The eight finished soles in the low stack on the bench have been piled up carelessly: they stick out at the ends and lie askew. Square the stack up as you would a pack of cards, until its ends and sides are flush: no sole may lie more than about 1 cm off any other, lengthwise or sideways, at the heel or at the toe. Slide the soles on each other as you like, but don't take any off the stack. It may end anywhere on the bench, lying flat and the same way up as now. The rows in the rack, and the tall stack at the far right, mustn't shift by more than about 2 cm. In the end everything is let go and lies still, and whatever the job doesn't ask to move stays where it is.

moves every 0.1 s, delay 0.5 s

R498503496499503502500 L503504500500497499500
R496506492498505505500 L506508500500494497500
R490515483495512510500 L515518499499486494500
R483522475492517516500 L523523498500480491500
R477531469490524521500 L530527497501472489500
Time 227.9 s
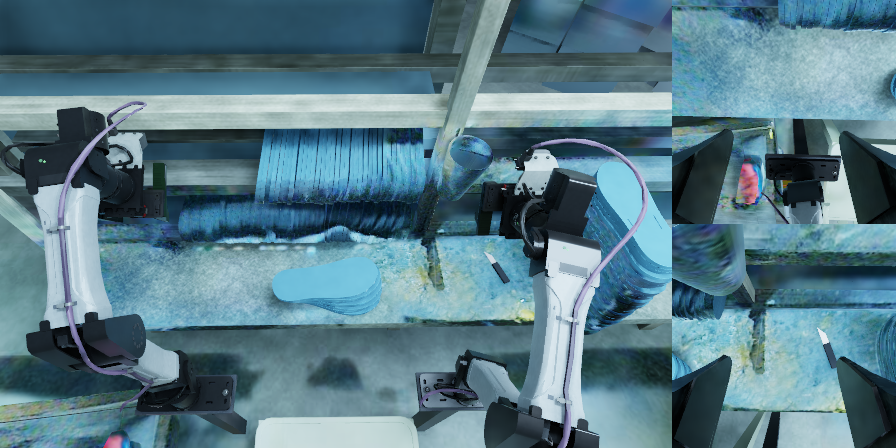C556 R582662367497555583600501503087 L404661363497589546600501504087

R477537467488530524500 L532529499503465487500
R475544472486534527500 L533531501503461486500
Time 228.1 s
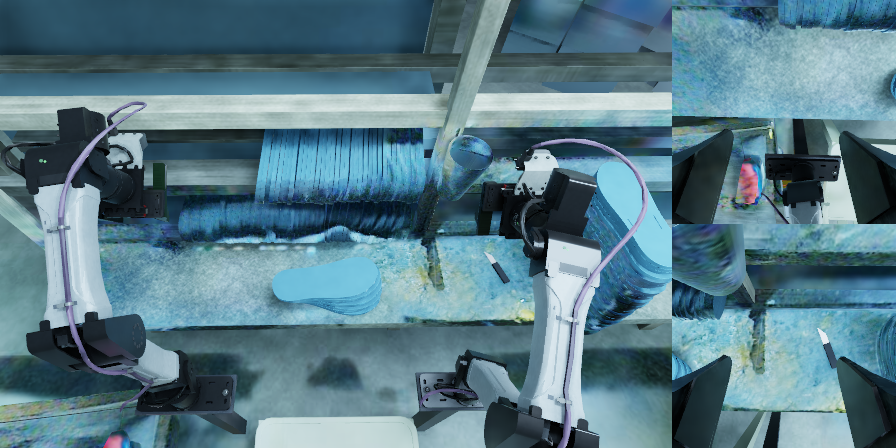C556 R582663367498555583600502501087 L404663363498590544600500505087

R476547478485537528500 L533533504503459485500
R476548487485539528500 L533533505503458485500
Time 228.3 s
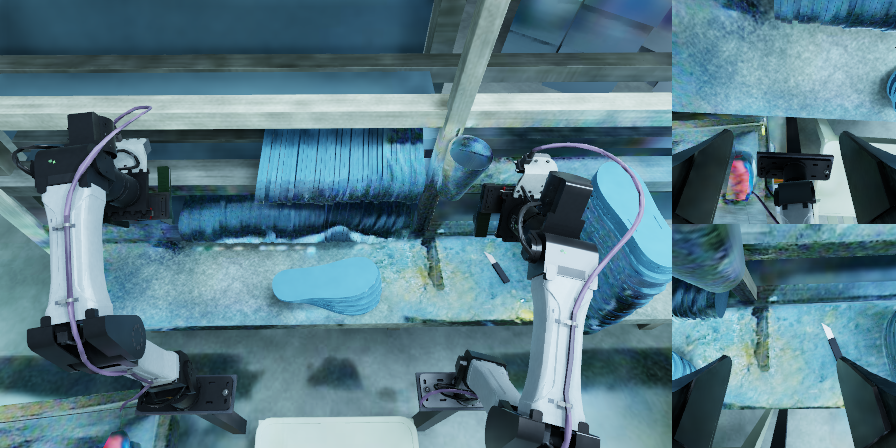C556 R579665364498558582600507497087 L408669362499591541599496512087

R476546493486540527500 L533533506503457485500
R475545501487541527500 L534533505504457485500
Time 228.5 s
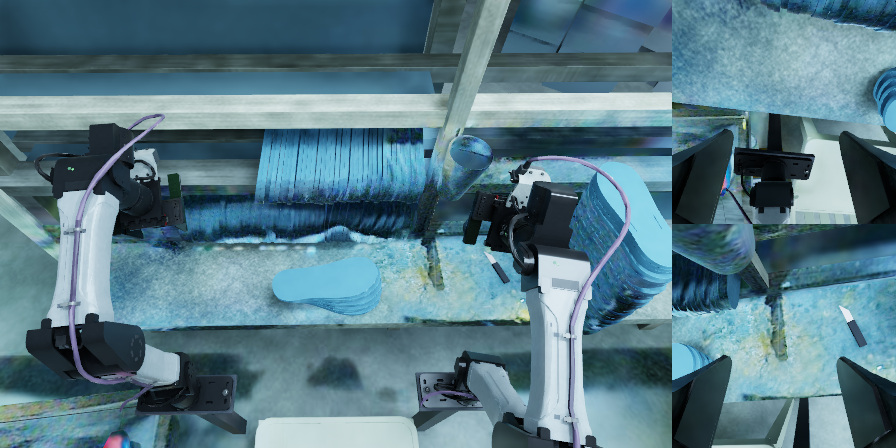C556 R574670360500562579598518487087 L413675360498592538597492525087

R474546508487541527500 L534532506504456484500
R473545515487540527500 L534532506504456484500
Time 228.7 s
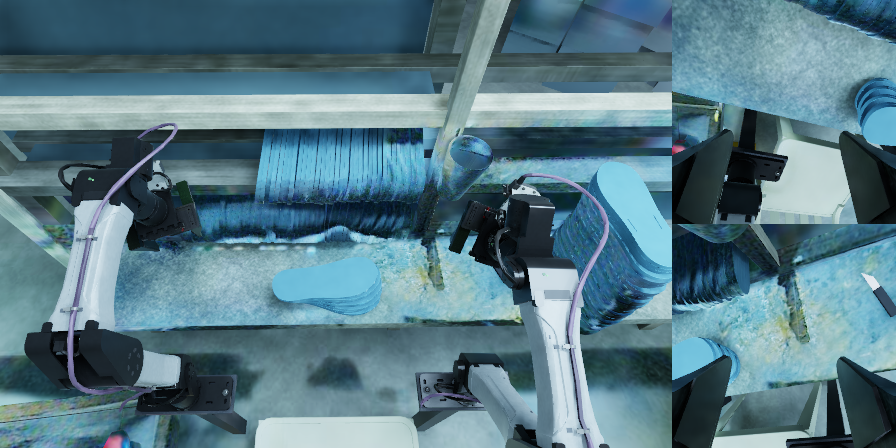C556 R569678356501567574592529473087 L419682359498593536590487541087

R471541521489540527500 L533532507503456484500
R471534524492537525500 L531530508503459485500
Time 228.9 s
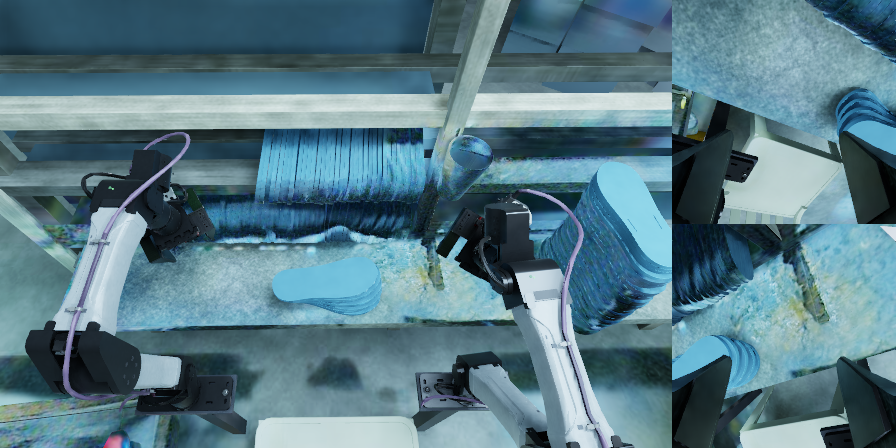C556 R564685354502573568582538457087 L424689358497594533580482557087

R470531524494533524500 L528527508503461486500
R475520519497526521500 L521518508504468489500
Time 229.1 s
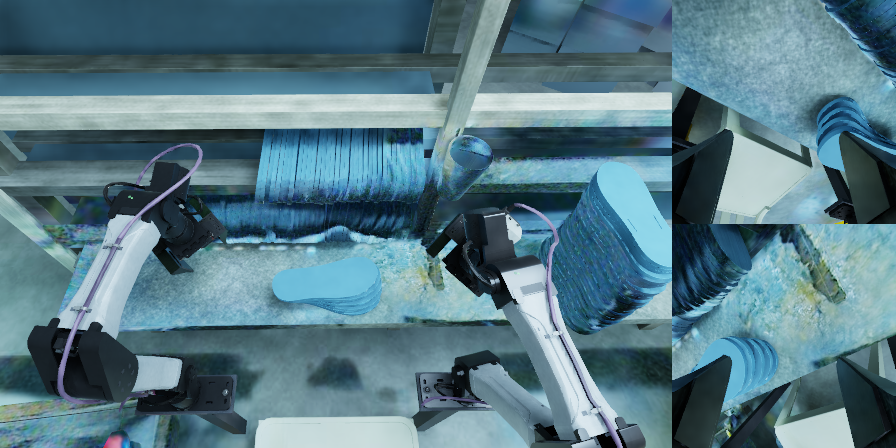C556 R559693354504580560568542440087 L430696357497595531567479571087

R479514515498520517500 L515513508503475491500
R485507509499513512500 L507505507503483495500
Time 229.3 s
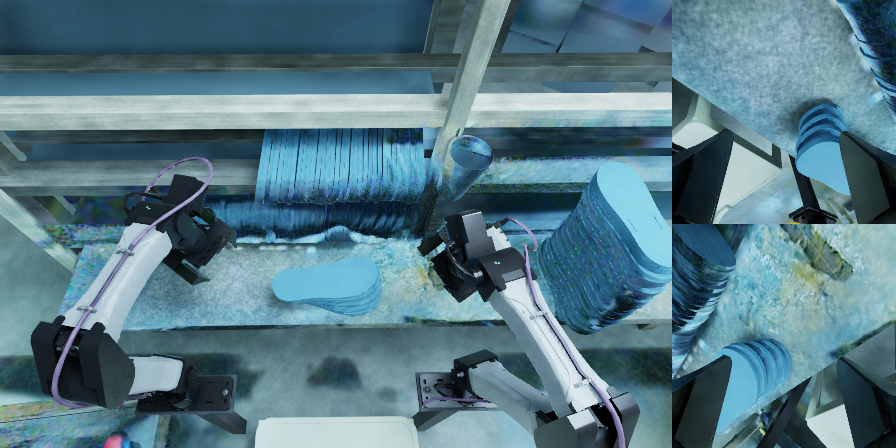C556 R556700355504584554556542428087 L434701357498596529555476580087

R490504504499507508500 L503502505502489497500
R493503500499503505500 L501501502501494499500
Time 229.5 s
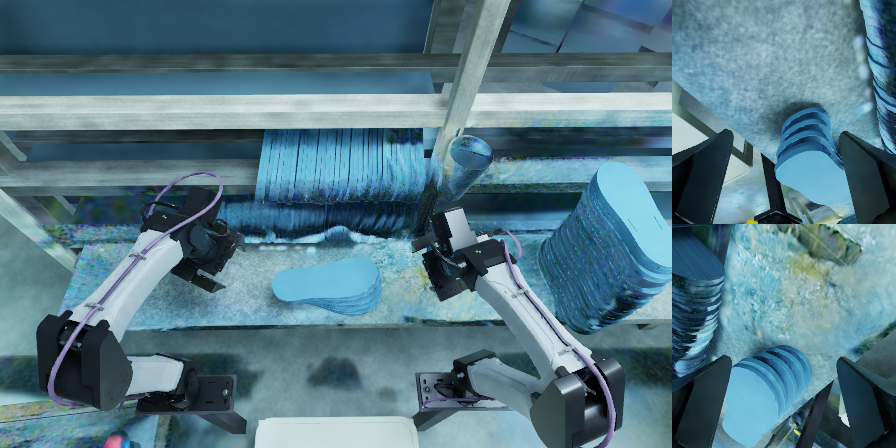C556 R551708359505589546534542416087 L441708356499596528534474591087

R495503498498502503500 L500501500500496500500
R496504497498501502500 L499502498
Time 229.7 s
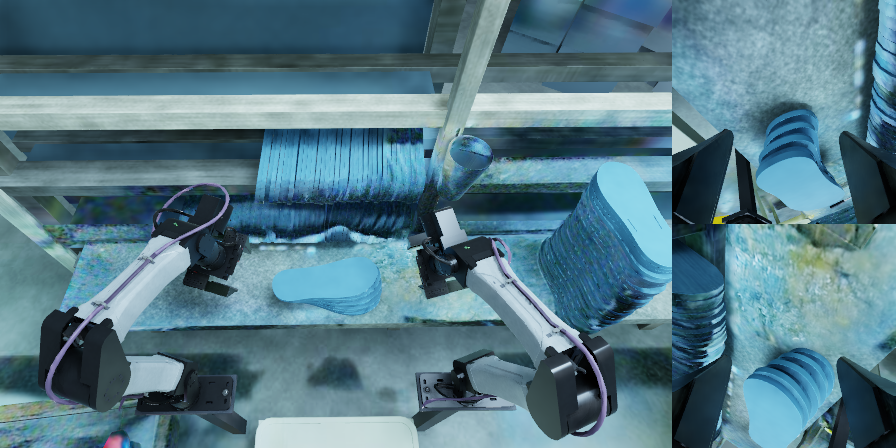C556 R549710361503589545520544412087 L444711357500596529521472594087

R496504497 L499502497
R496504497 L499502497
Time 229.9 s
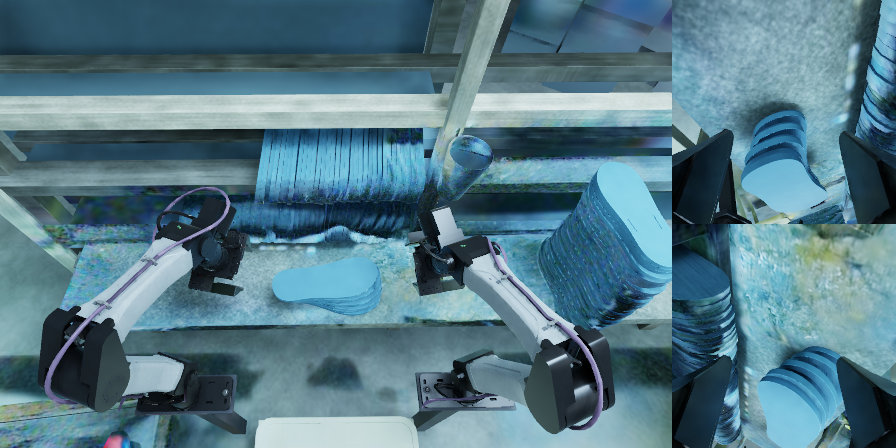C556 R547711363501589546514545412087 L445711358501595530514470594087

R496504496 L499502497
R496504496 L499502497
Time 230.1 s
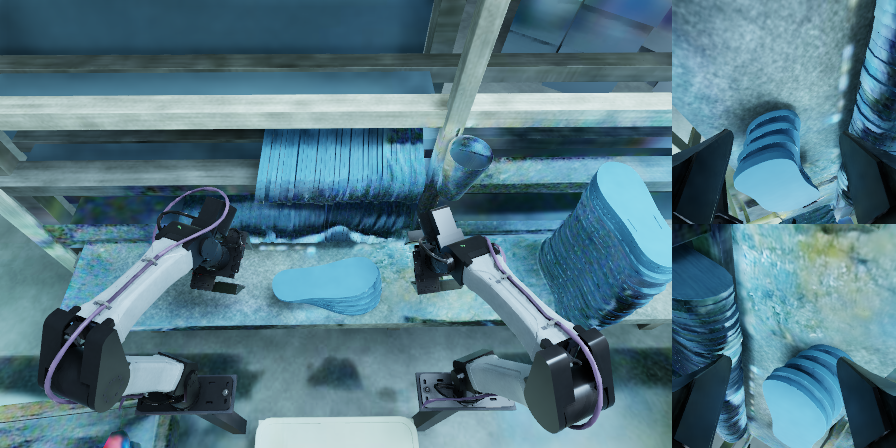C556 R547710363501589546513545412087 L445711359501595531512469594087

R496504497 L499502497
R496504497 L499502497
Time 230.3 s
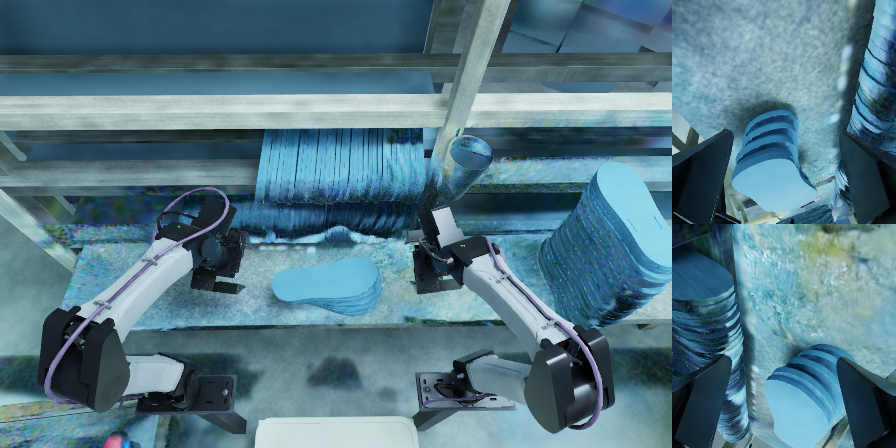C556 R547710363501589546513545412087 L445711359501595531511469594087

R497504496 L499502497
R496504496 L499501498
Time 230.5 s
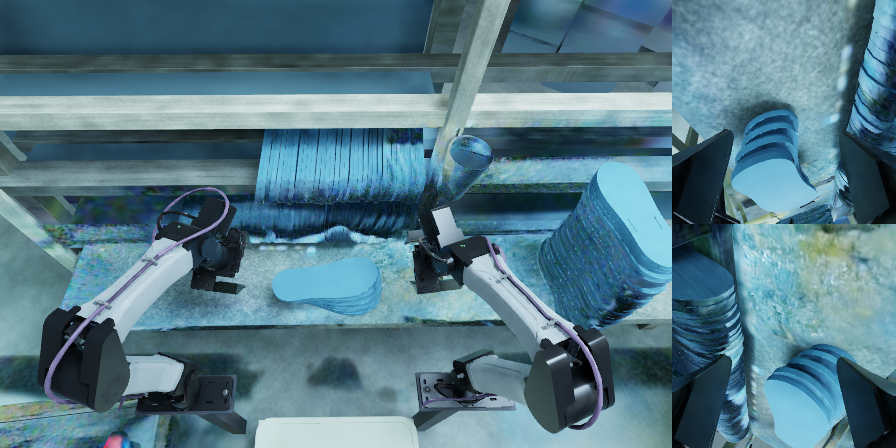C556 R547710363501589546512545412087 L445711359501595531511469594087

R496504496 L499501498
R496504496 L499500498
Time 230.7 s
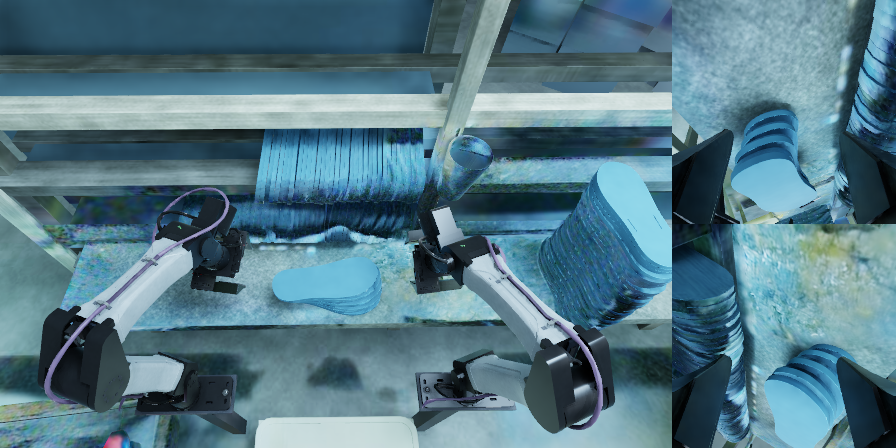C556 R547710363501589546512545412087 L445711359501595531511469594087

R496504497 L500500498
R496504496 L500500498
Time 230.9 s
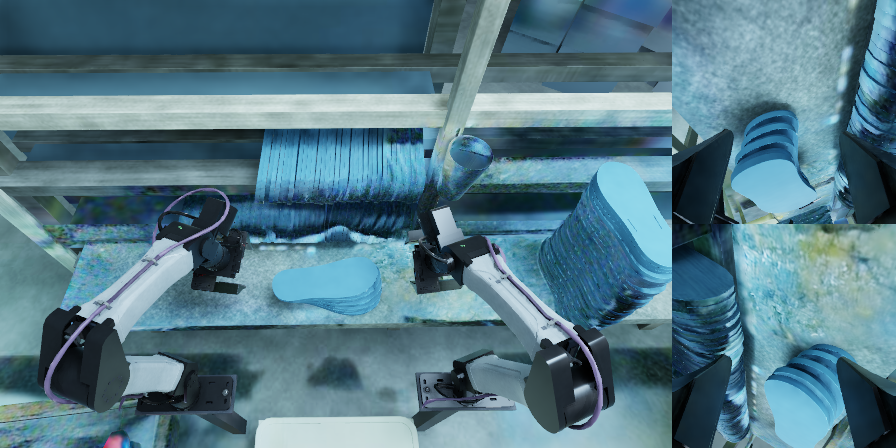C556 R547710363501589546512545412087 L445711359500595531511469595087

R497504497 L500500498
R498504497 L499500498
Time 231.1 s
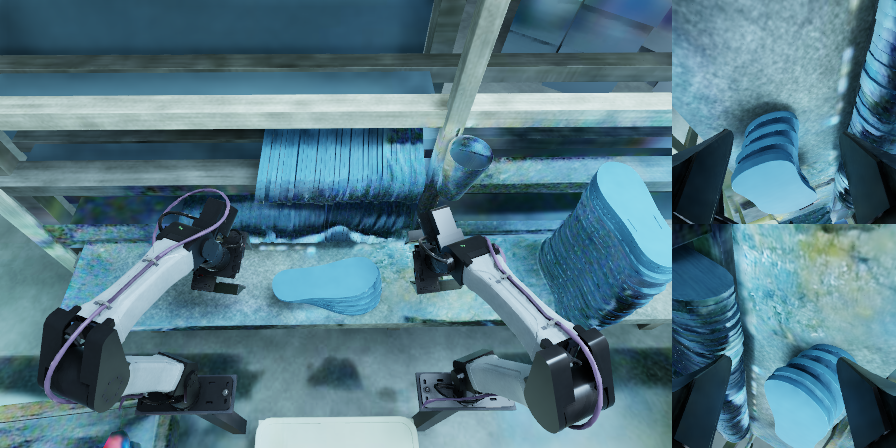C556 R547710363500589546512545412087 L445712359500595531510469595087

R498504497 L499501498
R498504497 L499501498
R498504497 L499500498
R498504497
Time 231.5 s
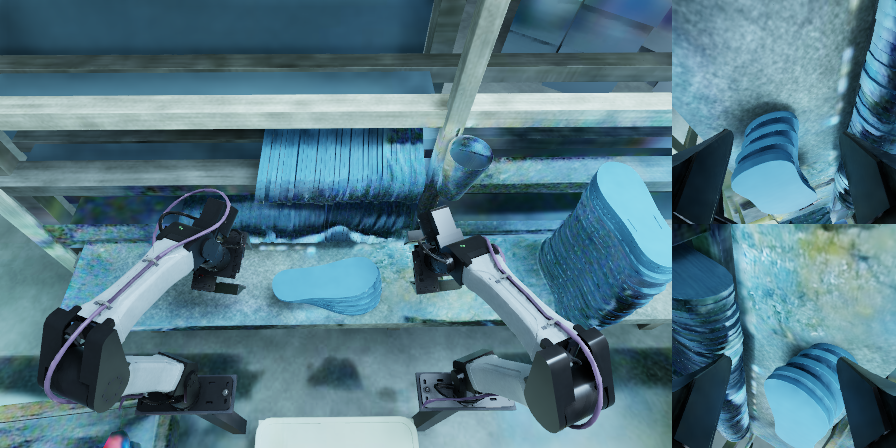C556 R547711363500589546512545412087 L445712358500595531510469595087

R498504497
R499503498
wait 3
R499506495497500500460 L501506499498500500460
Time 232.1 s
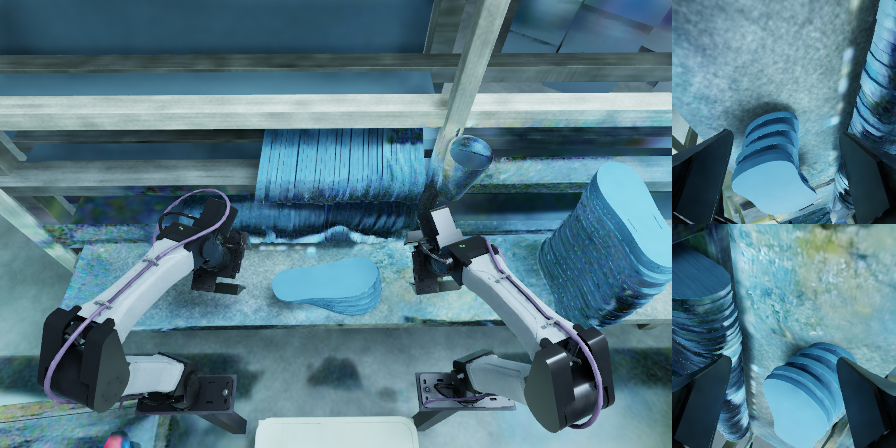C556 R546711363500589545512545411087 L445712358500595531510469595087

R499512490494500501460 L501511499496500500460
R497524481487500501460 L504524498491500499460
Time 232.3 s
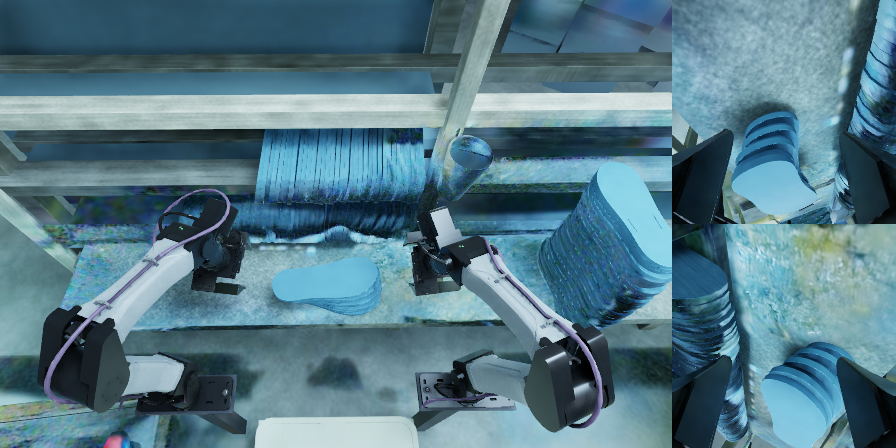C556 R546711362500590544512544411087 L445712358500595531510469595087

R495533474480500501477 L506535497485501498477
R492539474473499501484 L511542496481501496483
R490542476468499501495 L515541497479500494495
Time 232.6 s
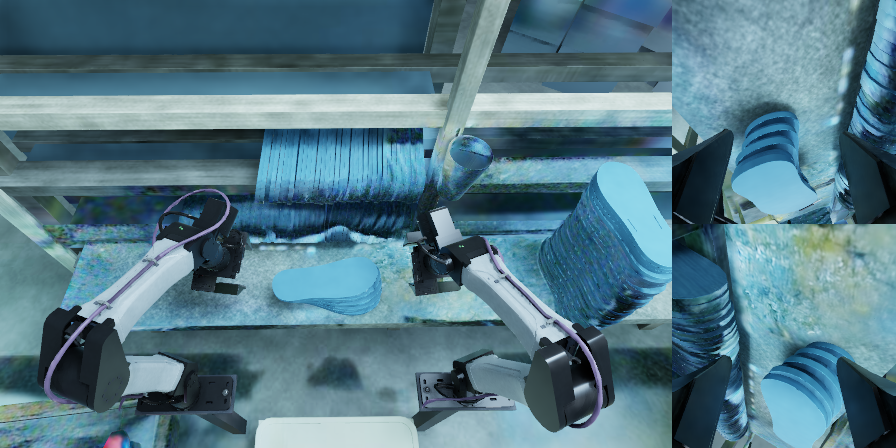C556 R546712362500590544512544411079 L445712358500595531510469595080

R487536486470499502500 L520533498482500493500
R483524500475500503500 L523525501485500492500
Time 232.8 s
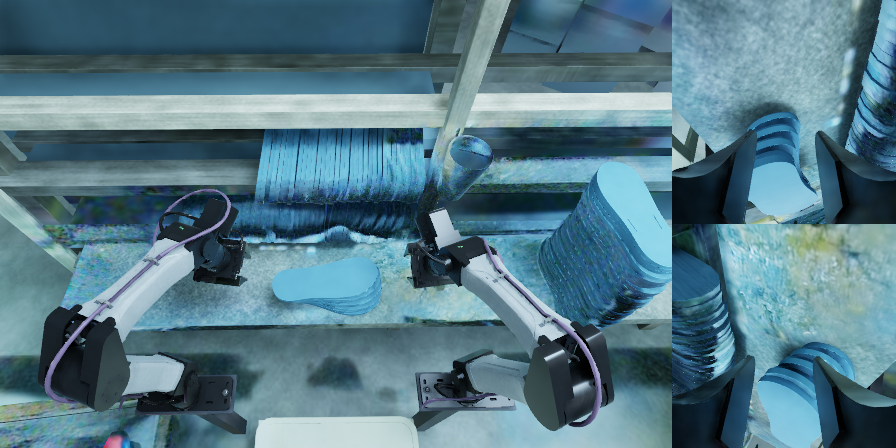C556 R546714361499591541512540409041 L445714358499596528511472595042

R480511510485501503500 L527513505493499492500
R480506511491501502500 L529507506497499493500
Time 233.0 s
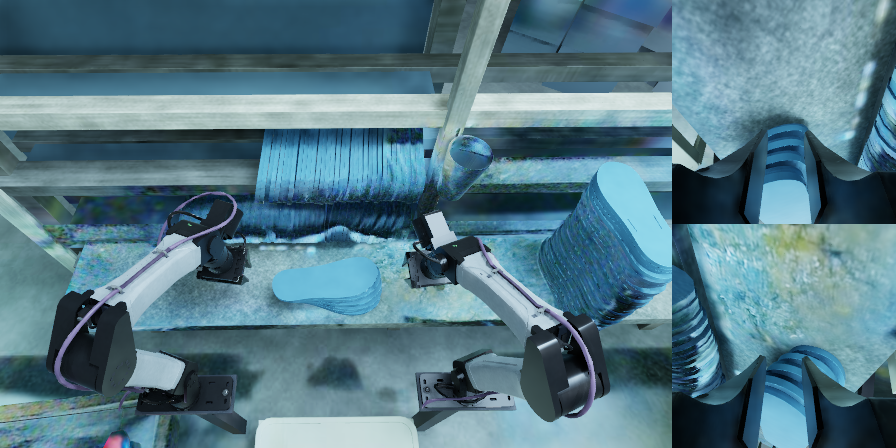C556 R544721358499595530512530405026 L445721357497598517511483598026

R481502501495501501500 L532503503500499494500
R479500494497501500500 L533502503500498495500
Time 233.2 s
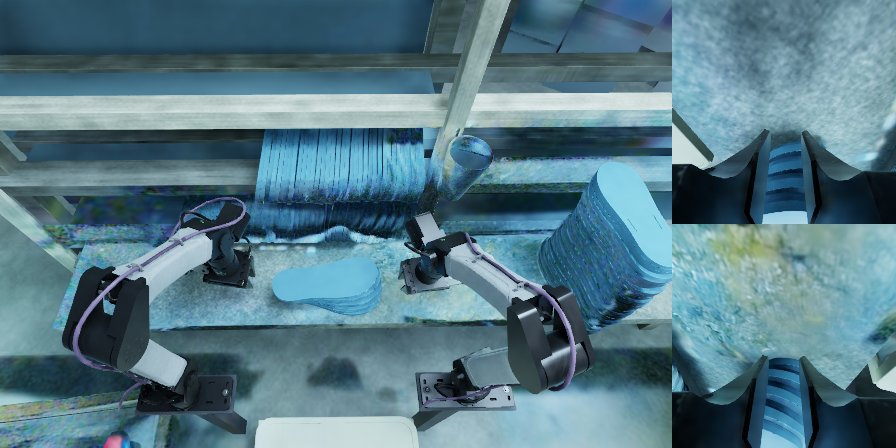C556 R543730355499599512513512402025 L447729355497600505512495599025

R480498494 L530500505500498495500
R482498498 L527500506500497495500
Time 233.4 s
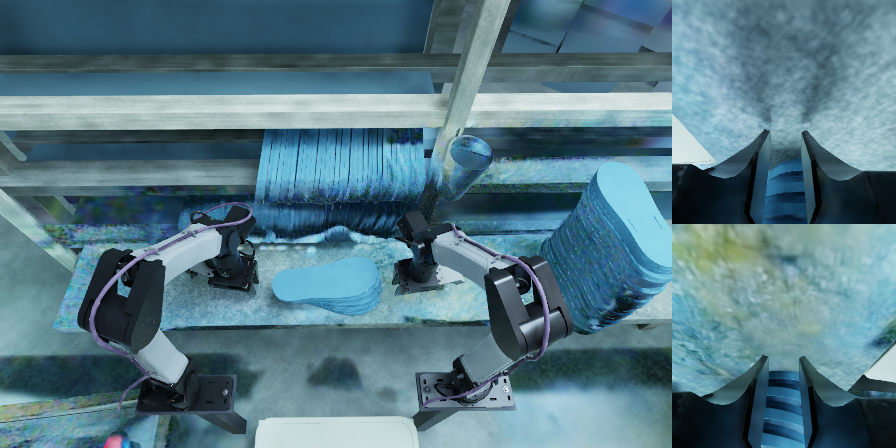C556 R539734358497600504513504401025 L448732355498600499511501599025

R485497501 L523500506499497496500
R485497501 L522499505499498496500
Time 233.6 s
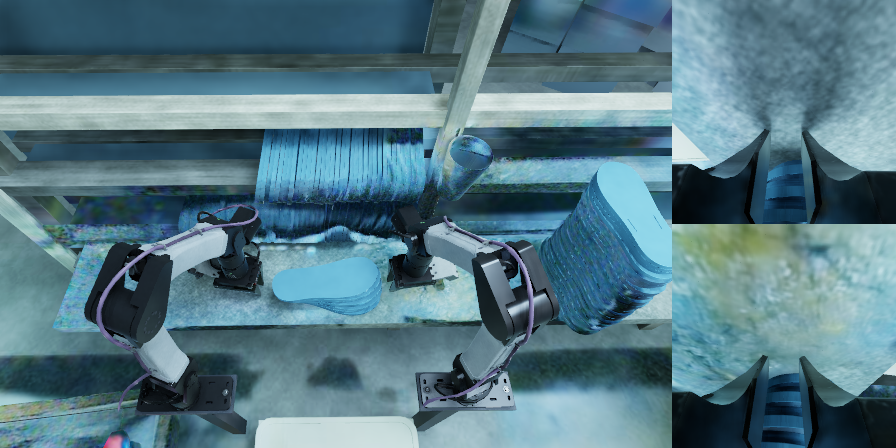C556 R537735359497600501513502401025 L452734354499600498512502599025

R484497501 L522499505499499496500
R481497501 L524499504499500495500
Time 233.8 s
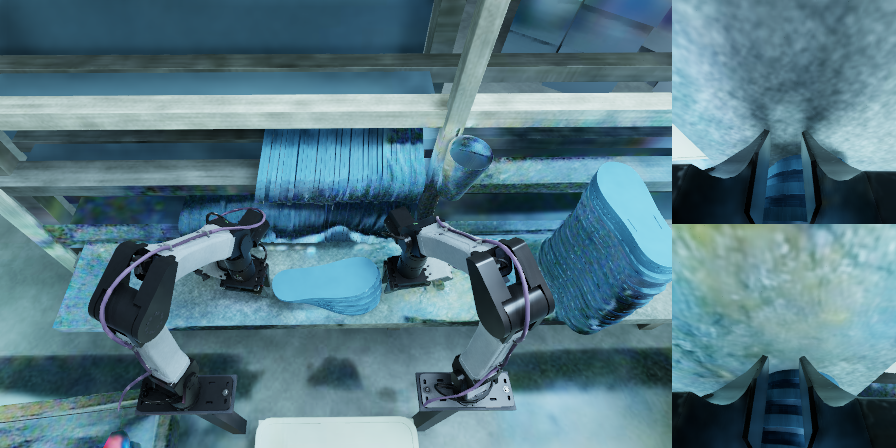C556 R534735357497600501514501401025 L455734354499600499513501599025

R482497500498500503500 L523500503499500494500
R481497500498499504500 L523500503499501494500
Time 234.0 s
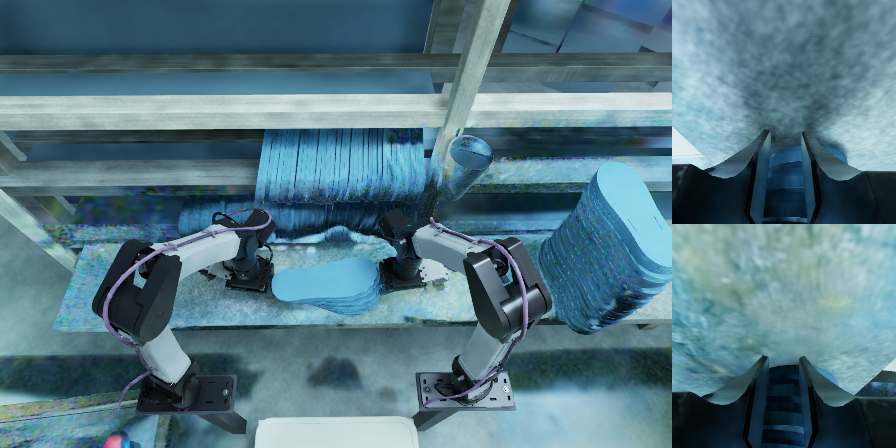C556 R532735357497600501513501401025 L458734354500600500512500599025

R482497500498499505500 L523500503499501493500
R482497500499499506500 L523500503499502493500
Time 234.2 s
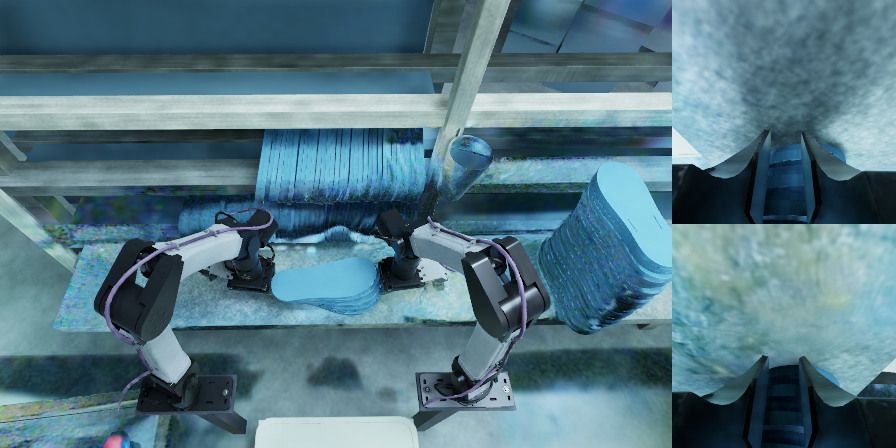C556 R532735357499600501512501401025 L458734355499600500510501599025

R482497500499499506500 L523500503499502492500
R482497500499499506500 L523500503499502492500
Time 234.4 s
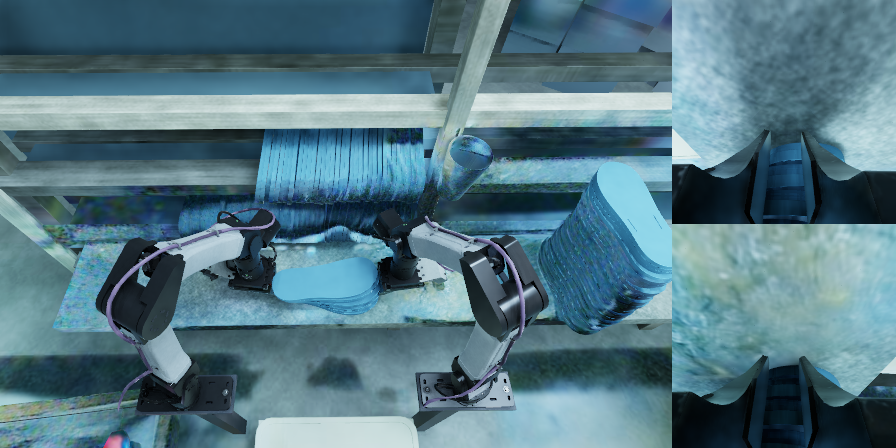C556 R532735357502600500511500401025 L459734355497600500509500600025

R482497500499499506500 L523500503499502492500
R482497500499499506500 L523500503499502492500
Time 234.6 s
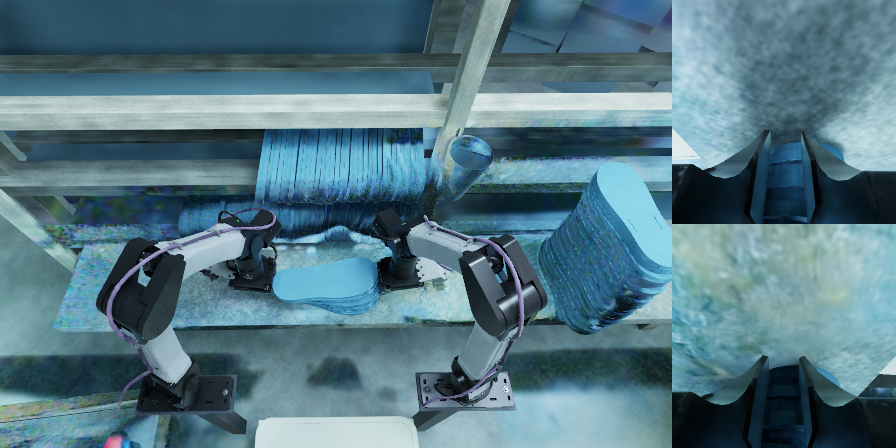C556 R532735357502600500511499401025 L459734355496600500508500600025

R482497500499499506500 L522500503499502492500
R482497500499499506500 L522500502498502492500
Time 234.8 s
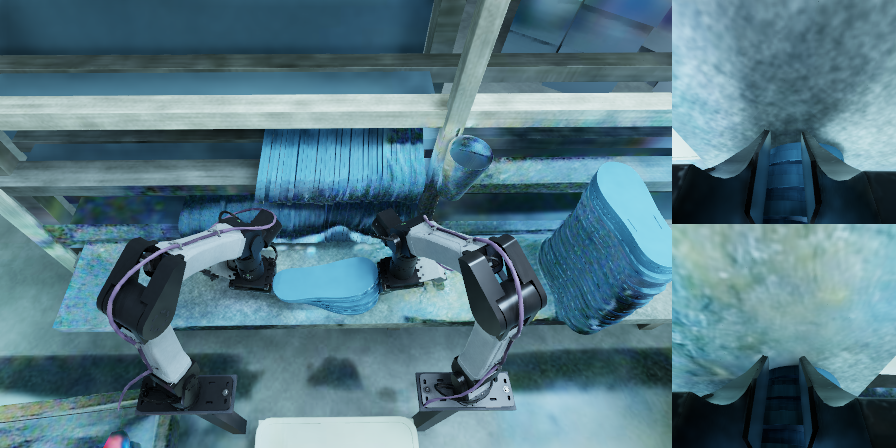C556 R532735357502600500511499401025 L459734355496600500508500600025

R482497500499499506500 L523500502498502492500
R482497500499499506500 L523500502499502492500
R497497501499499505540 L507500502499502493540
R512497502499499504540 L490499501499502494540
R512497500499499502540 L491500501499502495540
R512497497498499499522 L493499500499502497522
R506497495499497497515 L501499499499502499516
R502497494499497497500 L505499498499502500505
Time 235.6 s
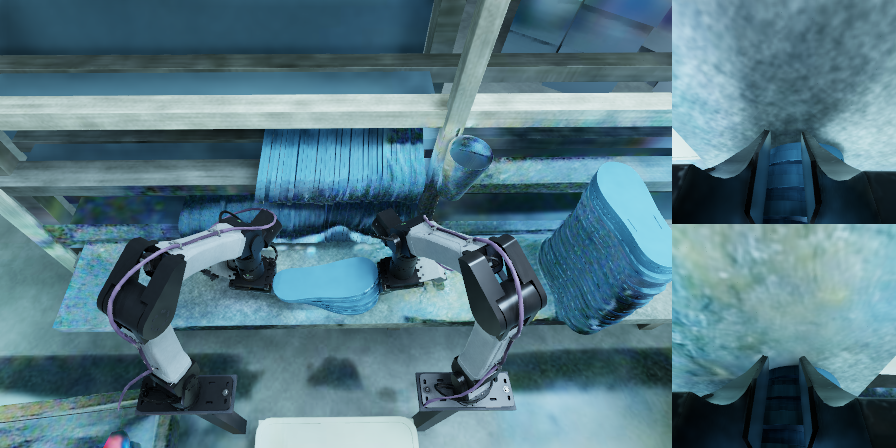C556 R531735357501600500511500401040 L459734355497600500508501600040

R499497494499497496500 L507499499
R498497495499498496500 L509499500
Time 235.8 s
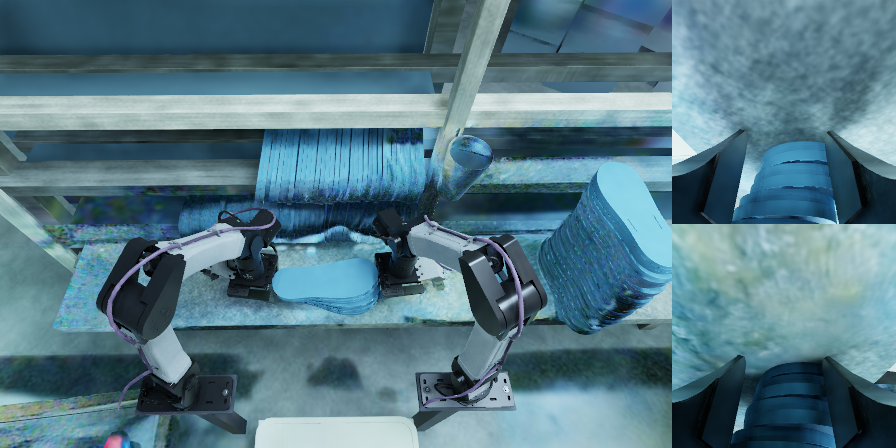C556 R531735359497600500510501400070 L458734355499600499509501600070

R497497496499499496500 L510499500
R497497498499500496500 L511499502
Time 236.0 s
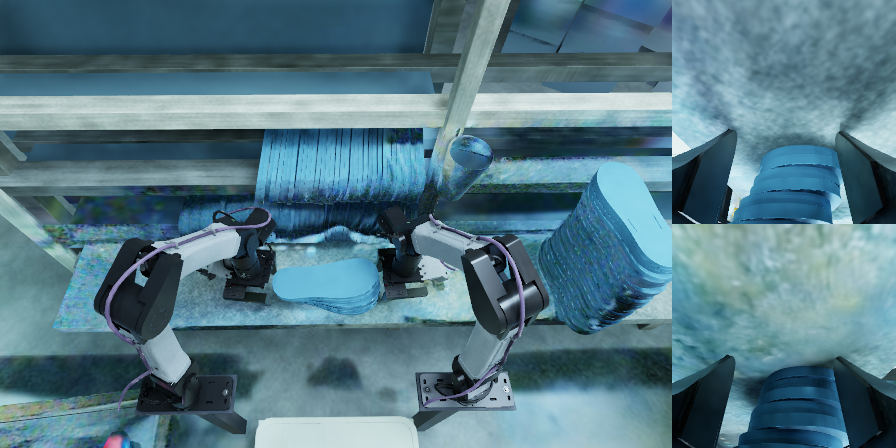C556 R532735359497600500509501400083 L457734355500600499509501600083

R499497500499500496500 L510499503
R500497500499501496500 L508499504
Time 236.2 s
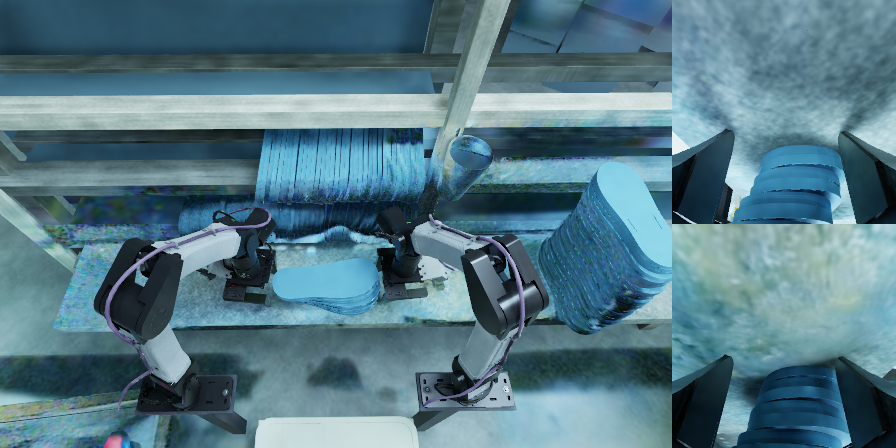C556 R531735358497600500511501401085 L458734355500600499510501600086

R502497500499501496500 L505499503
R502497500499501496500 L504499503
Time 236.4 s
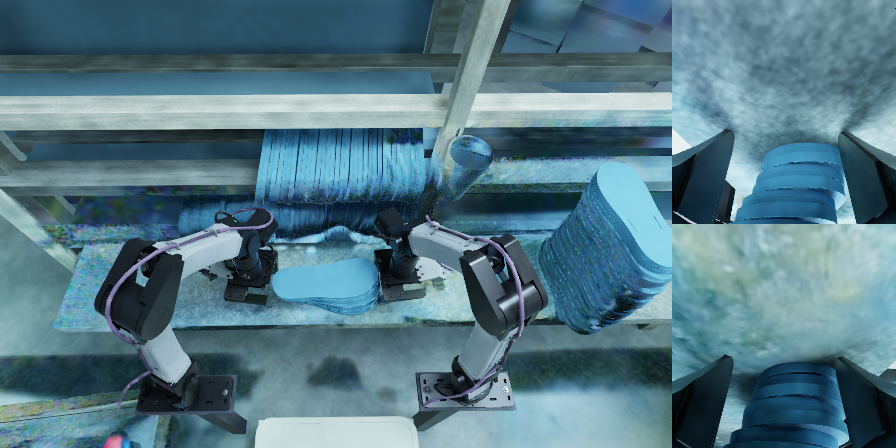C556 R530735357497600500512501401085 L459734354500600499511501599086

R502497500499501497500 L504499503
R502497501499501497500 L504499503
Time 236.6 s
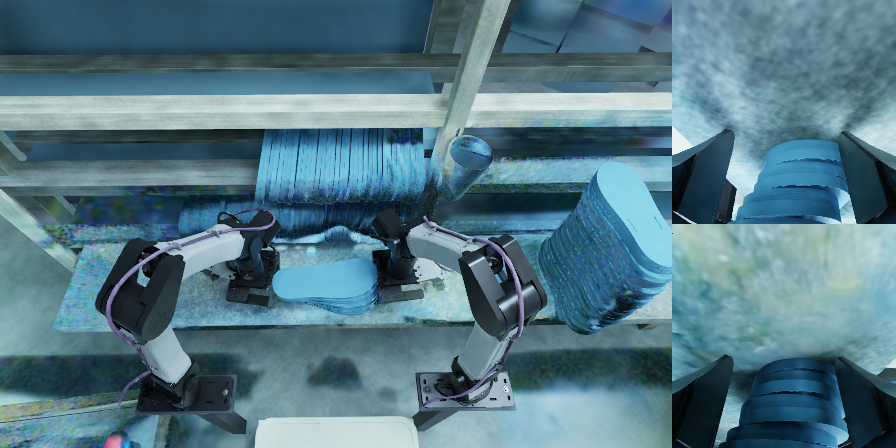C556 R529735357497600500513501401085 L460734354500600500511500599086

R502497501 L503499503
R502497501 L503499503
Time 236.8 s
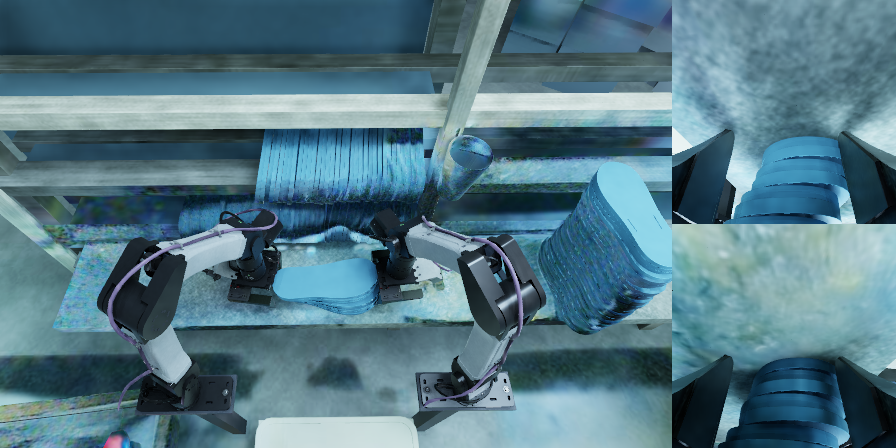C556 R529735357498600500512501401085 L461734354500600500511500599086

R502497500 L503499502
R502497501 L503499502
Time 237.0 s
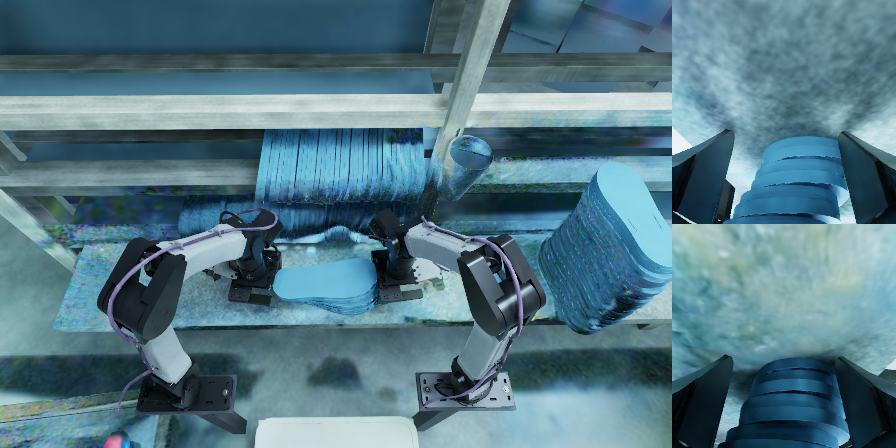C556 R529735357498600501512501401085 L461734355500600500511500599086

R502497500 L503499502
R502497500 L503499502
R502497500 L503499502
R502497500 L502500501
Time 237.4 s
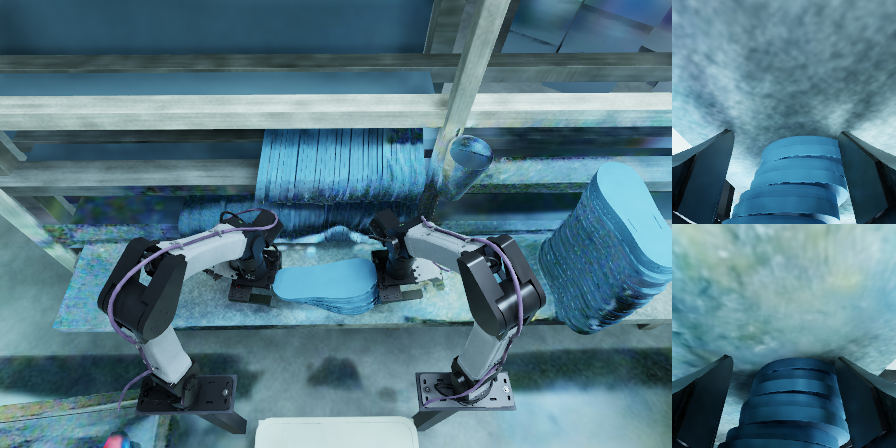C556 R529735357499600500512501401085 L461734355500600500511500599086

R502497500
R501498500 L500500498
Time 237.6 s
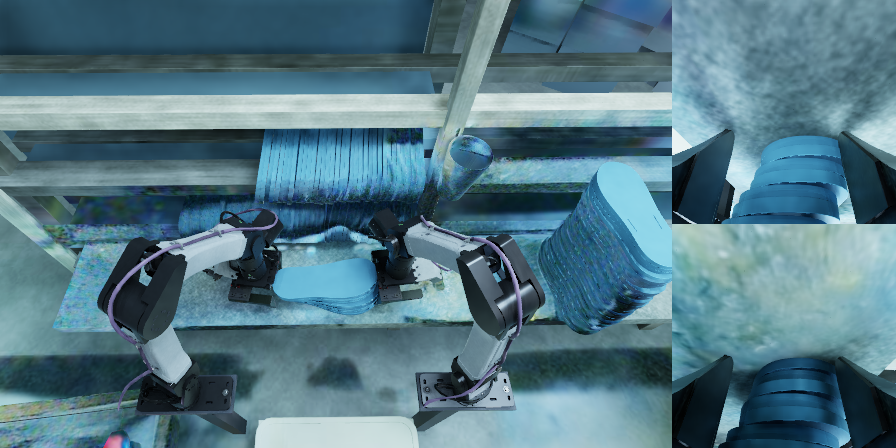C556 R529735357499600500512500401085 L461734355500600500511500599086

L499500498
L499500497
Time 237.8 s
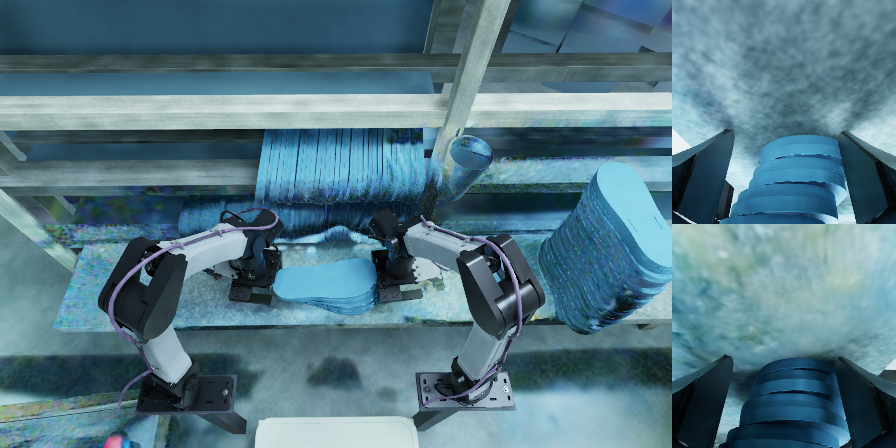C556 R529735357499600500512500401085 L461734356500600500511500599086

L499500497
L499500497
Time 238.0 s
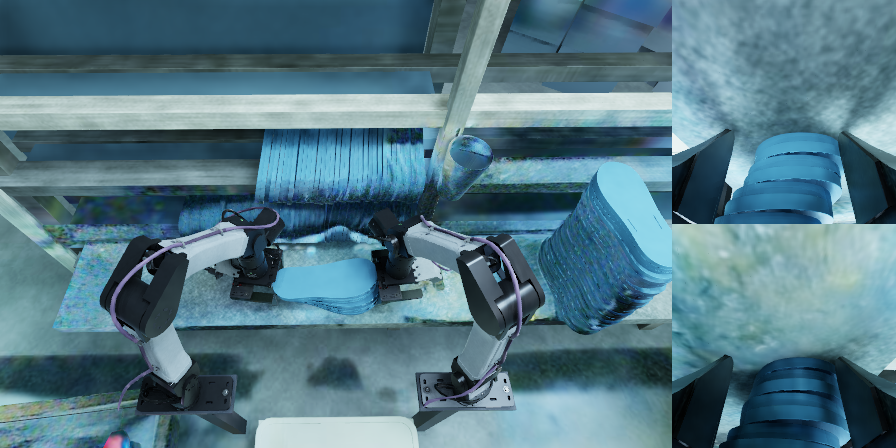C556 R529735357499600500512500401085 L462734356500600500510500599086

L499500497
L499500497
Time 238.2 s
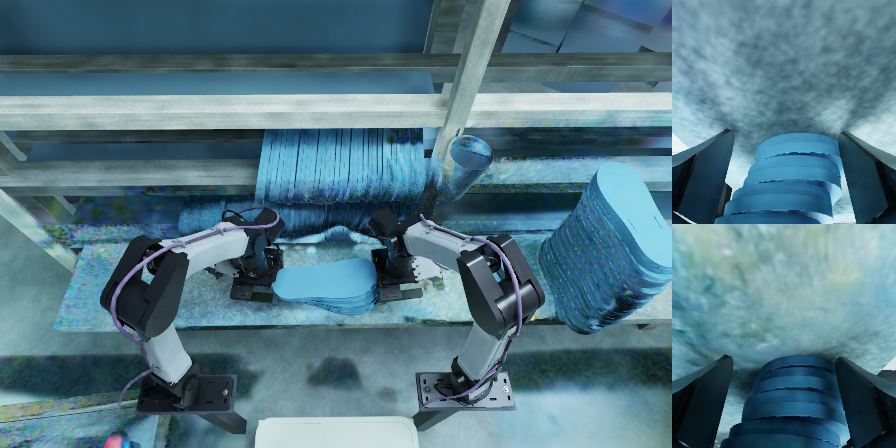C556 R529734358500600500512500401085 L462734356500600500510500599086

L499500497
L500500497
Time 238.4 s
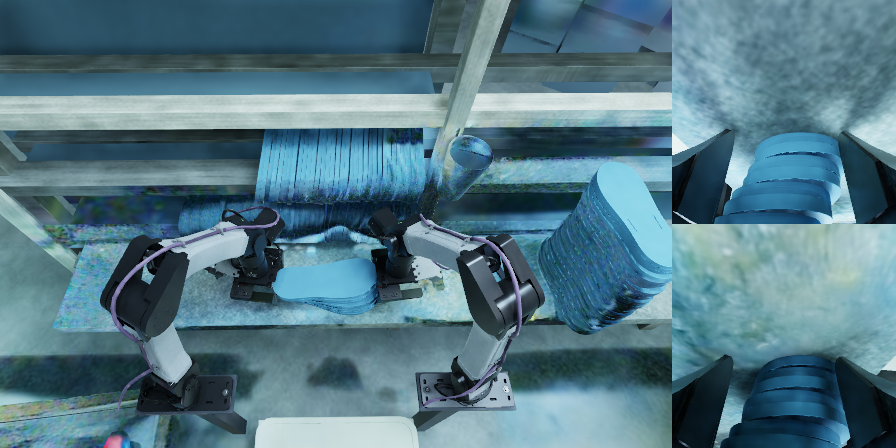C556 R529734358501600500511500401085 L462734356500600500510500599086

L500500498
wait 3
R498500499500499499460 L505500500500500501460
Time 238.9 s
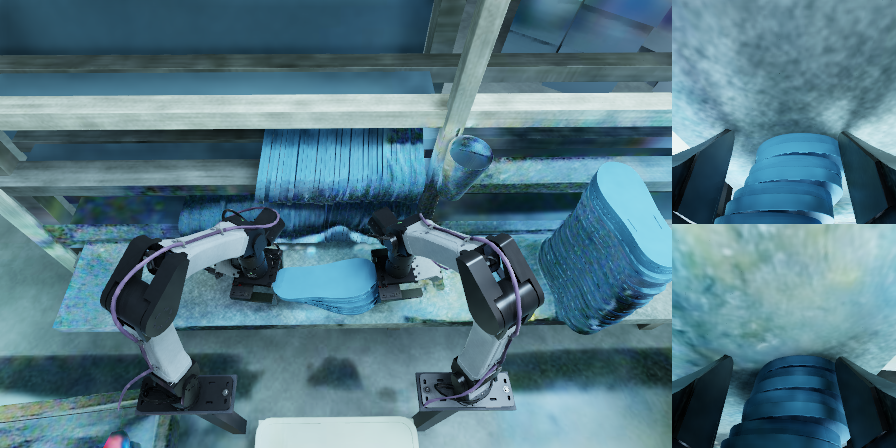C556 R529734358501600500511500401085 L462734356500600499510501599086

R496500499500499498460 L510500500500500502460
R492499502500500501460 L512500500500500499460
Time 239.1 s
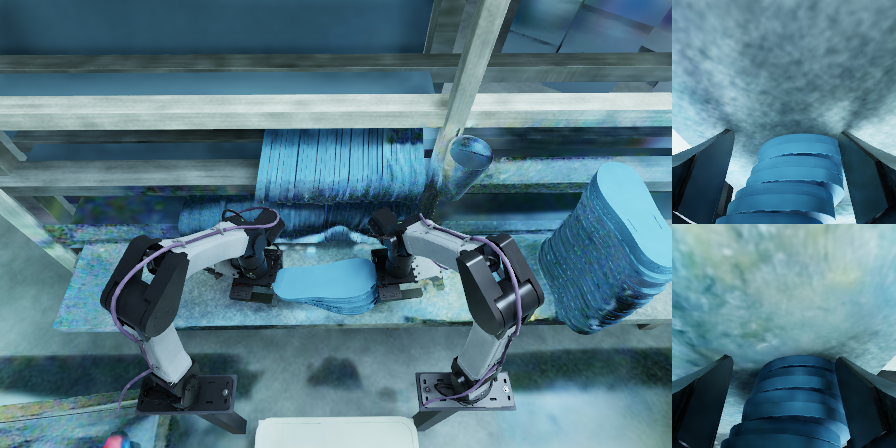C556 R529734358501600500511500401085 L461734355499600499510501599086

R485498506502500507481 L516500498499501494481
R483498505502499504487 L518500499500501496487
R480498504503499502500 L521500499500501499500
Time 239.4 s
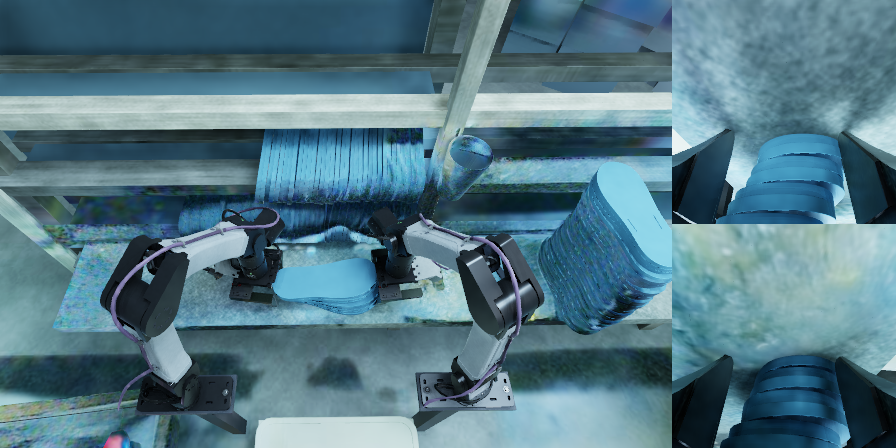C556 R529735357501600499512499401069 L461734356499600499510501600071

R480498504502499506500 L521500499500501495500
R479498504501500512500 L521501500500501489500
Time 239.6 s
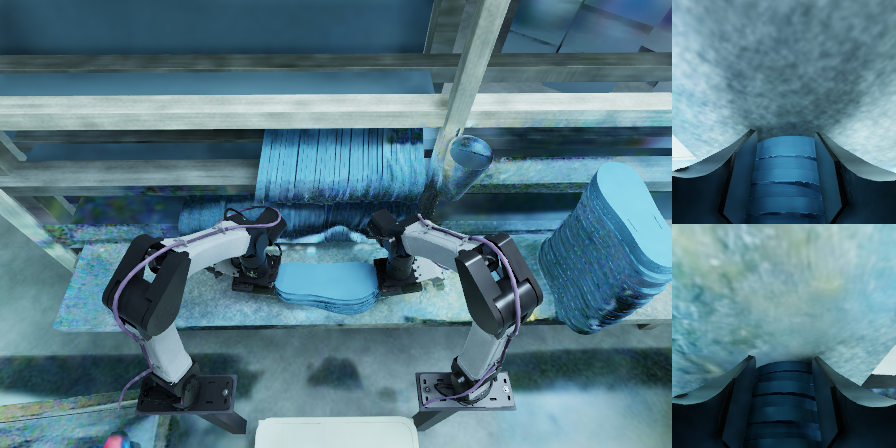C556 R531735356506600498511497401041 L460734356494600500510501600042

R479499504501500516500 L522501500500502484500
R480499504501499518500 L521501499500502483500
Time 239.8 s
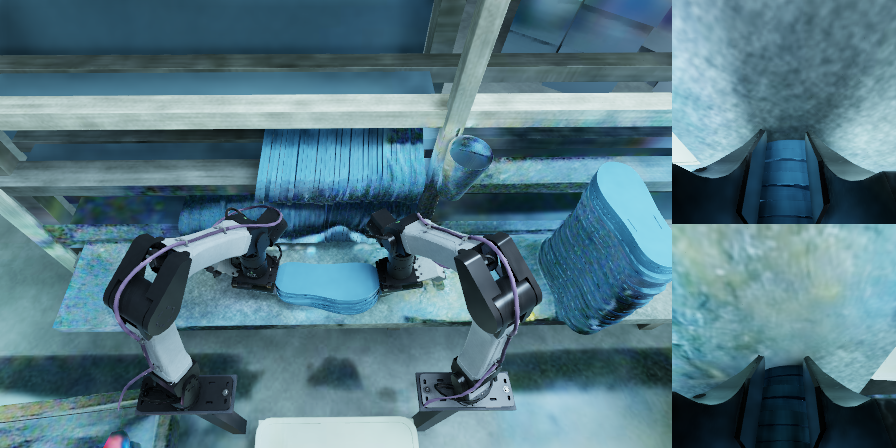C556 R532735356508600498511497401029 L460734356492600500509501600031

R480499504501499517500 L520501498499502483500
R481498504502499516500 L520501498500503484500
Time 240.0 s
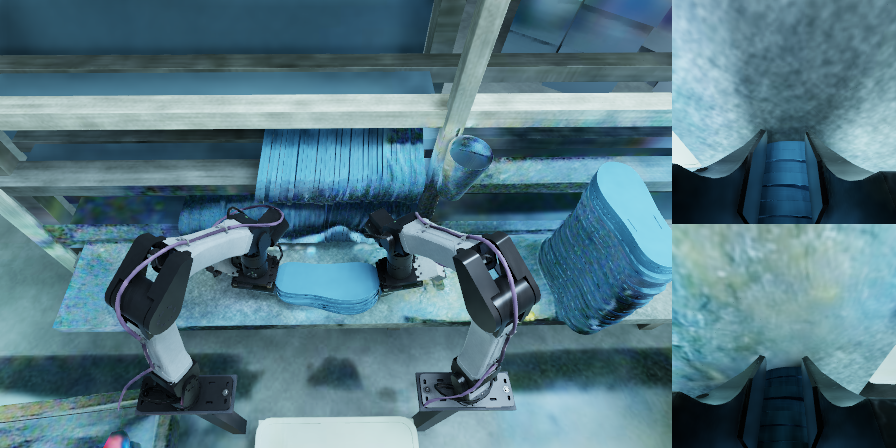C556 R533735356512599498511496401029 L459733356488599499509502600031

R482498504502498513500 L519501498500503486500
R483498503503498512500 L518501498501503487500
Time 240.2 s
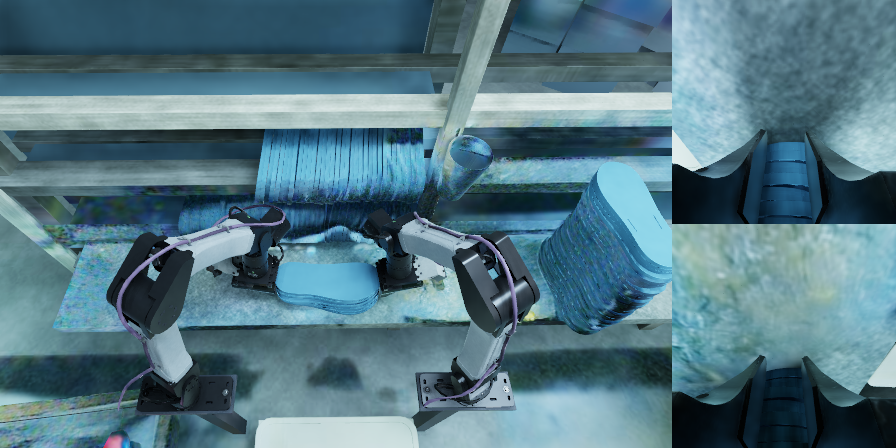C556 R533735356512599498511496401029 L459733356488599499508502600031

R484498503503499511500 L518501498501503488500
R484498503503499511500 L518501498501503488500
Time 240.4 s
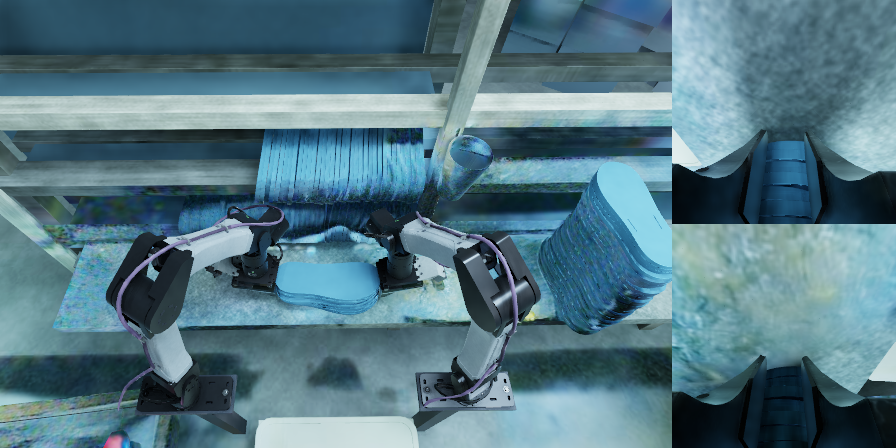C556 R532735356508600496510496401028 L459734356491600498507503600030

R484498503502499511500 L518500498501503488500
R484498503502498511500 L518500498501503488500
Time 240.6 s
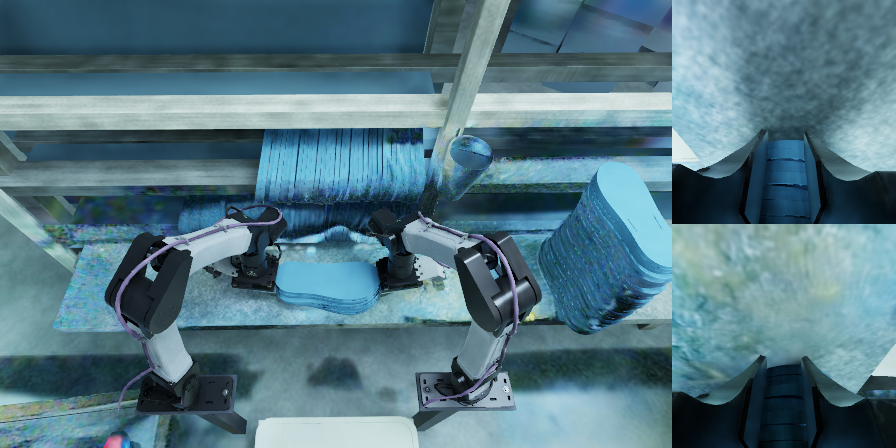C556 R532735356506600496510496401028 L460734356493600497507503600030

R484498503502498511500 L518500498500503488500
R484498503502499511500 L518500498500503488500
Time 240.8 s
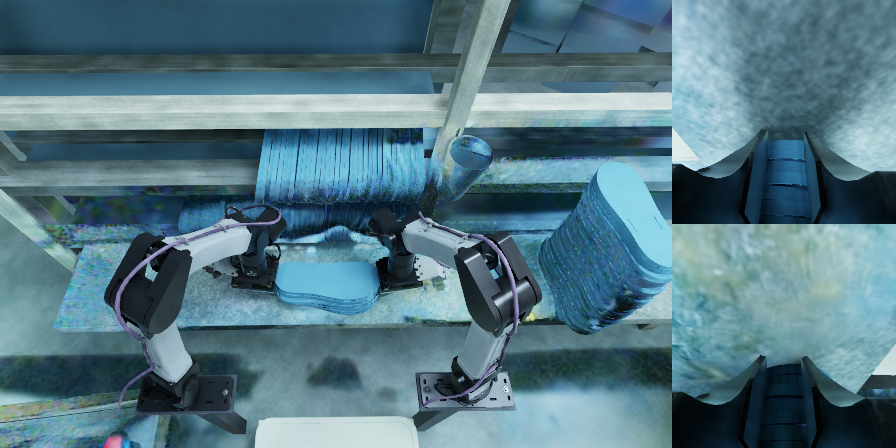C556 R531735356506600496510496401028 L460734356493600498507503600030

R484498503502499511500 L518500498501503488500
R484498503502499511500 L518500498501503488500
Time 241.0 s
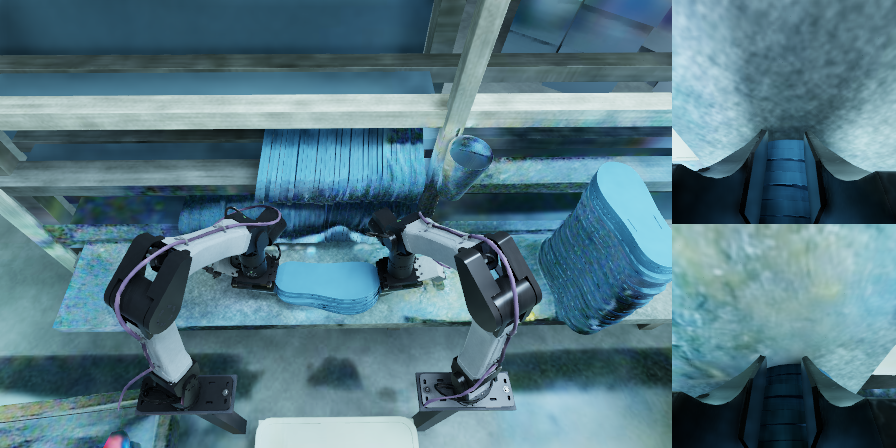C556 R531735356506600496510496401028 L460734356493600498507503600030

R484498503502499511500 L518501498500503488500
R484498503502499511500 L518500498500503488500
R485498503503499510500 L518500498500503488500
R485498503503499510500 L518500498501503488500
R485498503502499509500 L518500498501503488500
R485498503502498509500 L518501497500503488500
R486498503502498509500 L518500498500503488500
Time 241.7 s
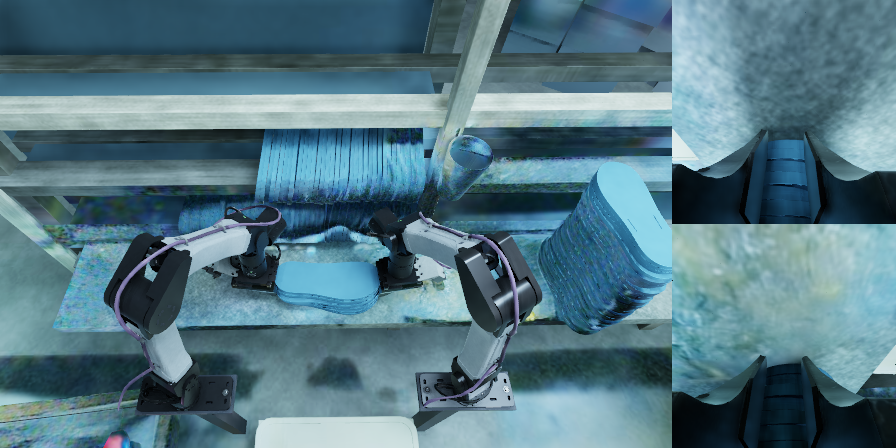C556 R531735356504600496510496401028 L460734356493600498507503600030

R499498501502498508540 L505501499501503490540
R512498499502497506540 L492501500501502491540
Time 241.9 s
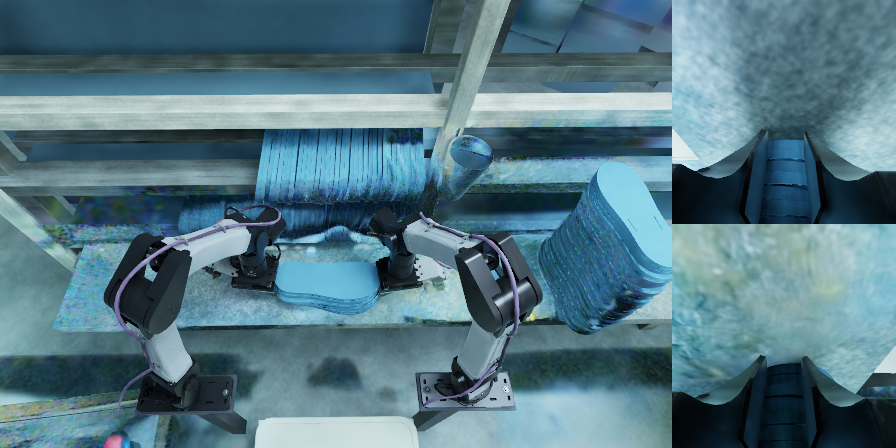C556 R531735356504600497510496401028 L460734356493600498507503600030

R512498499503497504540 L492501501501502493540
R510498500503498500519 L493501502502501497518
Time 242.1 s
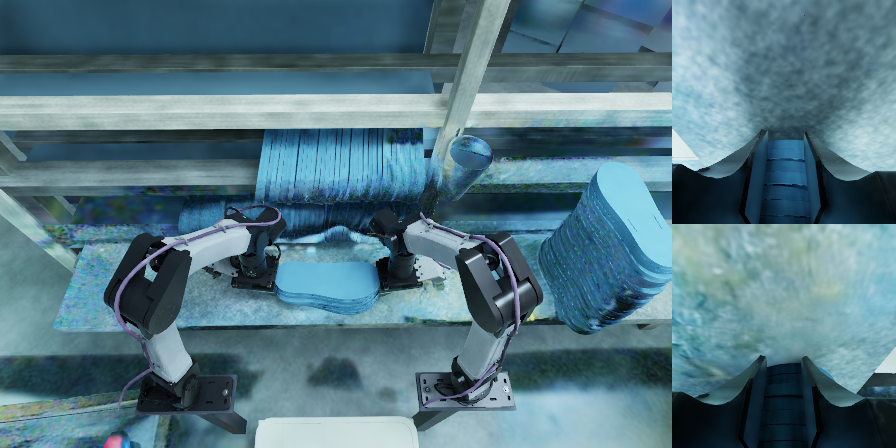C556 R531735356504600497510496401028 L460734356493600498507503600029

R502498501503498499511 L499501501502502499511
R499498501503498499500 L502501500502502500500
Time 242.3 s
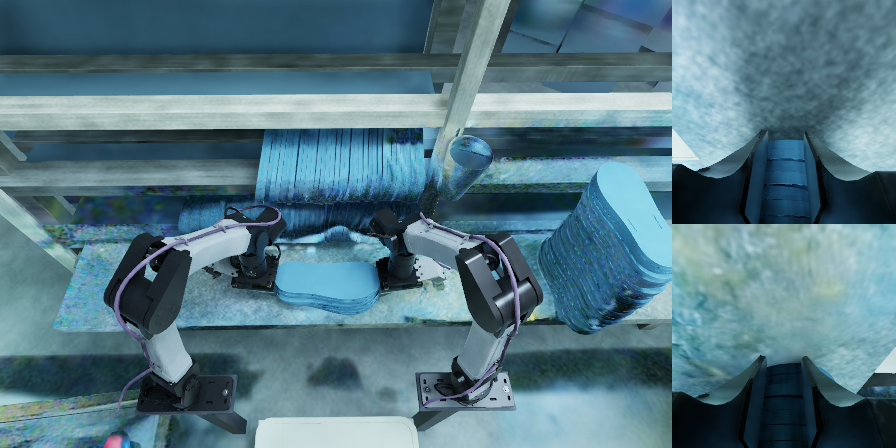C556 R531735356503600497511496401036 L460734356494600498507503600037

R497498501503498498500 L504501501
R495498502503499498500 L506501501
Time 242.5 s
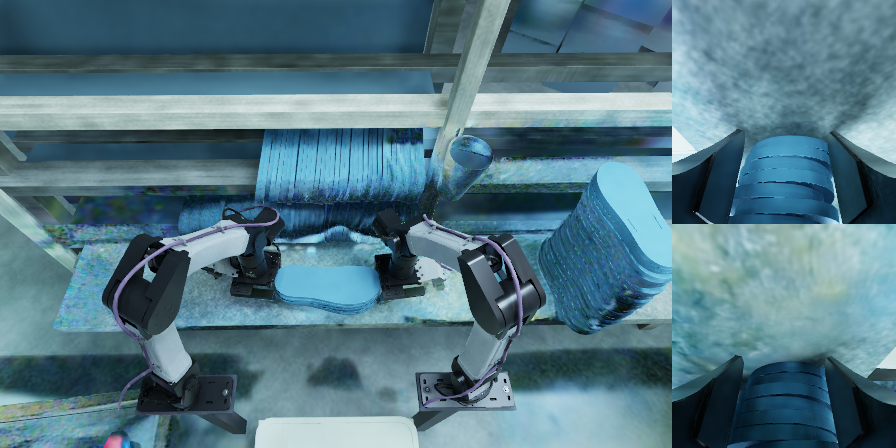C556 R532735356499600497512497401074 L460734356500600497508503600074

R495498504503500498500 L508501501
R494498506503501498500 L509501503
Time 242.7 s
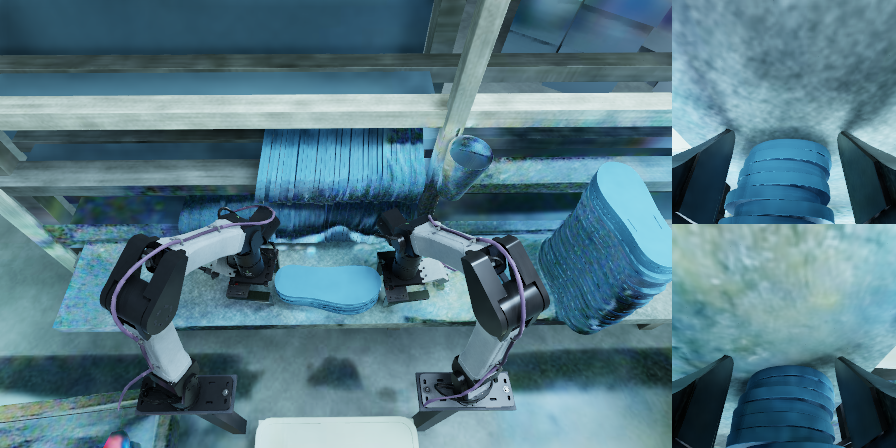C556 R532735356499600497512497401085 L459734356500600497508503600085

R496498507503501498500 L507501504
R498499506502501498500 L506501505
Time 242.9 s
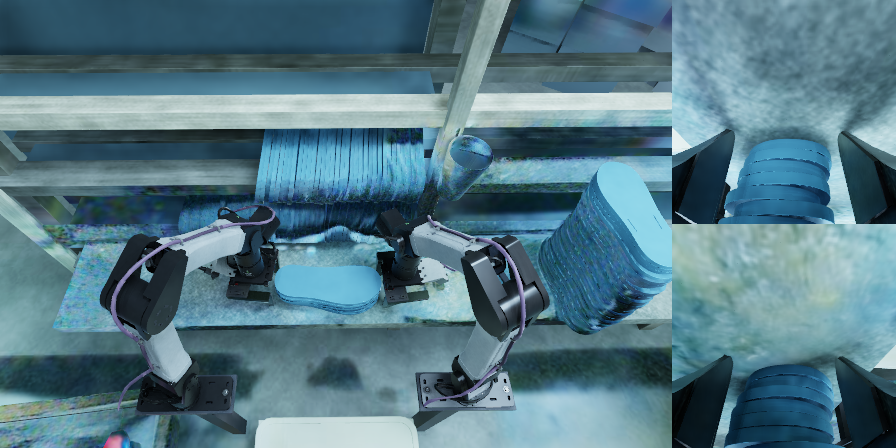C556 R531735355499600497513497401085 L460734356500600497508503600085

R501501505501501497500 L503501504
R502501505501501497500 L502501504
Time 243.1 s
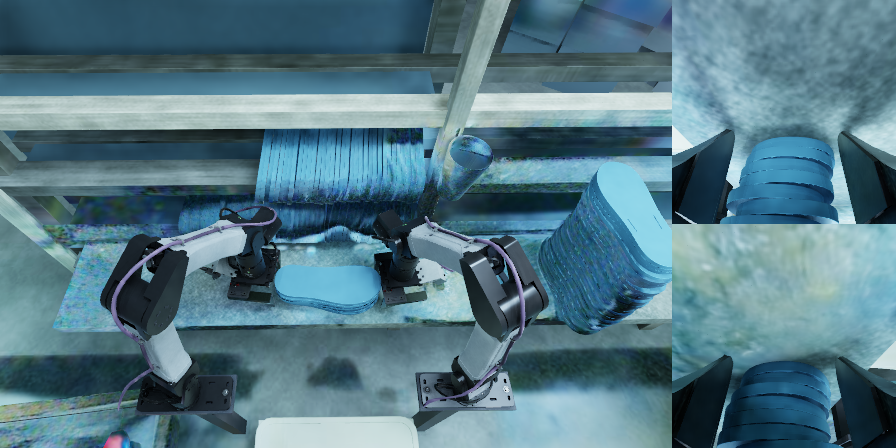C556 R530735355499600497514497401085 L461734355500600497510503599085

R503501504501501497500 L501501504
R504500503501501497500 L501501504
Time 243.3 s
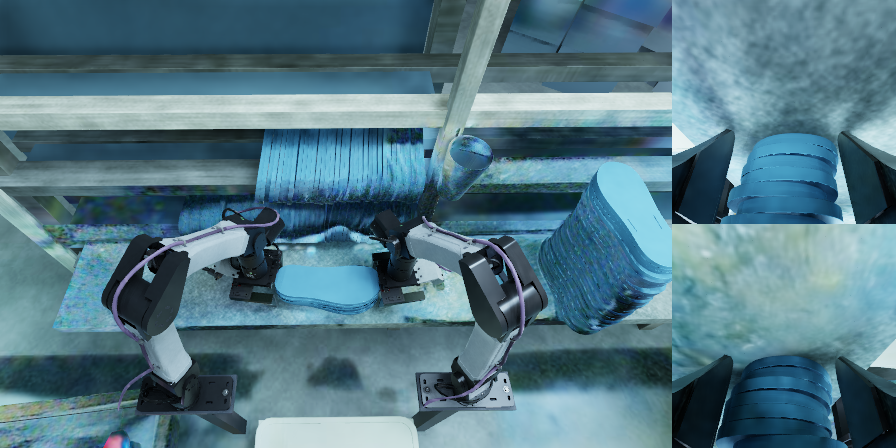C556 R529734355498600498514498401085 L462734355500600497510503599085

R504500503501501497500 L501501504
R504500503502501497500 L501501504
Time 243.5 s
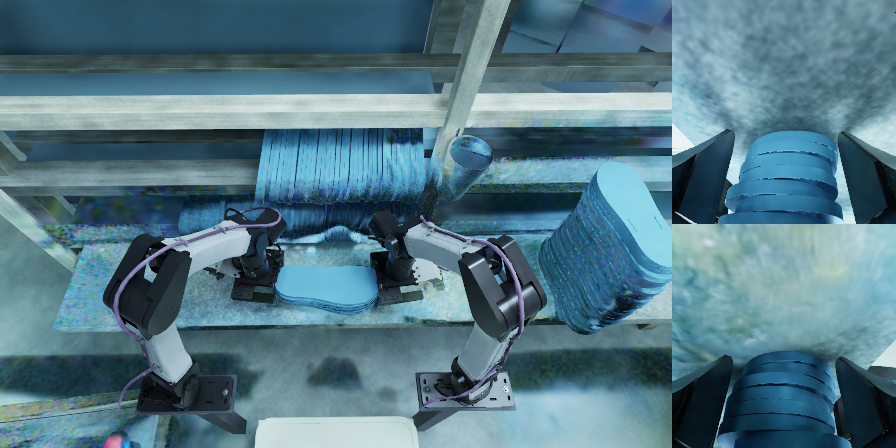C556 R528734355498600498514499401085 L463734355500600497510503599085

R504500503501501497500 L501501504
R504501503501500497500 L501501504
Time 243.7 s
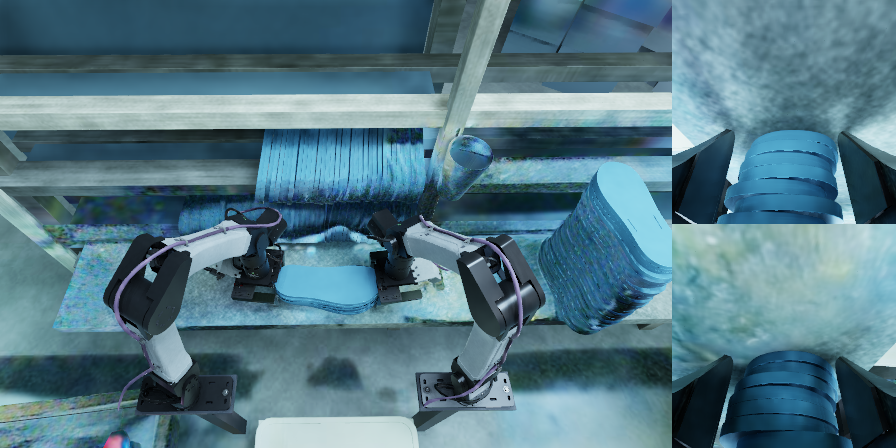C556 R528734356498600498514499401085 L463734355500600497509503600085

R504500503 L501501503
R504500503 L501501502
R504500503
R505501502
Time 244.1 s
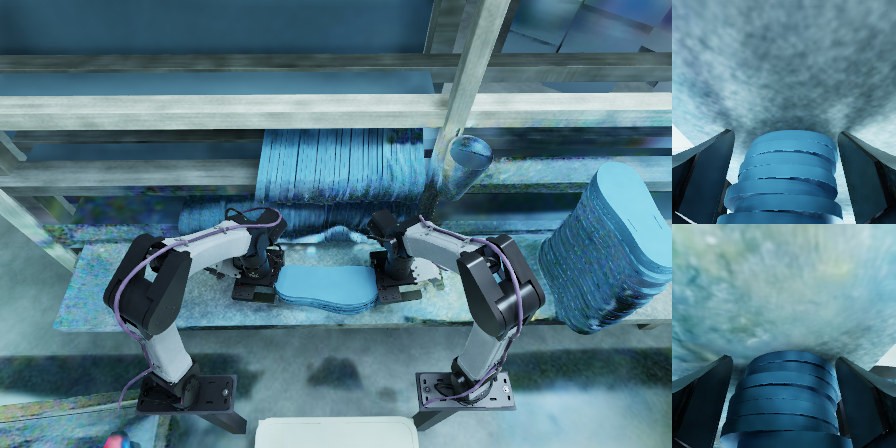C556 R528734356498600498513499401085 L463734355500600497509503600085

R505501502
R504501502
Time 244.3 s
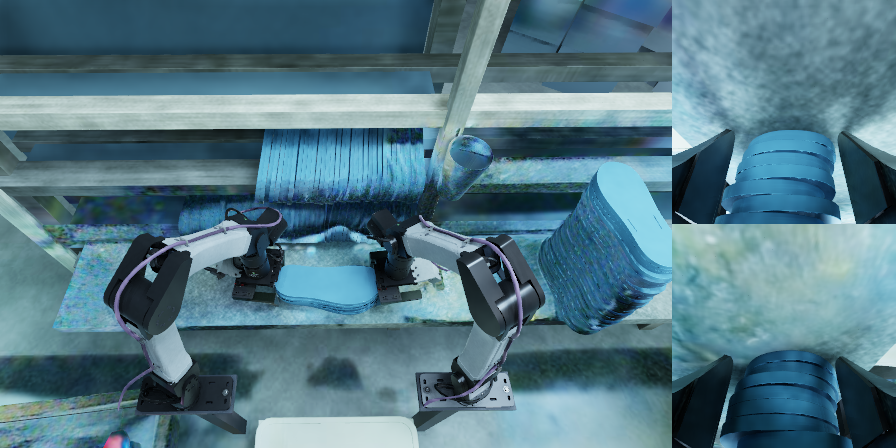C556 R528734356498600498513499401085 L463734356500600498509502600085

R504501501
R504501501
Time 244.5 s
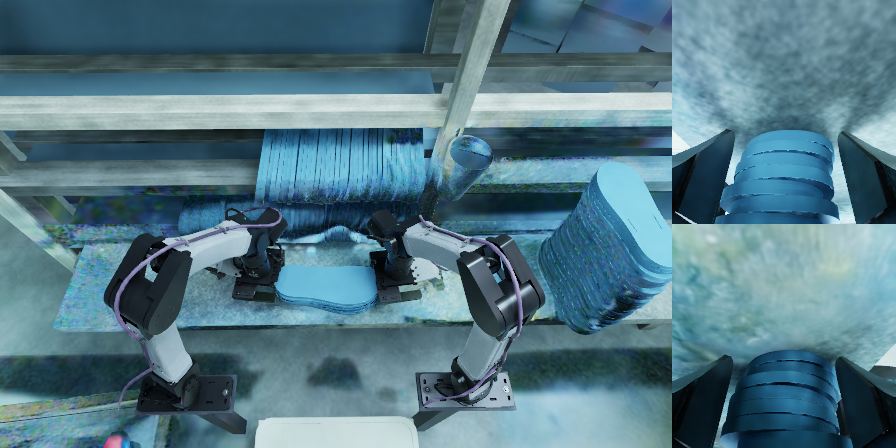C556 R528734356498600499513499401085 L463734356500600498509502600085

R504500501
R504500501
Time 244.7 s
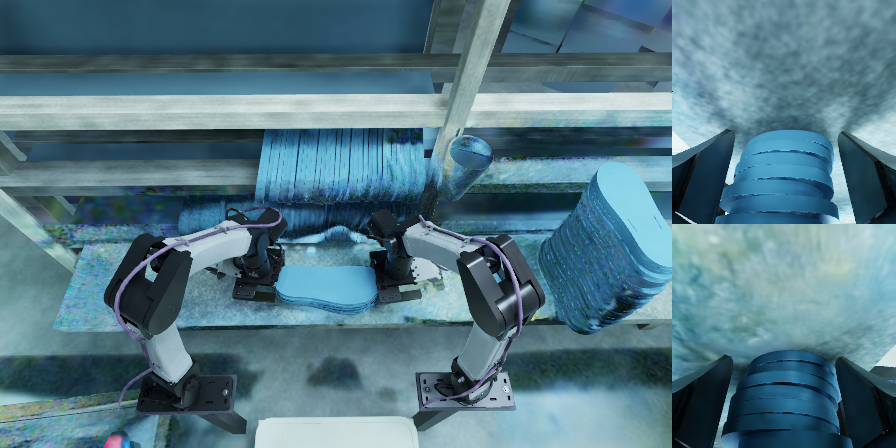C556 R528734356499600499513499401085 L463734356500600498509502600085

R504500501
R503500501
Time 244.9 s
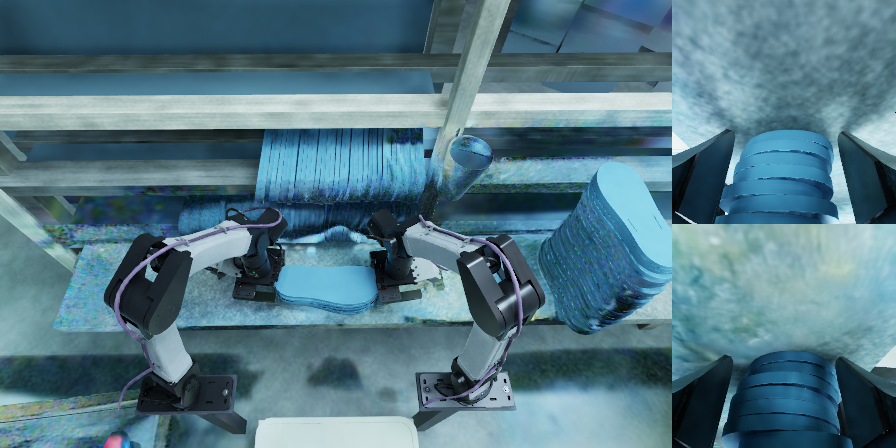C556 R528734356499600499513499401085 L463734356500600499509501600085

R504500501
R503501501
R503501500
R503501500
R503501500
R501501500500500498460 L502500499500500502460
R498501500501500496460 L504499500500500503460
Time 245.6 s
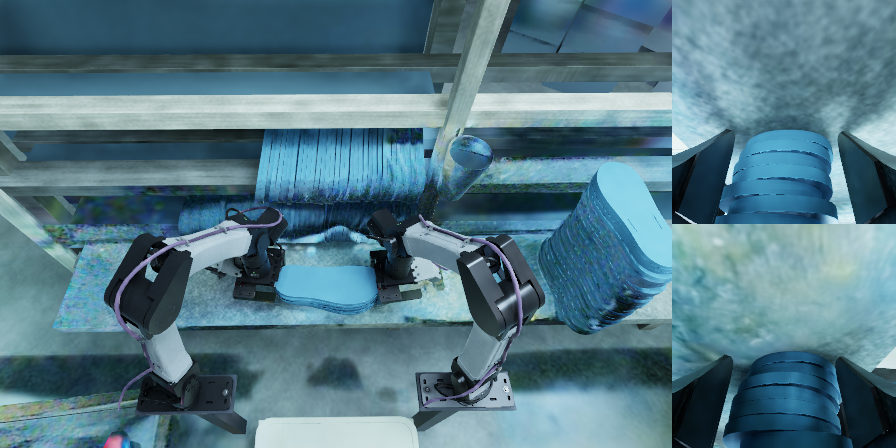C556 R528734356499600499513499401085 L463734356500600499509501600085

R494500500500500500460 L506499498500500500460
R485499502500500506479 L512499497498500495476
R480498503501500505486 L515500496498501497486
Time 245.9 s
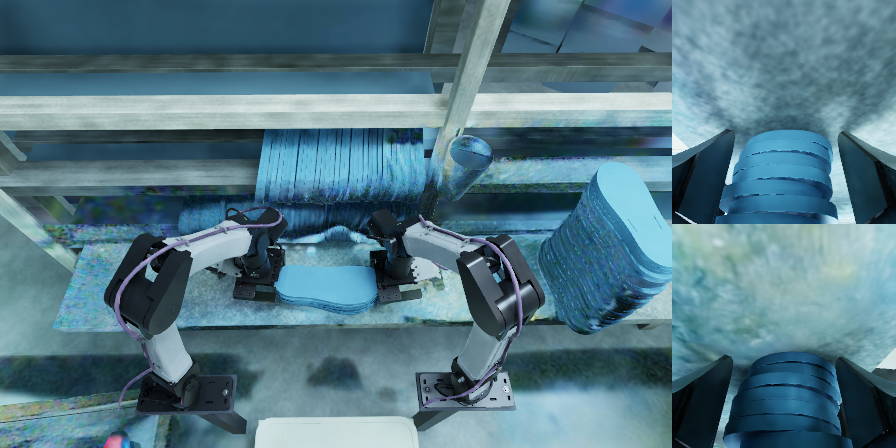C556 R528734356499600499513499401085 L463734356500600499509501600085

R477498503502499502500 L518500495498501500494
R477498504502500506500 L519500495498501495500
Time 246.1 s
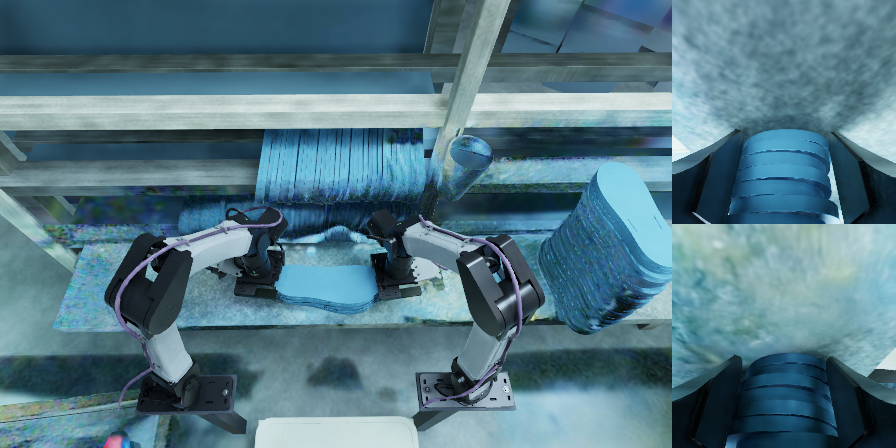C556 R530735356504600499513498401048 L462734357497600500509500600052

R475499504501500513500 L519500495498502490500
R475499504501500517500 L518500493498502486500
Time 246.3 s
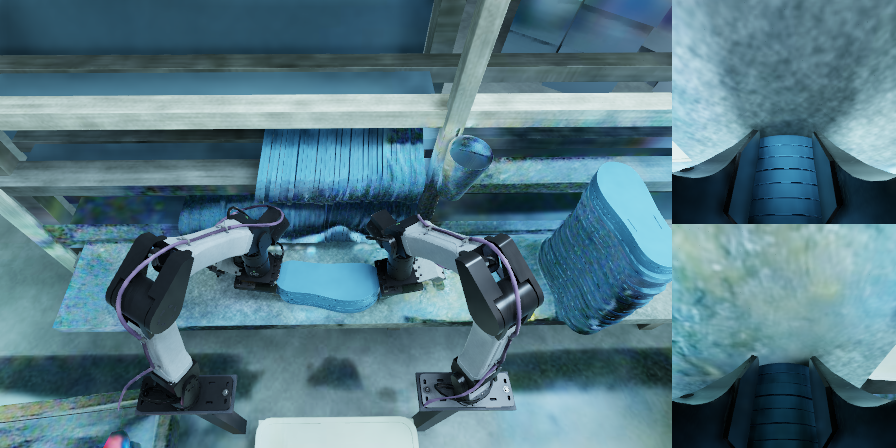C556 R532735355509600498513497401031 L461734357493600501508500600035

R476499504501499519500 L517500493497502484506
R477499504501499519500 L516500493497502484500
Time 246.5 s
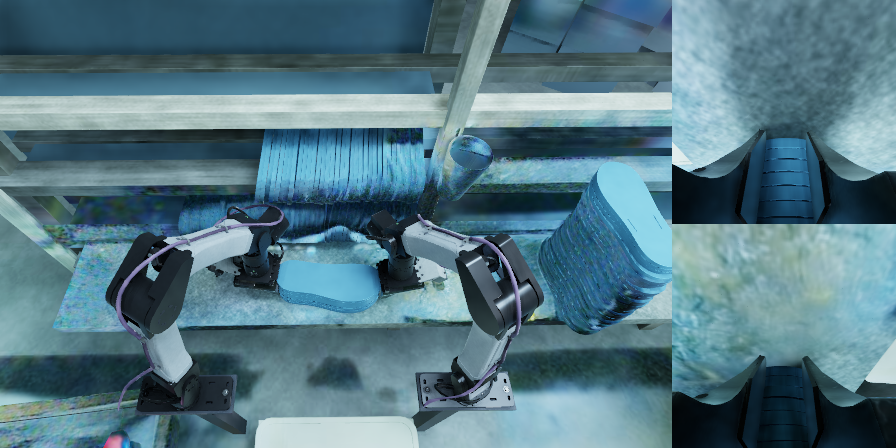C556 R533735355510599498512497401029 L461734357492600501508500600033

R479499503501499517500 L515500492497503485500
R486498503502499514500 L510500492498504488500
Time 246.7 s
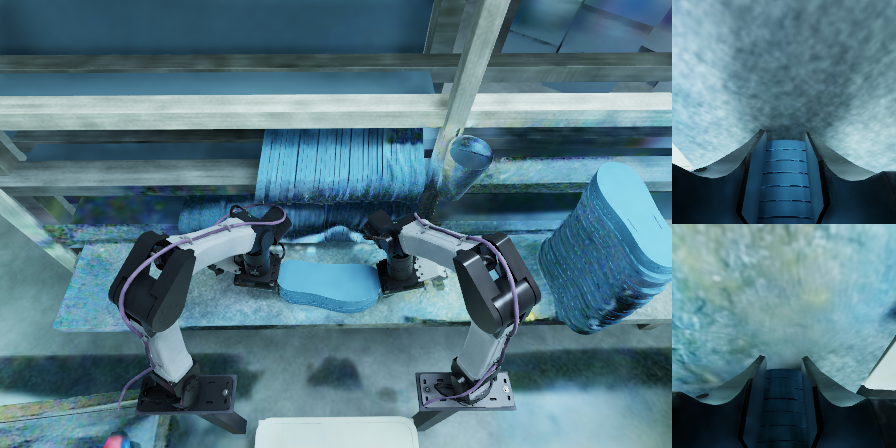C556 R533735355514599498512496401029 L460734358489599501508500600032

R492498503502499511500 L505500492498504490500
R497498502502499509500 L500500491498503492500
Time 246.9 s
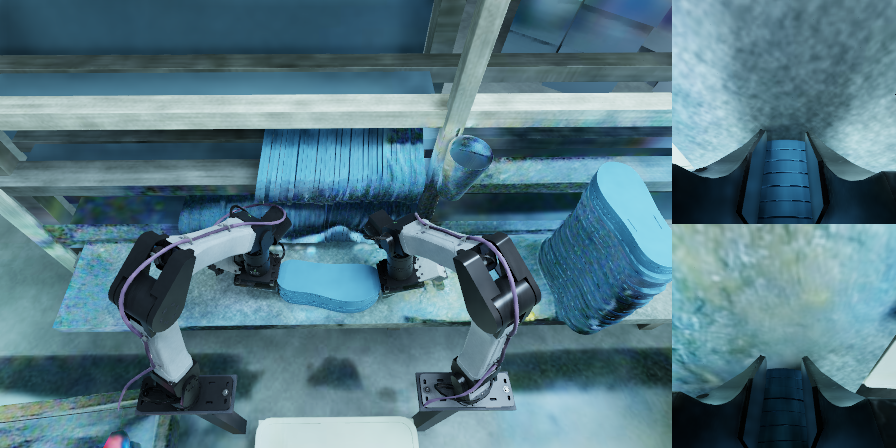C556 R533735355512599497512496401028 L460734358490599501507500600031

R502498503503499507500 L495500492498503494500
R502498501502499506500 L496499492498502494514
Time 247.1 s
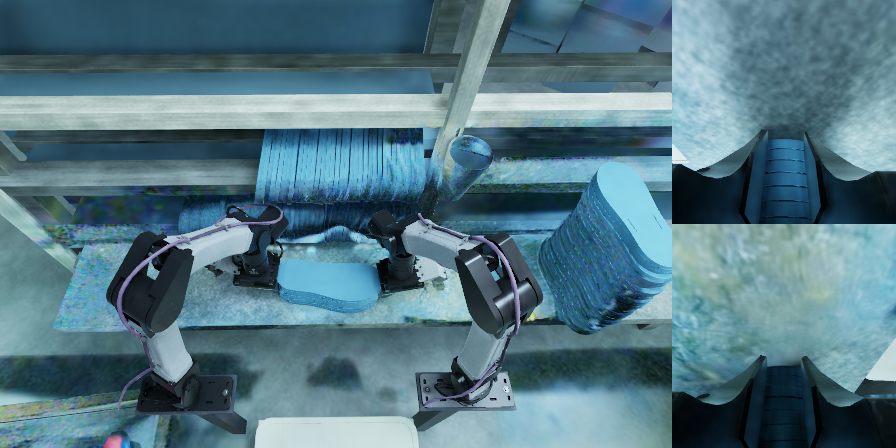C556 R532735355508600497512496401028 L460734358493600500506500600029

R502498500502499505500 L497499491498502495500
R501497500502499504500 L497499490498502497495
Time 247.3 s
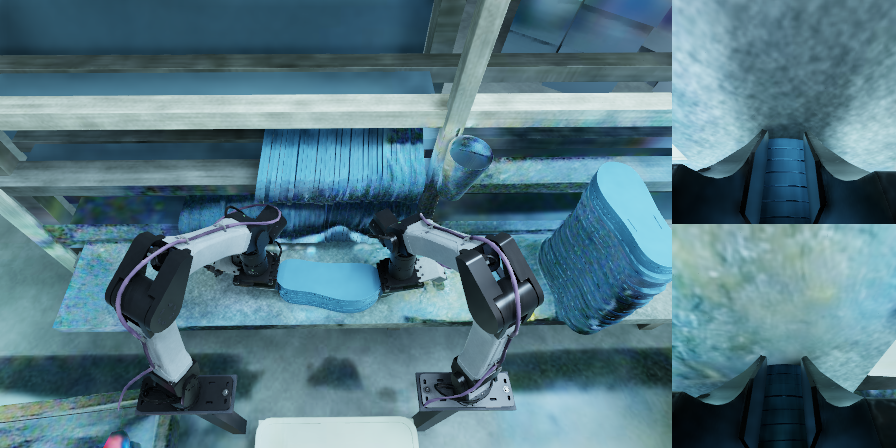C556 R532735356504600497512496401028 L461734358496600500507500600029

R500497499502499503500 L496500489497502498487
R500497499502499503500 L496499490498502498491
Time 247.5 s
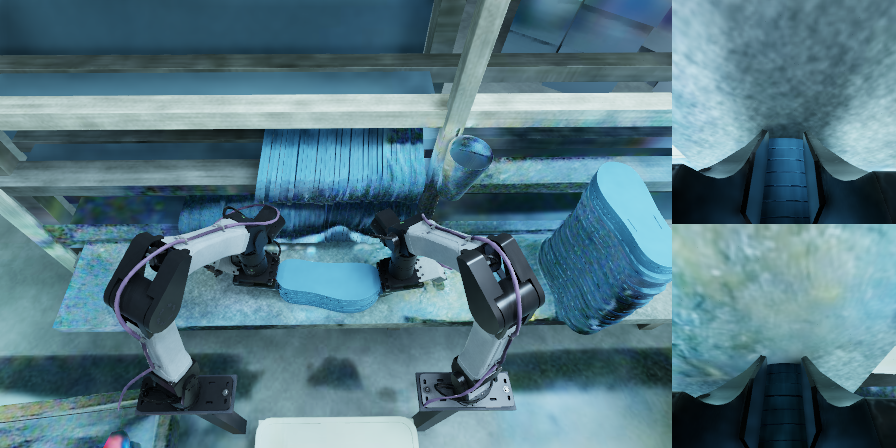C556 R531735356502600497512497401028 L461734358497600501508500600028

R500497499502499503500 L497499491498501498500
R500497499502499504500 L496499492498501498500
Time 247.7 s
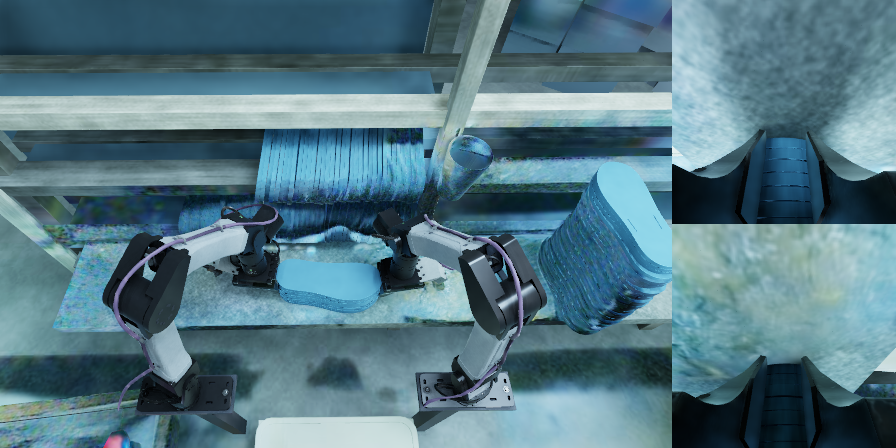C556 R532735356501600497513497401028 L461734359499600501508499600037

R500497499502500504500 L496499491498501498500
R500497499501499503500 L496499492498501498500
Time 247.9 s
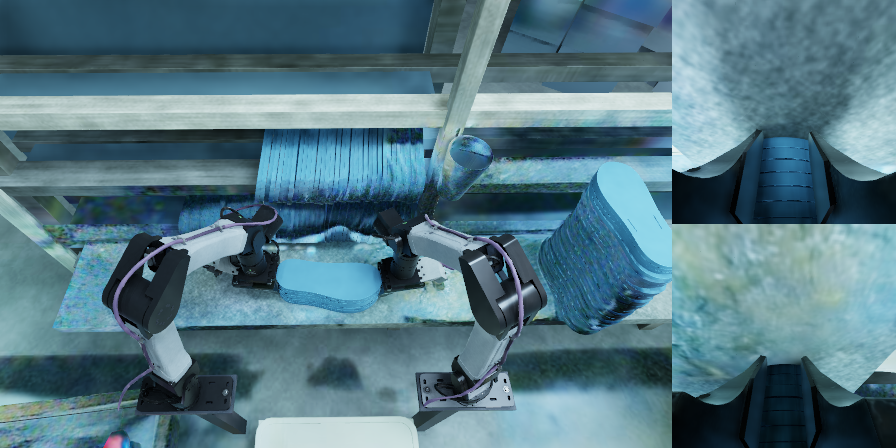C556 R532735356501600498513498401028 L461734358500600500509500600029

R500497499501500503500 L496499492498501498500
R500497500501500503500 L496499492498501498500
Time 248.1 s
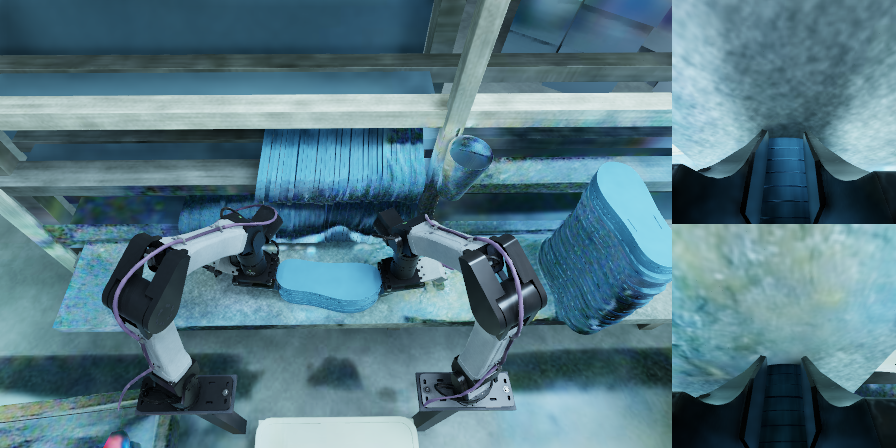C556 R532735356501600498513498401028 L461734358500600500509500600029

R500497499501500503500 L496499492498501498500
R500497499501500503500 L496499492498501498500
R500497499501500503500 L496499492
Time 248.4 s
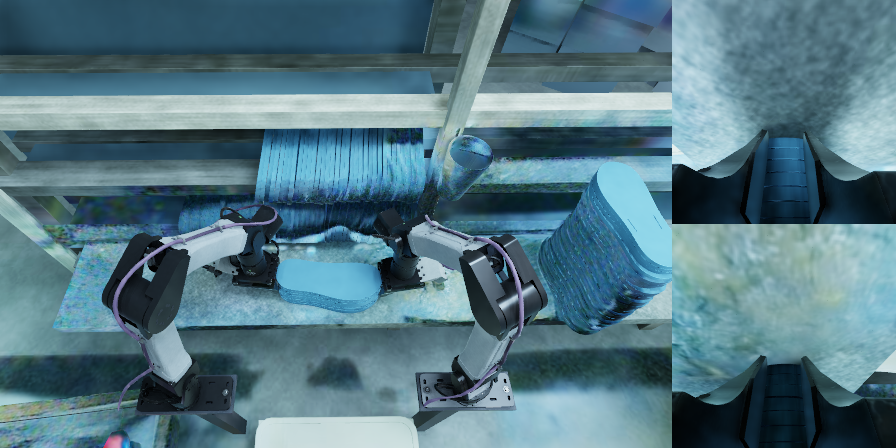C556 R532735356500600498513498401028 L461734358500600500509500600029

R500497499501500503500 L497499493
R500497499501500503500 L498499494
R501497500501500503500 L499499496
R500497500 L499499496
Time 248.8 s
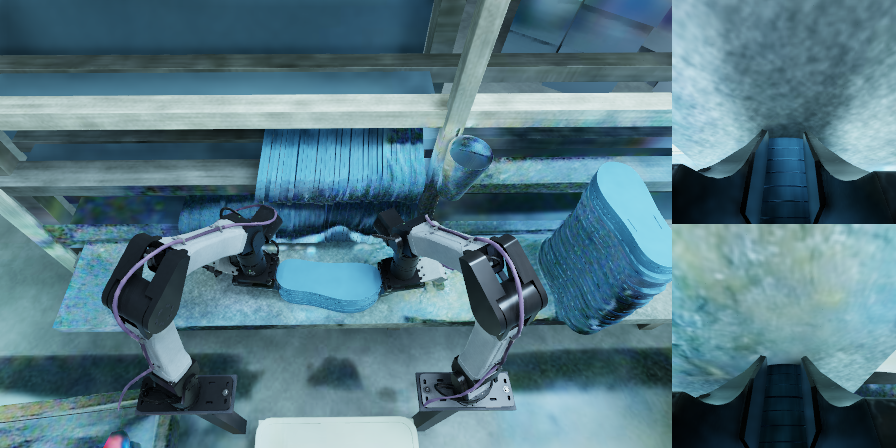C556 R532735356500600498513498401028 L461734358501600500509500600029

R499498501 L499499496
R498499500 L499499496
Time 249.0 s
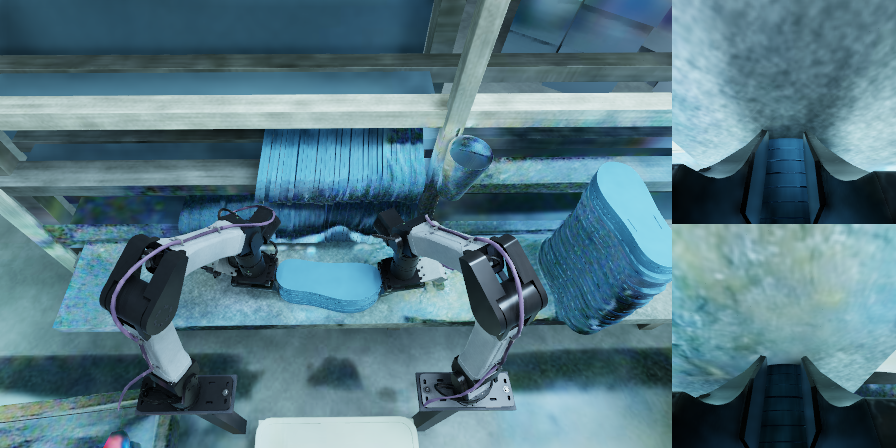C556 R532735356500600498513498401028 L460734357502600500509500600029

L499499496
L499499496
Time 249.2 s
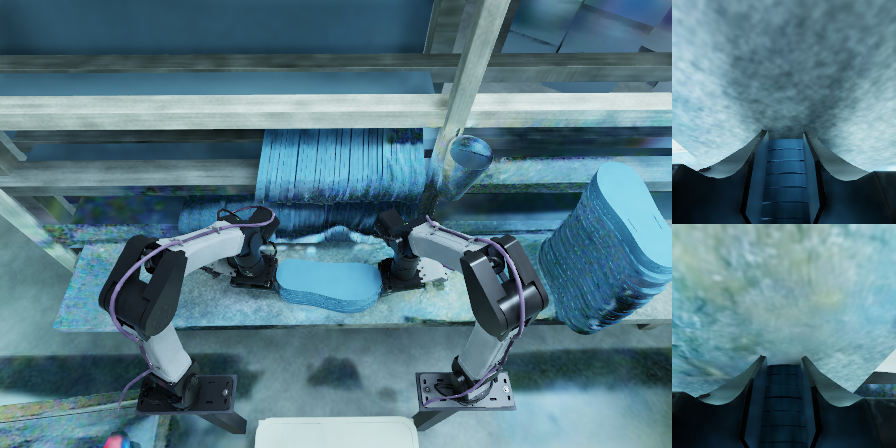C556 R532735356500600498513498401028 L460734357502600500509500600029

L499499496
L499499497
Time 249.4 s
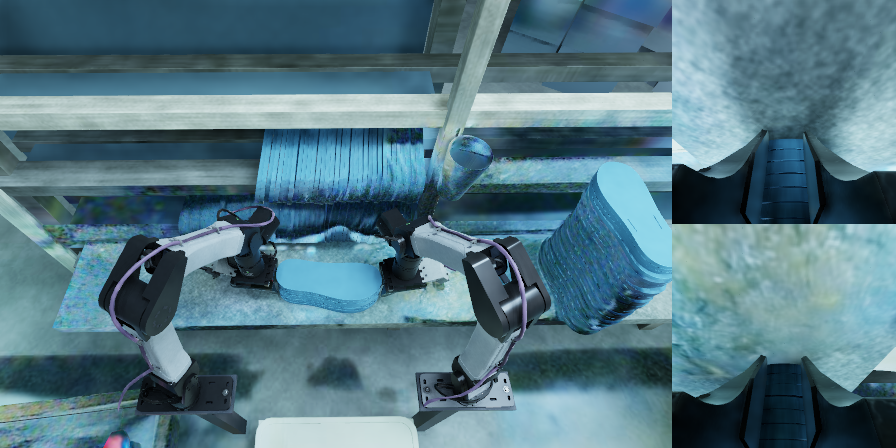C556 R532735356499600499513499401028 L460734357502600500509500600029

L499499497
L499499497
L499499498
L499499498
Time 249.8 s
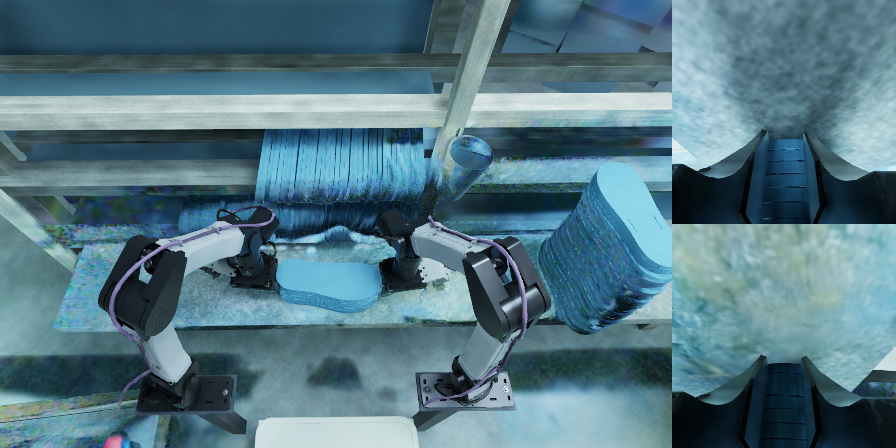C556 R532735356499600498513499401028 L460734357502600500509500600029

hold
hold
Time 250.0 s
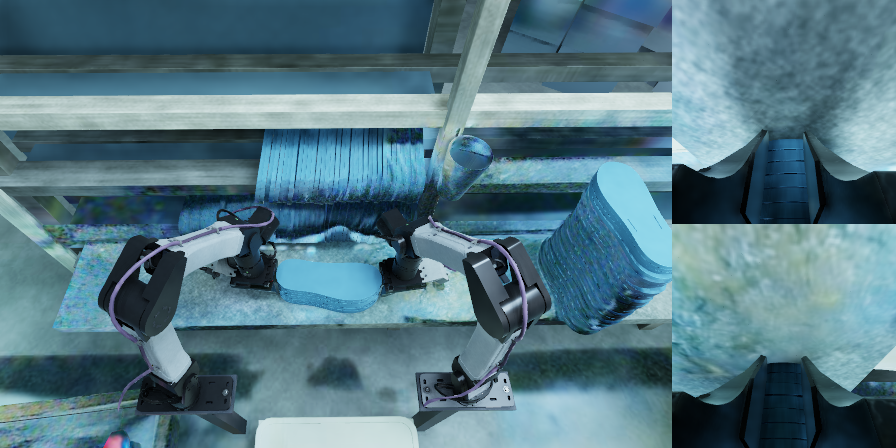C556 R532735356498600499513499401028 L460734357502600500509500600029

R513498498500500500540 L487497496499500500540
R525496494500500500540 L476495492500500500540
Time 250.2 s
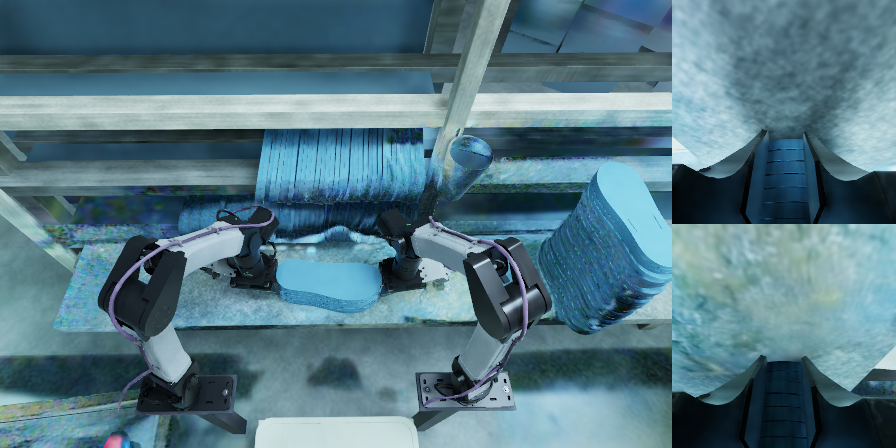C556 R532734356498600499513499401028 L460734356502600499510500600029

R532486487513500499540 L468486487511500501540
R531477481526499499520 L467478483523500503520
R524464492536498498513 L474464498533501504513
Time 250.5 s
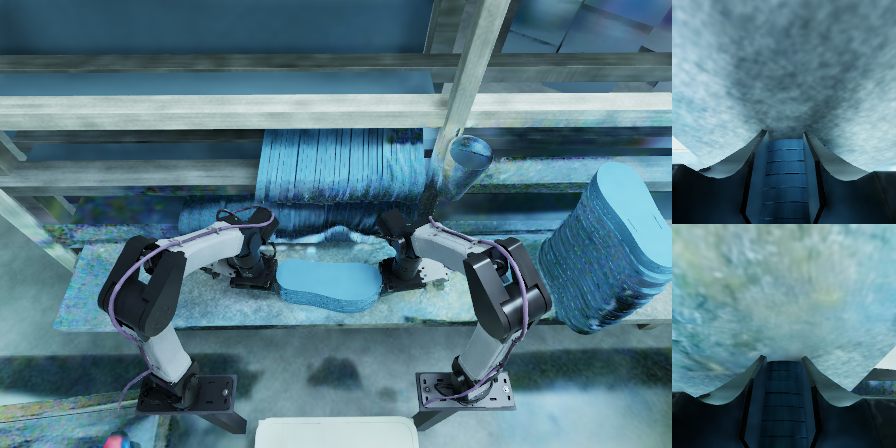C556 R532734356498600499513499401028 L460734356502600499510500600029

R518456513541499496500 L480453521539500504500
R511457532529500495500 L488451542530499504500
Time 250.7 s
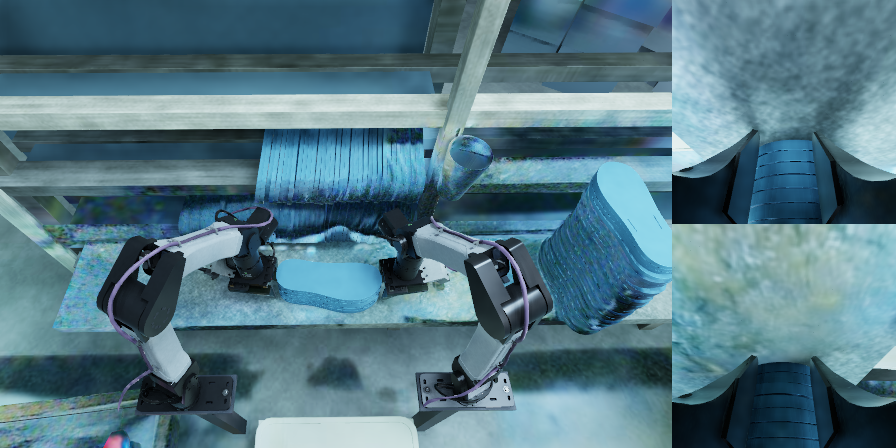C556 R534734356497600499513499401055 L458734355503600498510502600056

R509462538516501494500 L491454546519499504500
R506471536506501494500 L495463544511499504500
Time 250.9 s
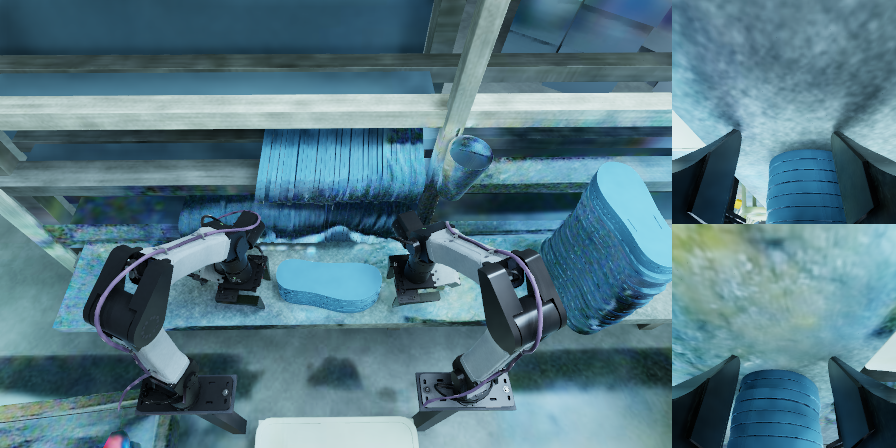C556 R540732352496600504511505401078 L452733350503600499509501600079

R505475532504501495500 L497466540509499503500
R505487517502500495500 L497480526506499503500
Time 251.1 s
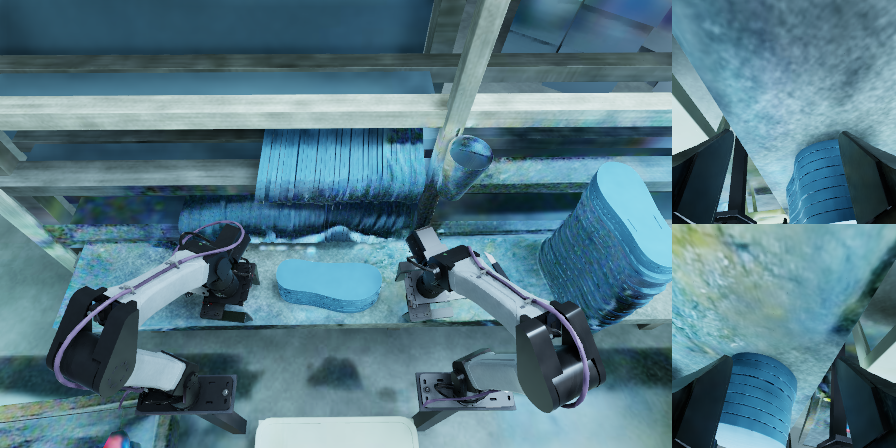C556 R544723349494596529512529405086 L447725346503598518509482598086

R505494508500500495500 L497488518504499503500
R505498505500501495500 L497491516504499503500
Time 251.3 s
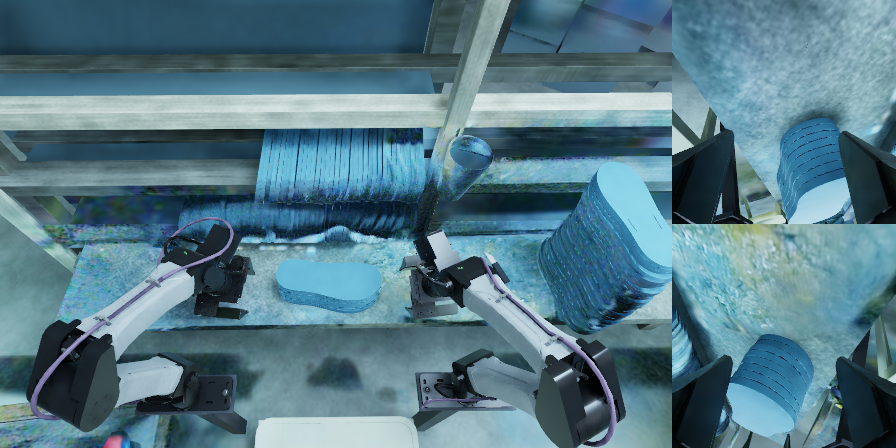C556 R544717353494592539512539409086 L446720350502596527510472596086

R504498506500501496500 L498490518505499502500
R504497508501501496500 L499488519507499502500
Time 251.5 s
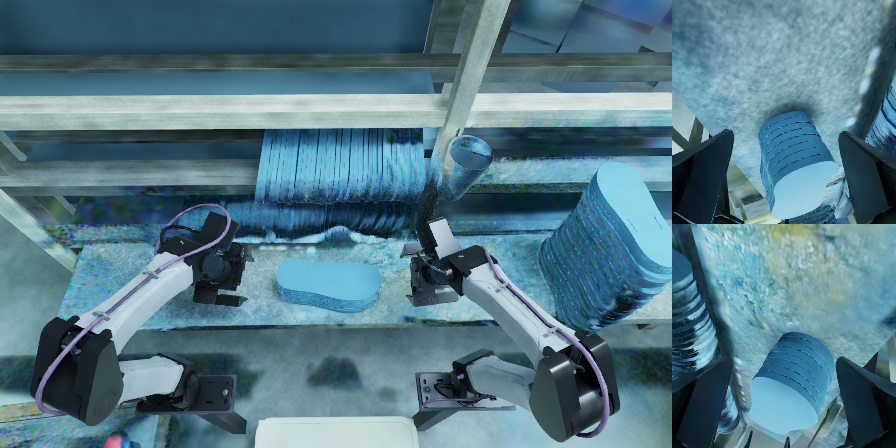C556 R544714358495591541512541410086 L446715354502595531510469595086

R503497508501501496500 L499488520507498501500
R503497508501501496500 L500488520507498501500
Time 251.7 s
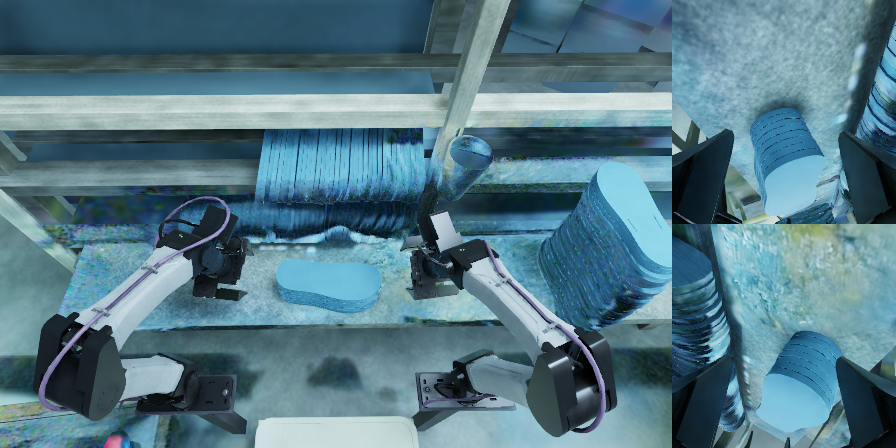C556 R544712359495591542513542410086 L446714355502595530510470595086

R503497508501502497500 L500488520507498501500
R503496508501502497500 L500488519507498501500
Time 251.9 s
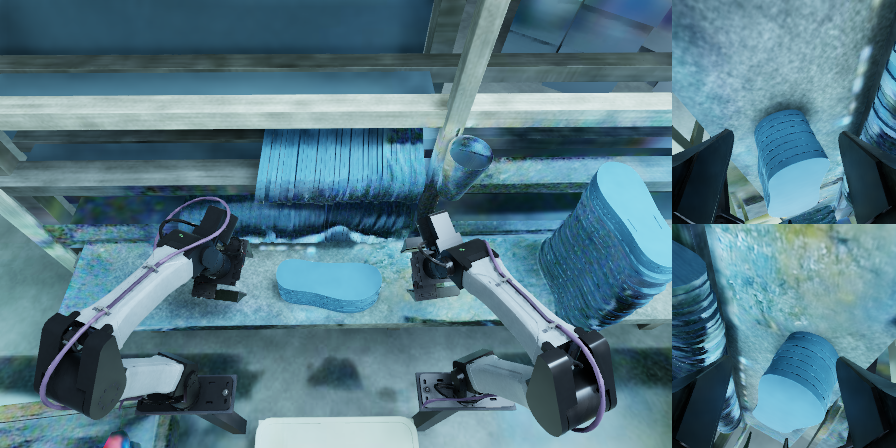C556 R545713359496591541513541410086 L445714355501596529511471595086

R503496508501502497500 L500488520507498501500
R503496508501502497500 L500488520507498501500
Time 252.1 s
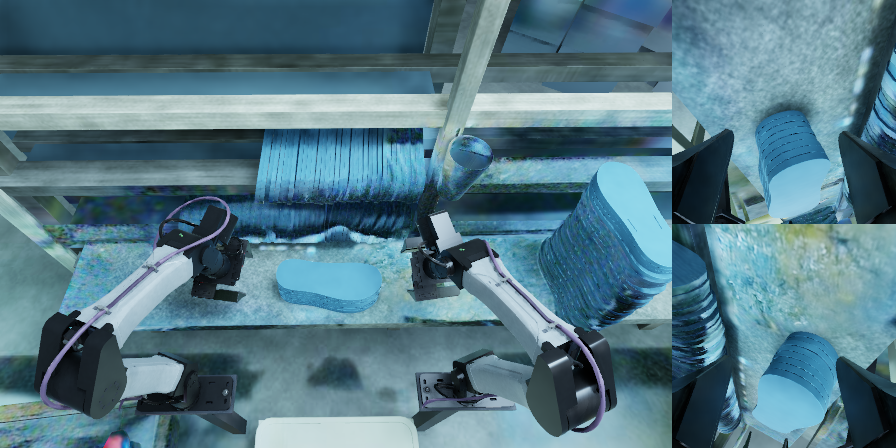C556 R545713359496591540513541410086 L445714355501596529511471595086

R503496508501502497500 L500488520507498501500
R503496508501502497500 L500488520507498501500
R503497507501501497500 L500488520507498501500
R503499504 L500489518507498501500
R503500502 L499494512505499501500
R502500501 L499497507503499501500
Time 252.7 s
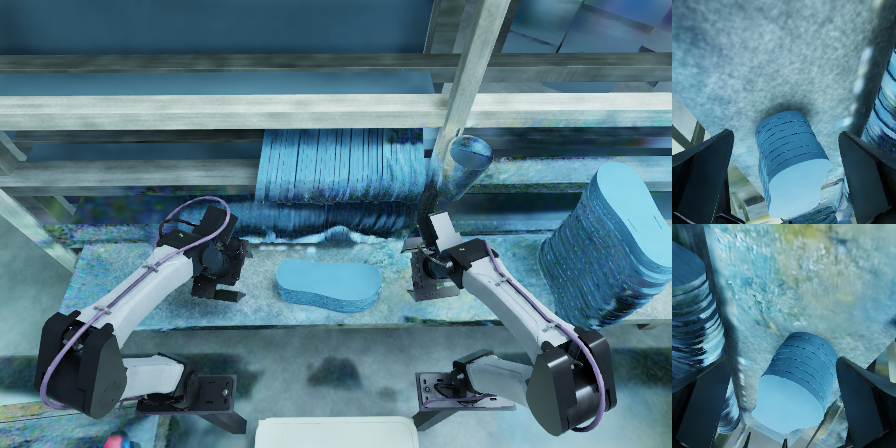C556 R545712359496591540514540410086 L445714355501596529511471595086

L500497507
L501497506
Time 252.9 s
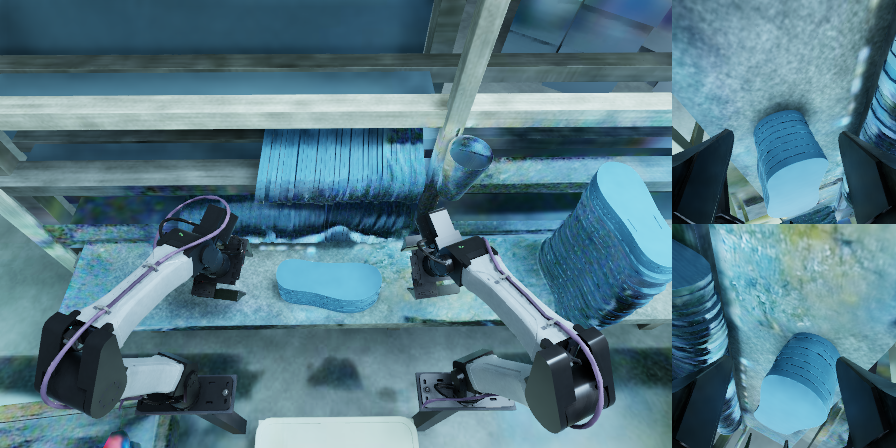C556 R545712360497591541513541410086 L445713357501595530511470595086

L501497506
L501498506
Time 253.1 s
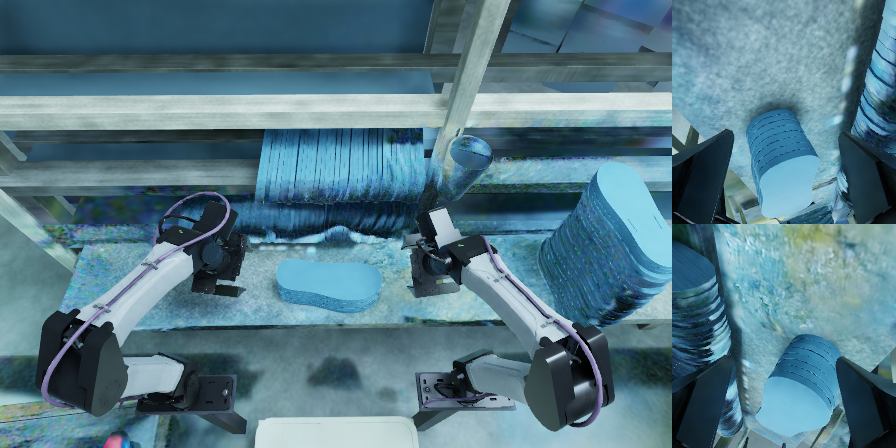C556 R545712360498591541513541410086 L445712358500595532511468594086

L501498506
L501498506
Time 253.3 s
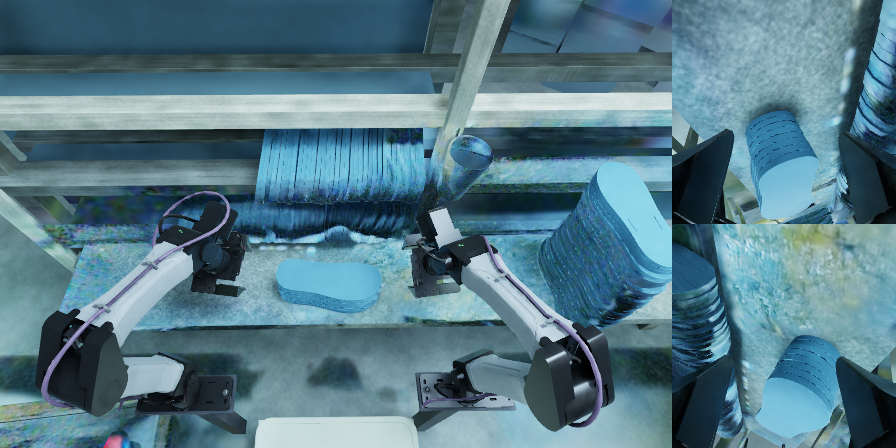C556 R545712360498591541513541410086 L445712358499595532511468594086

L501498506
L501498506
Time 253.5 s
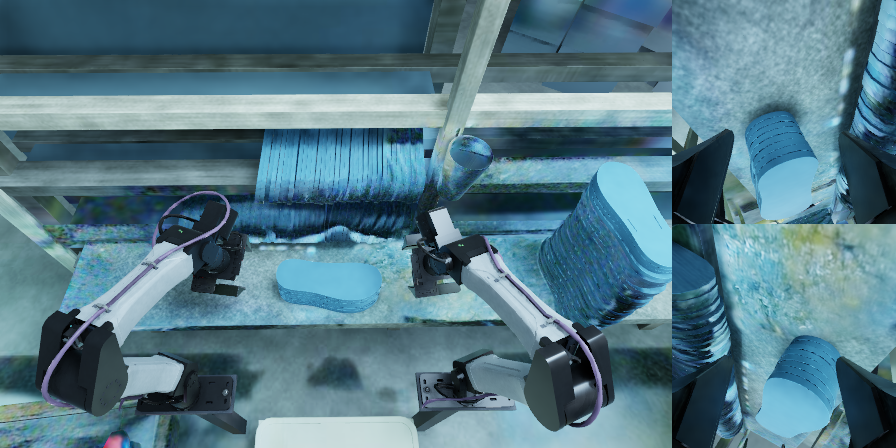C556 R545712360498591541513541410086 L445712358499595532511468594086

L502497506
L502497505
L502498504
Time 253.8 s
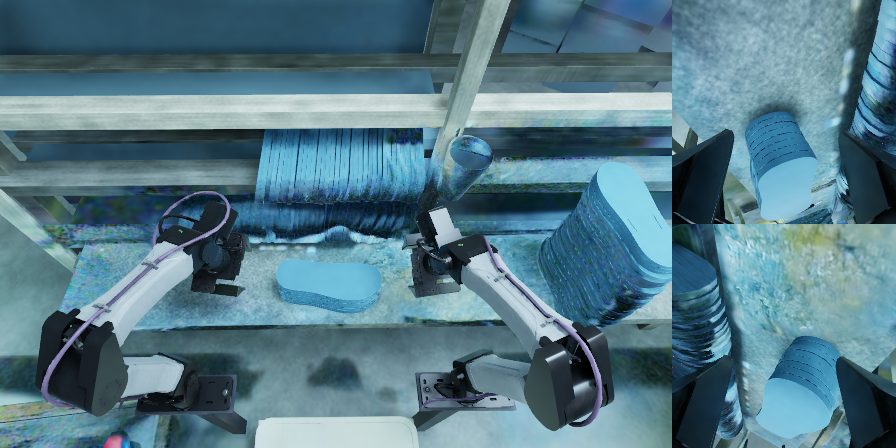C556 R546712361499591541514541410086 L445712358499595532511468594086

L501499503
L501499502
L501499502
L501499502
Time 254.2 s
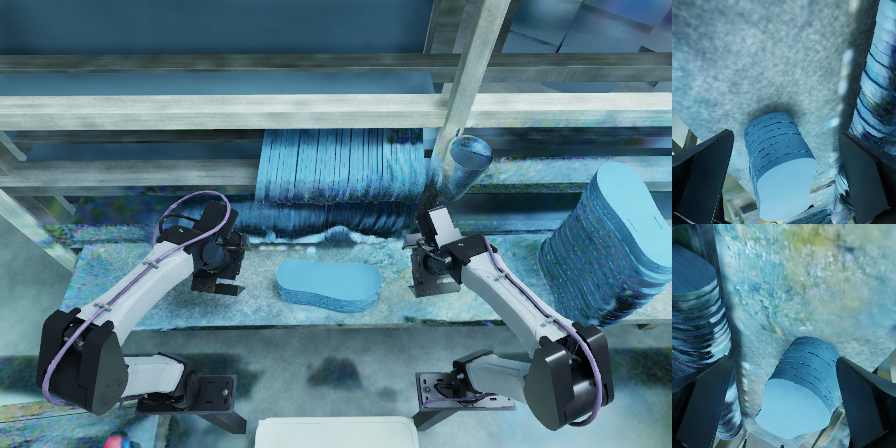C556 R546712361499591541514541410086 L445712359499594533511468594086

L501499502
L501499502
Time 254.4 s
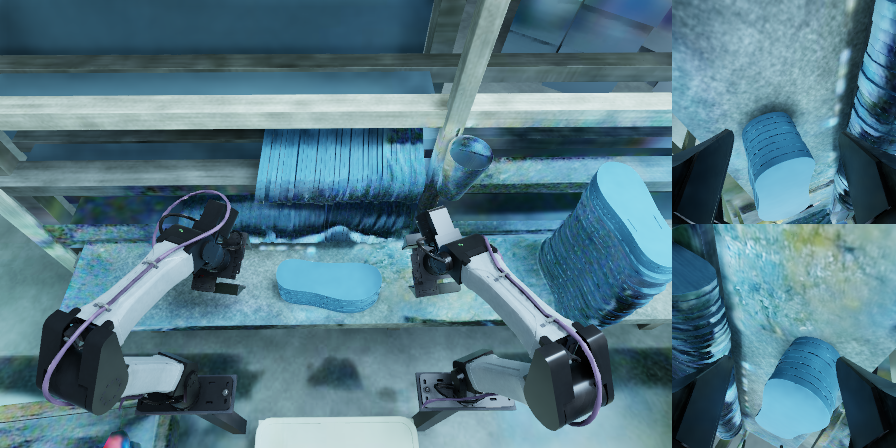C556 R546712361499591541514541410086 L445712359499594533511467594086

L501499502
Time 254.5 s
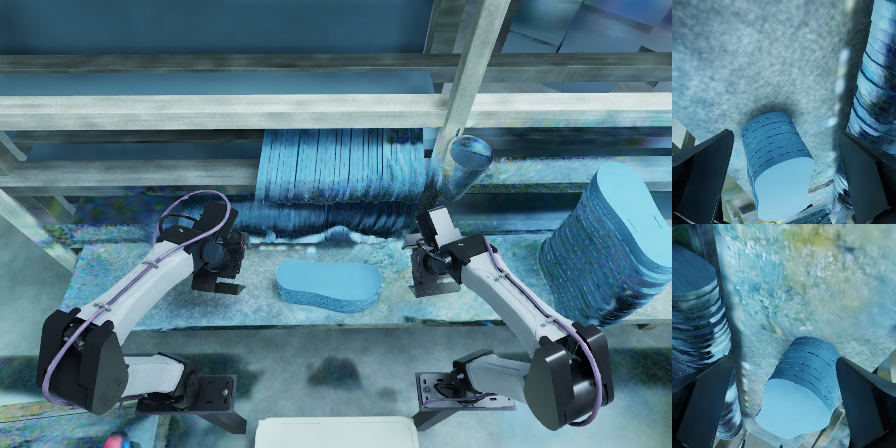C556 R546712361499591541514541410086 L445712359499594533511467594086

done
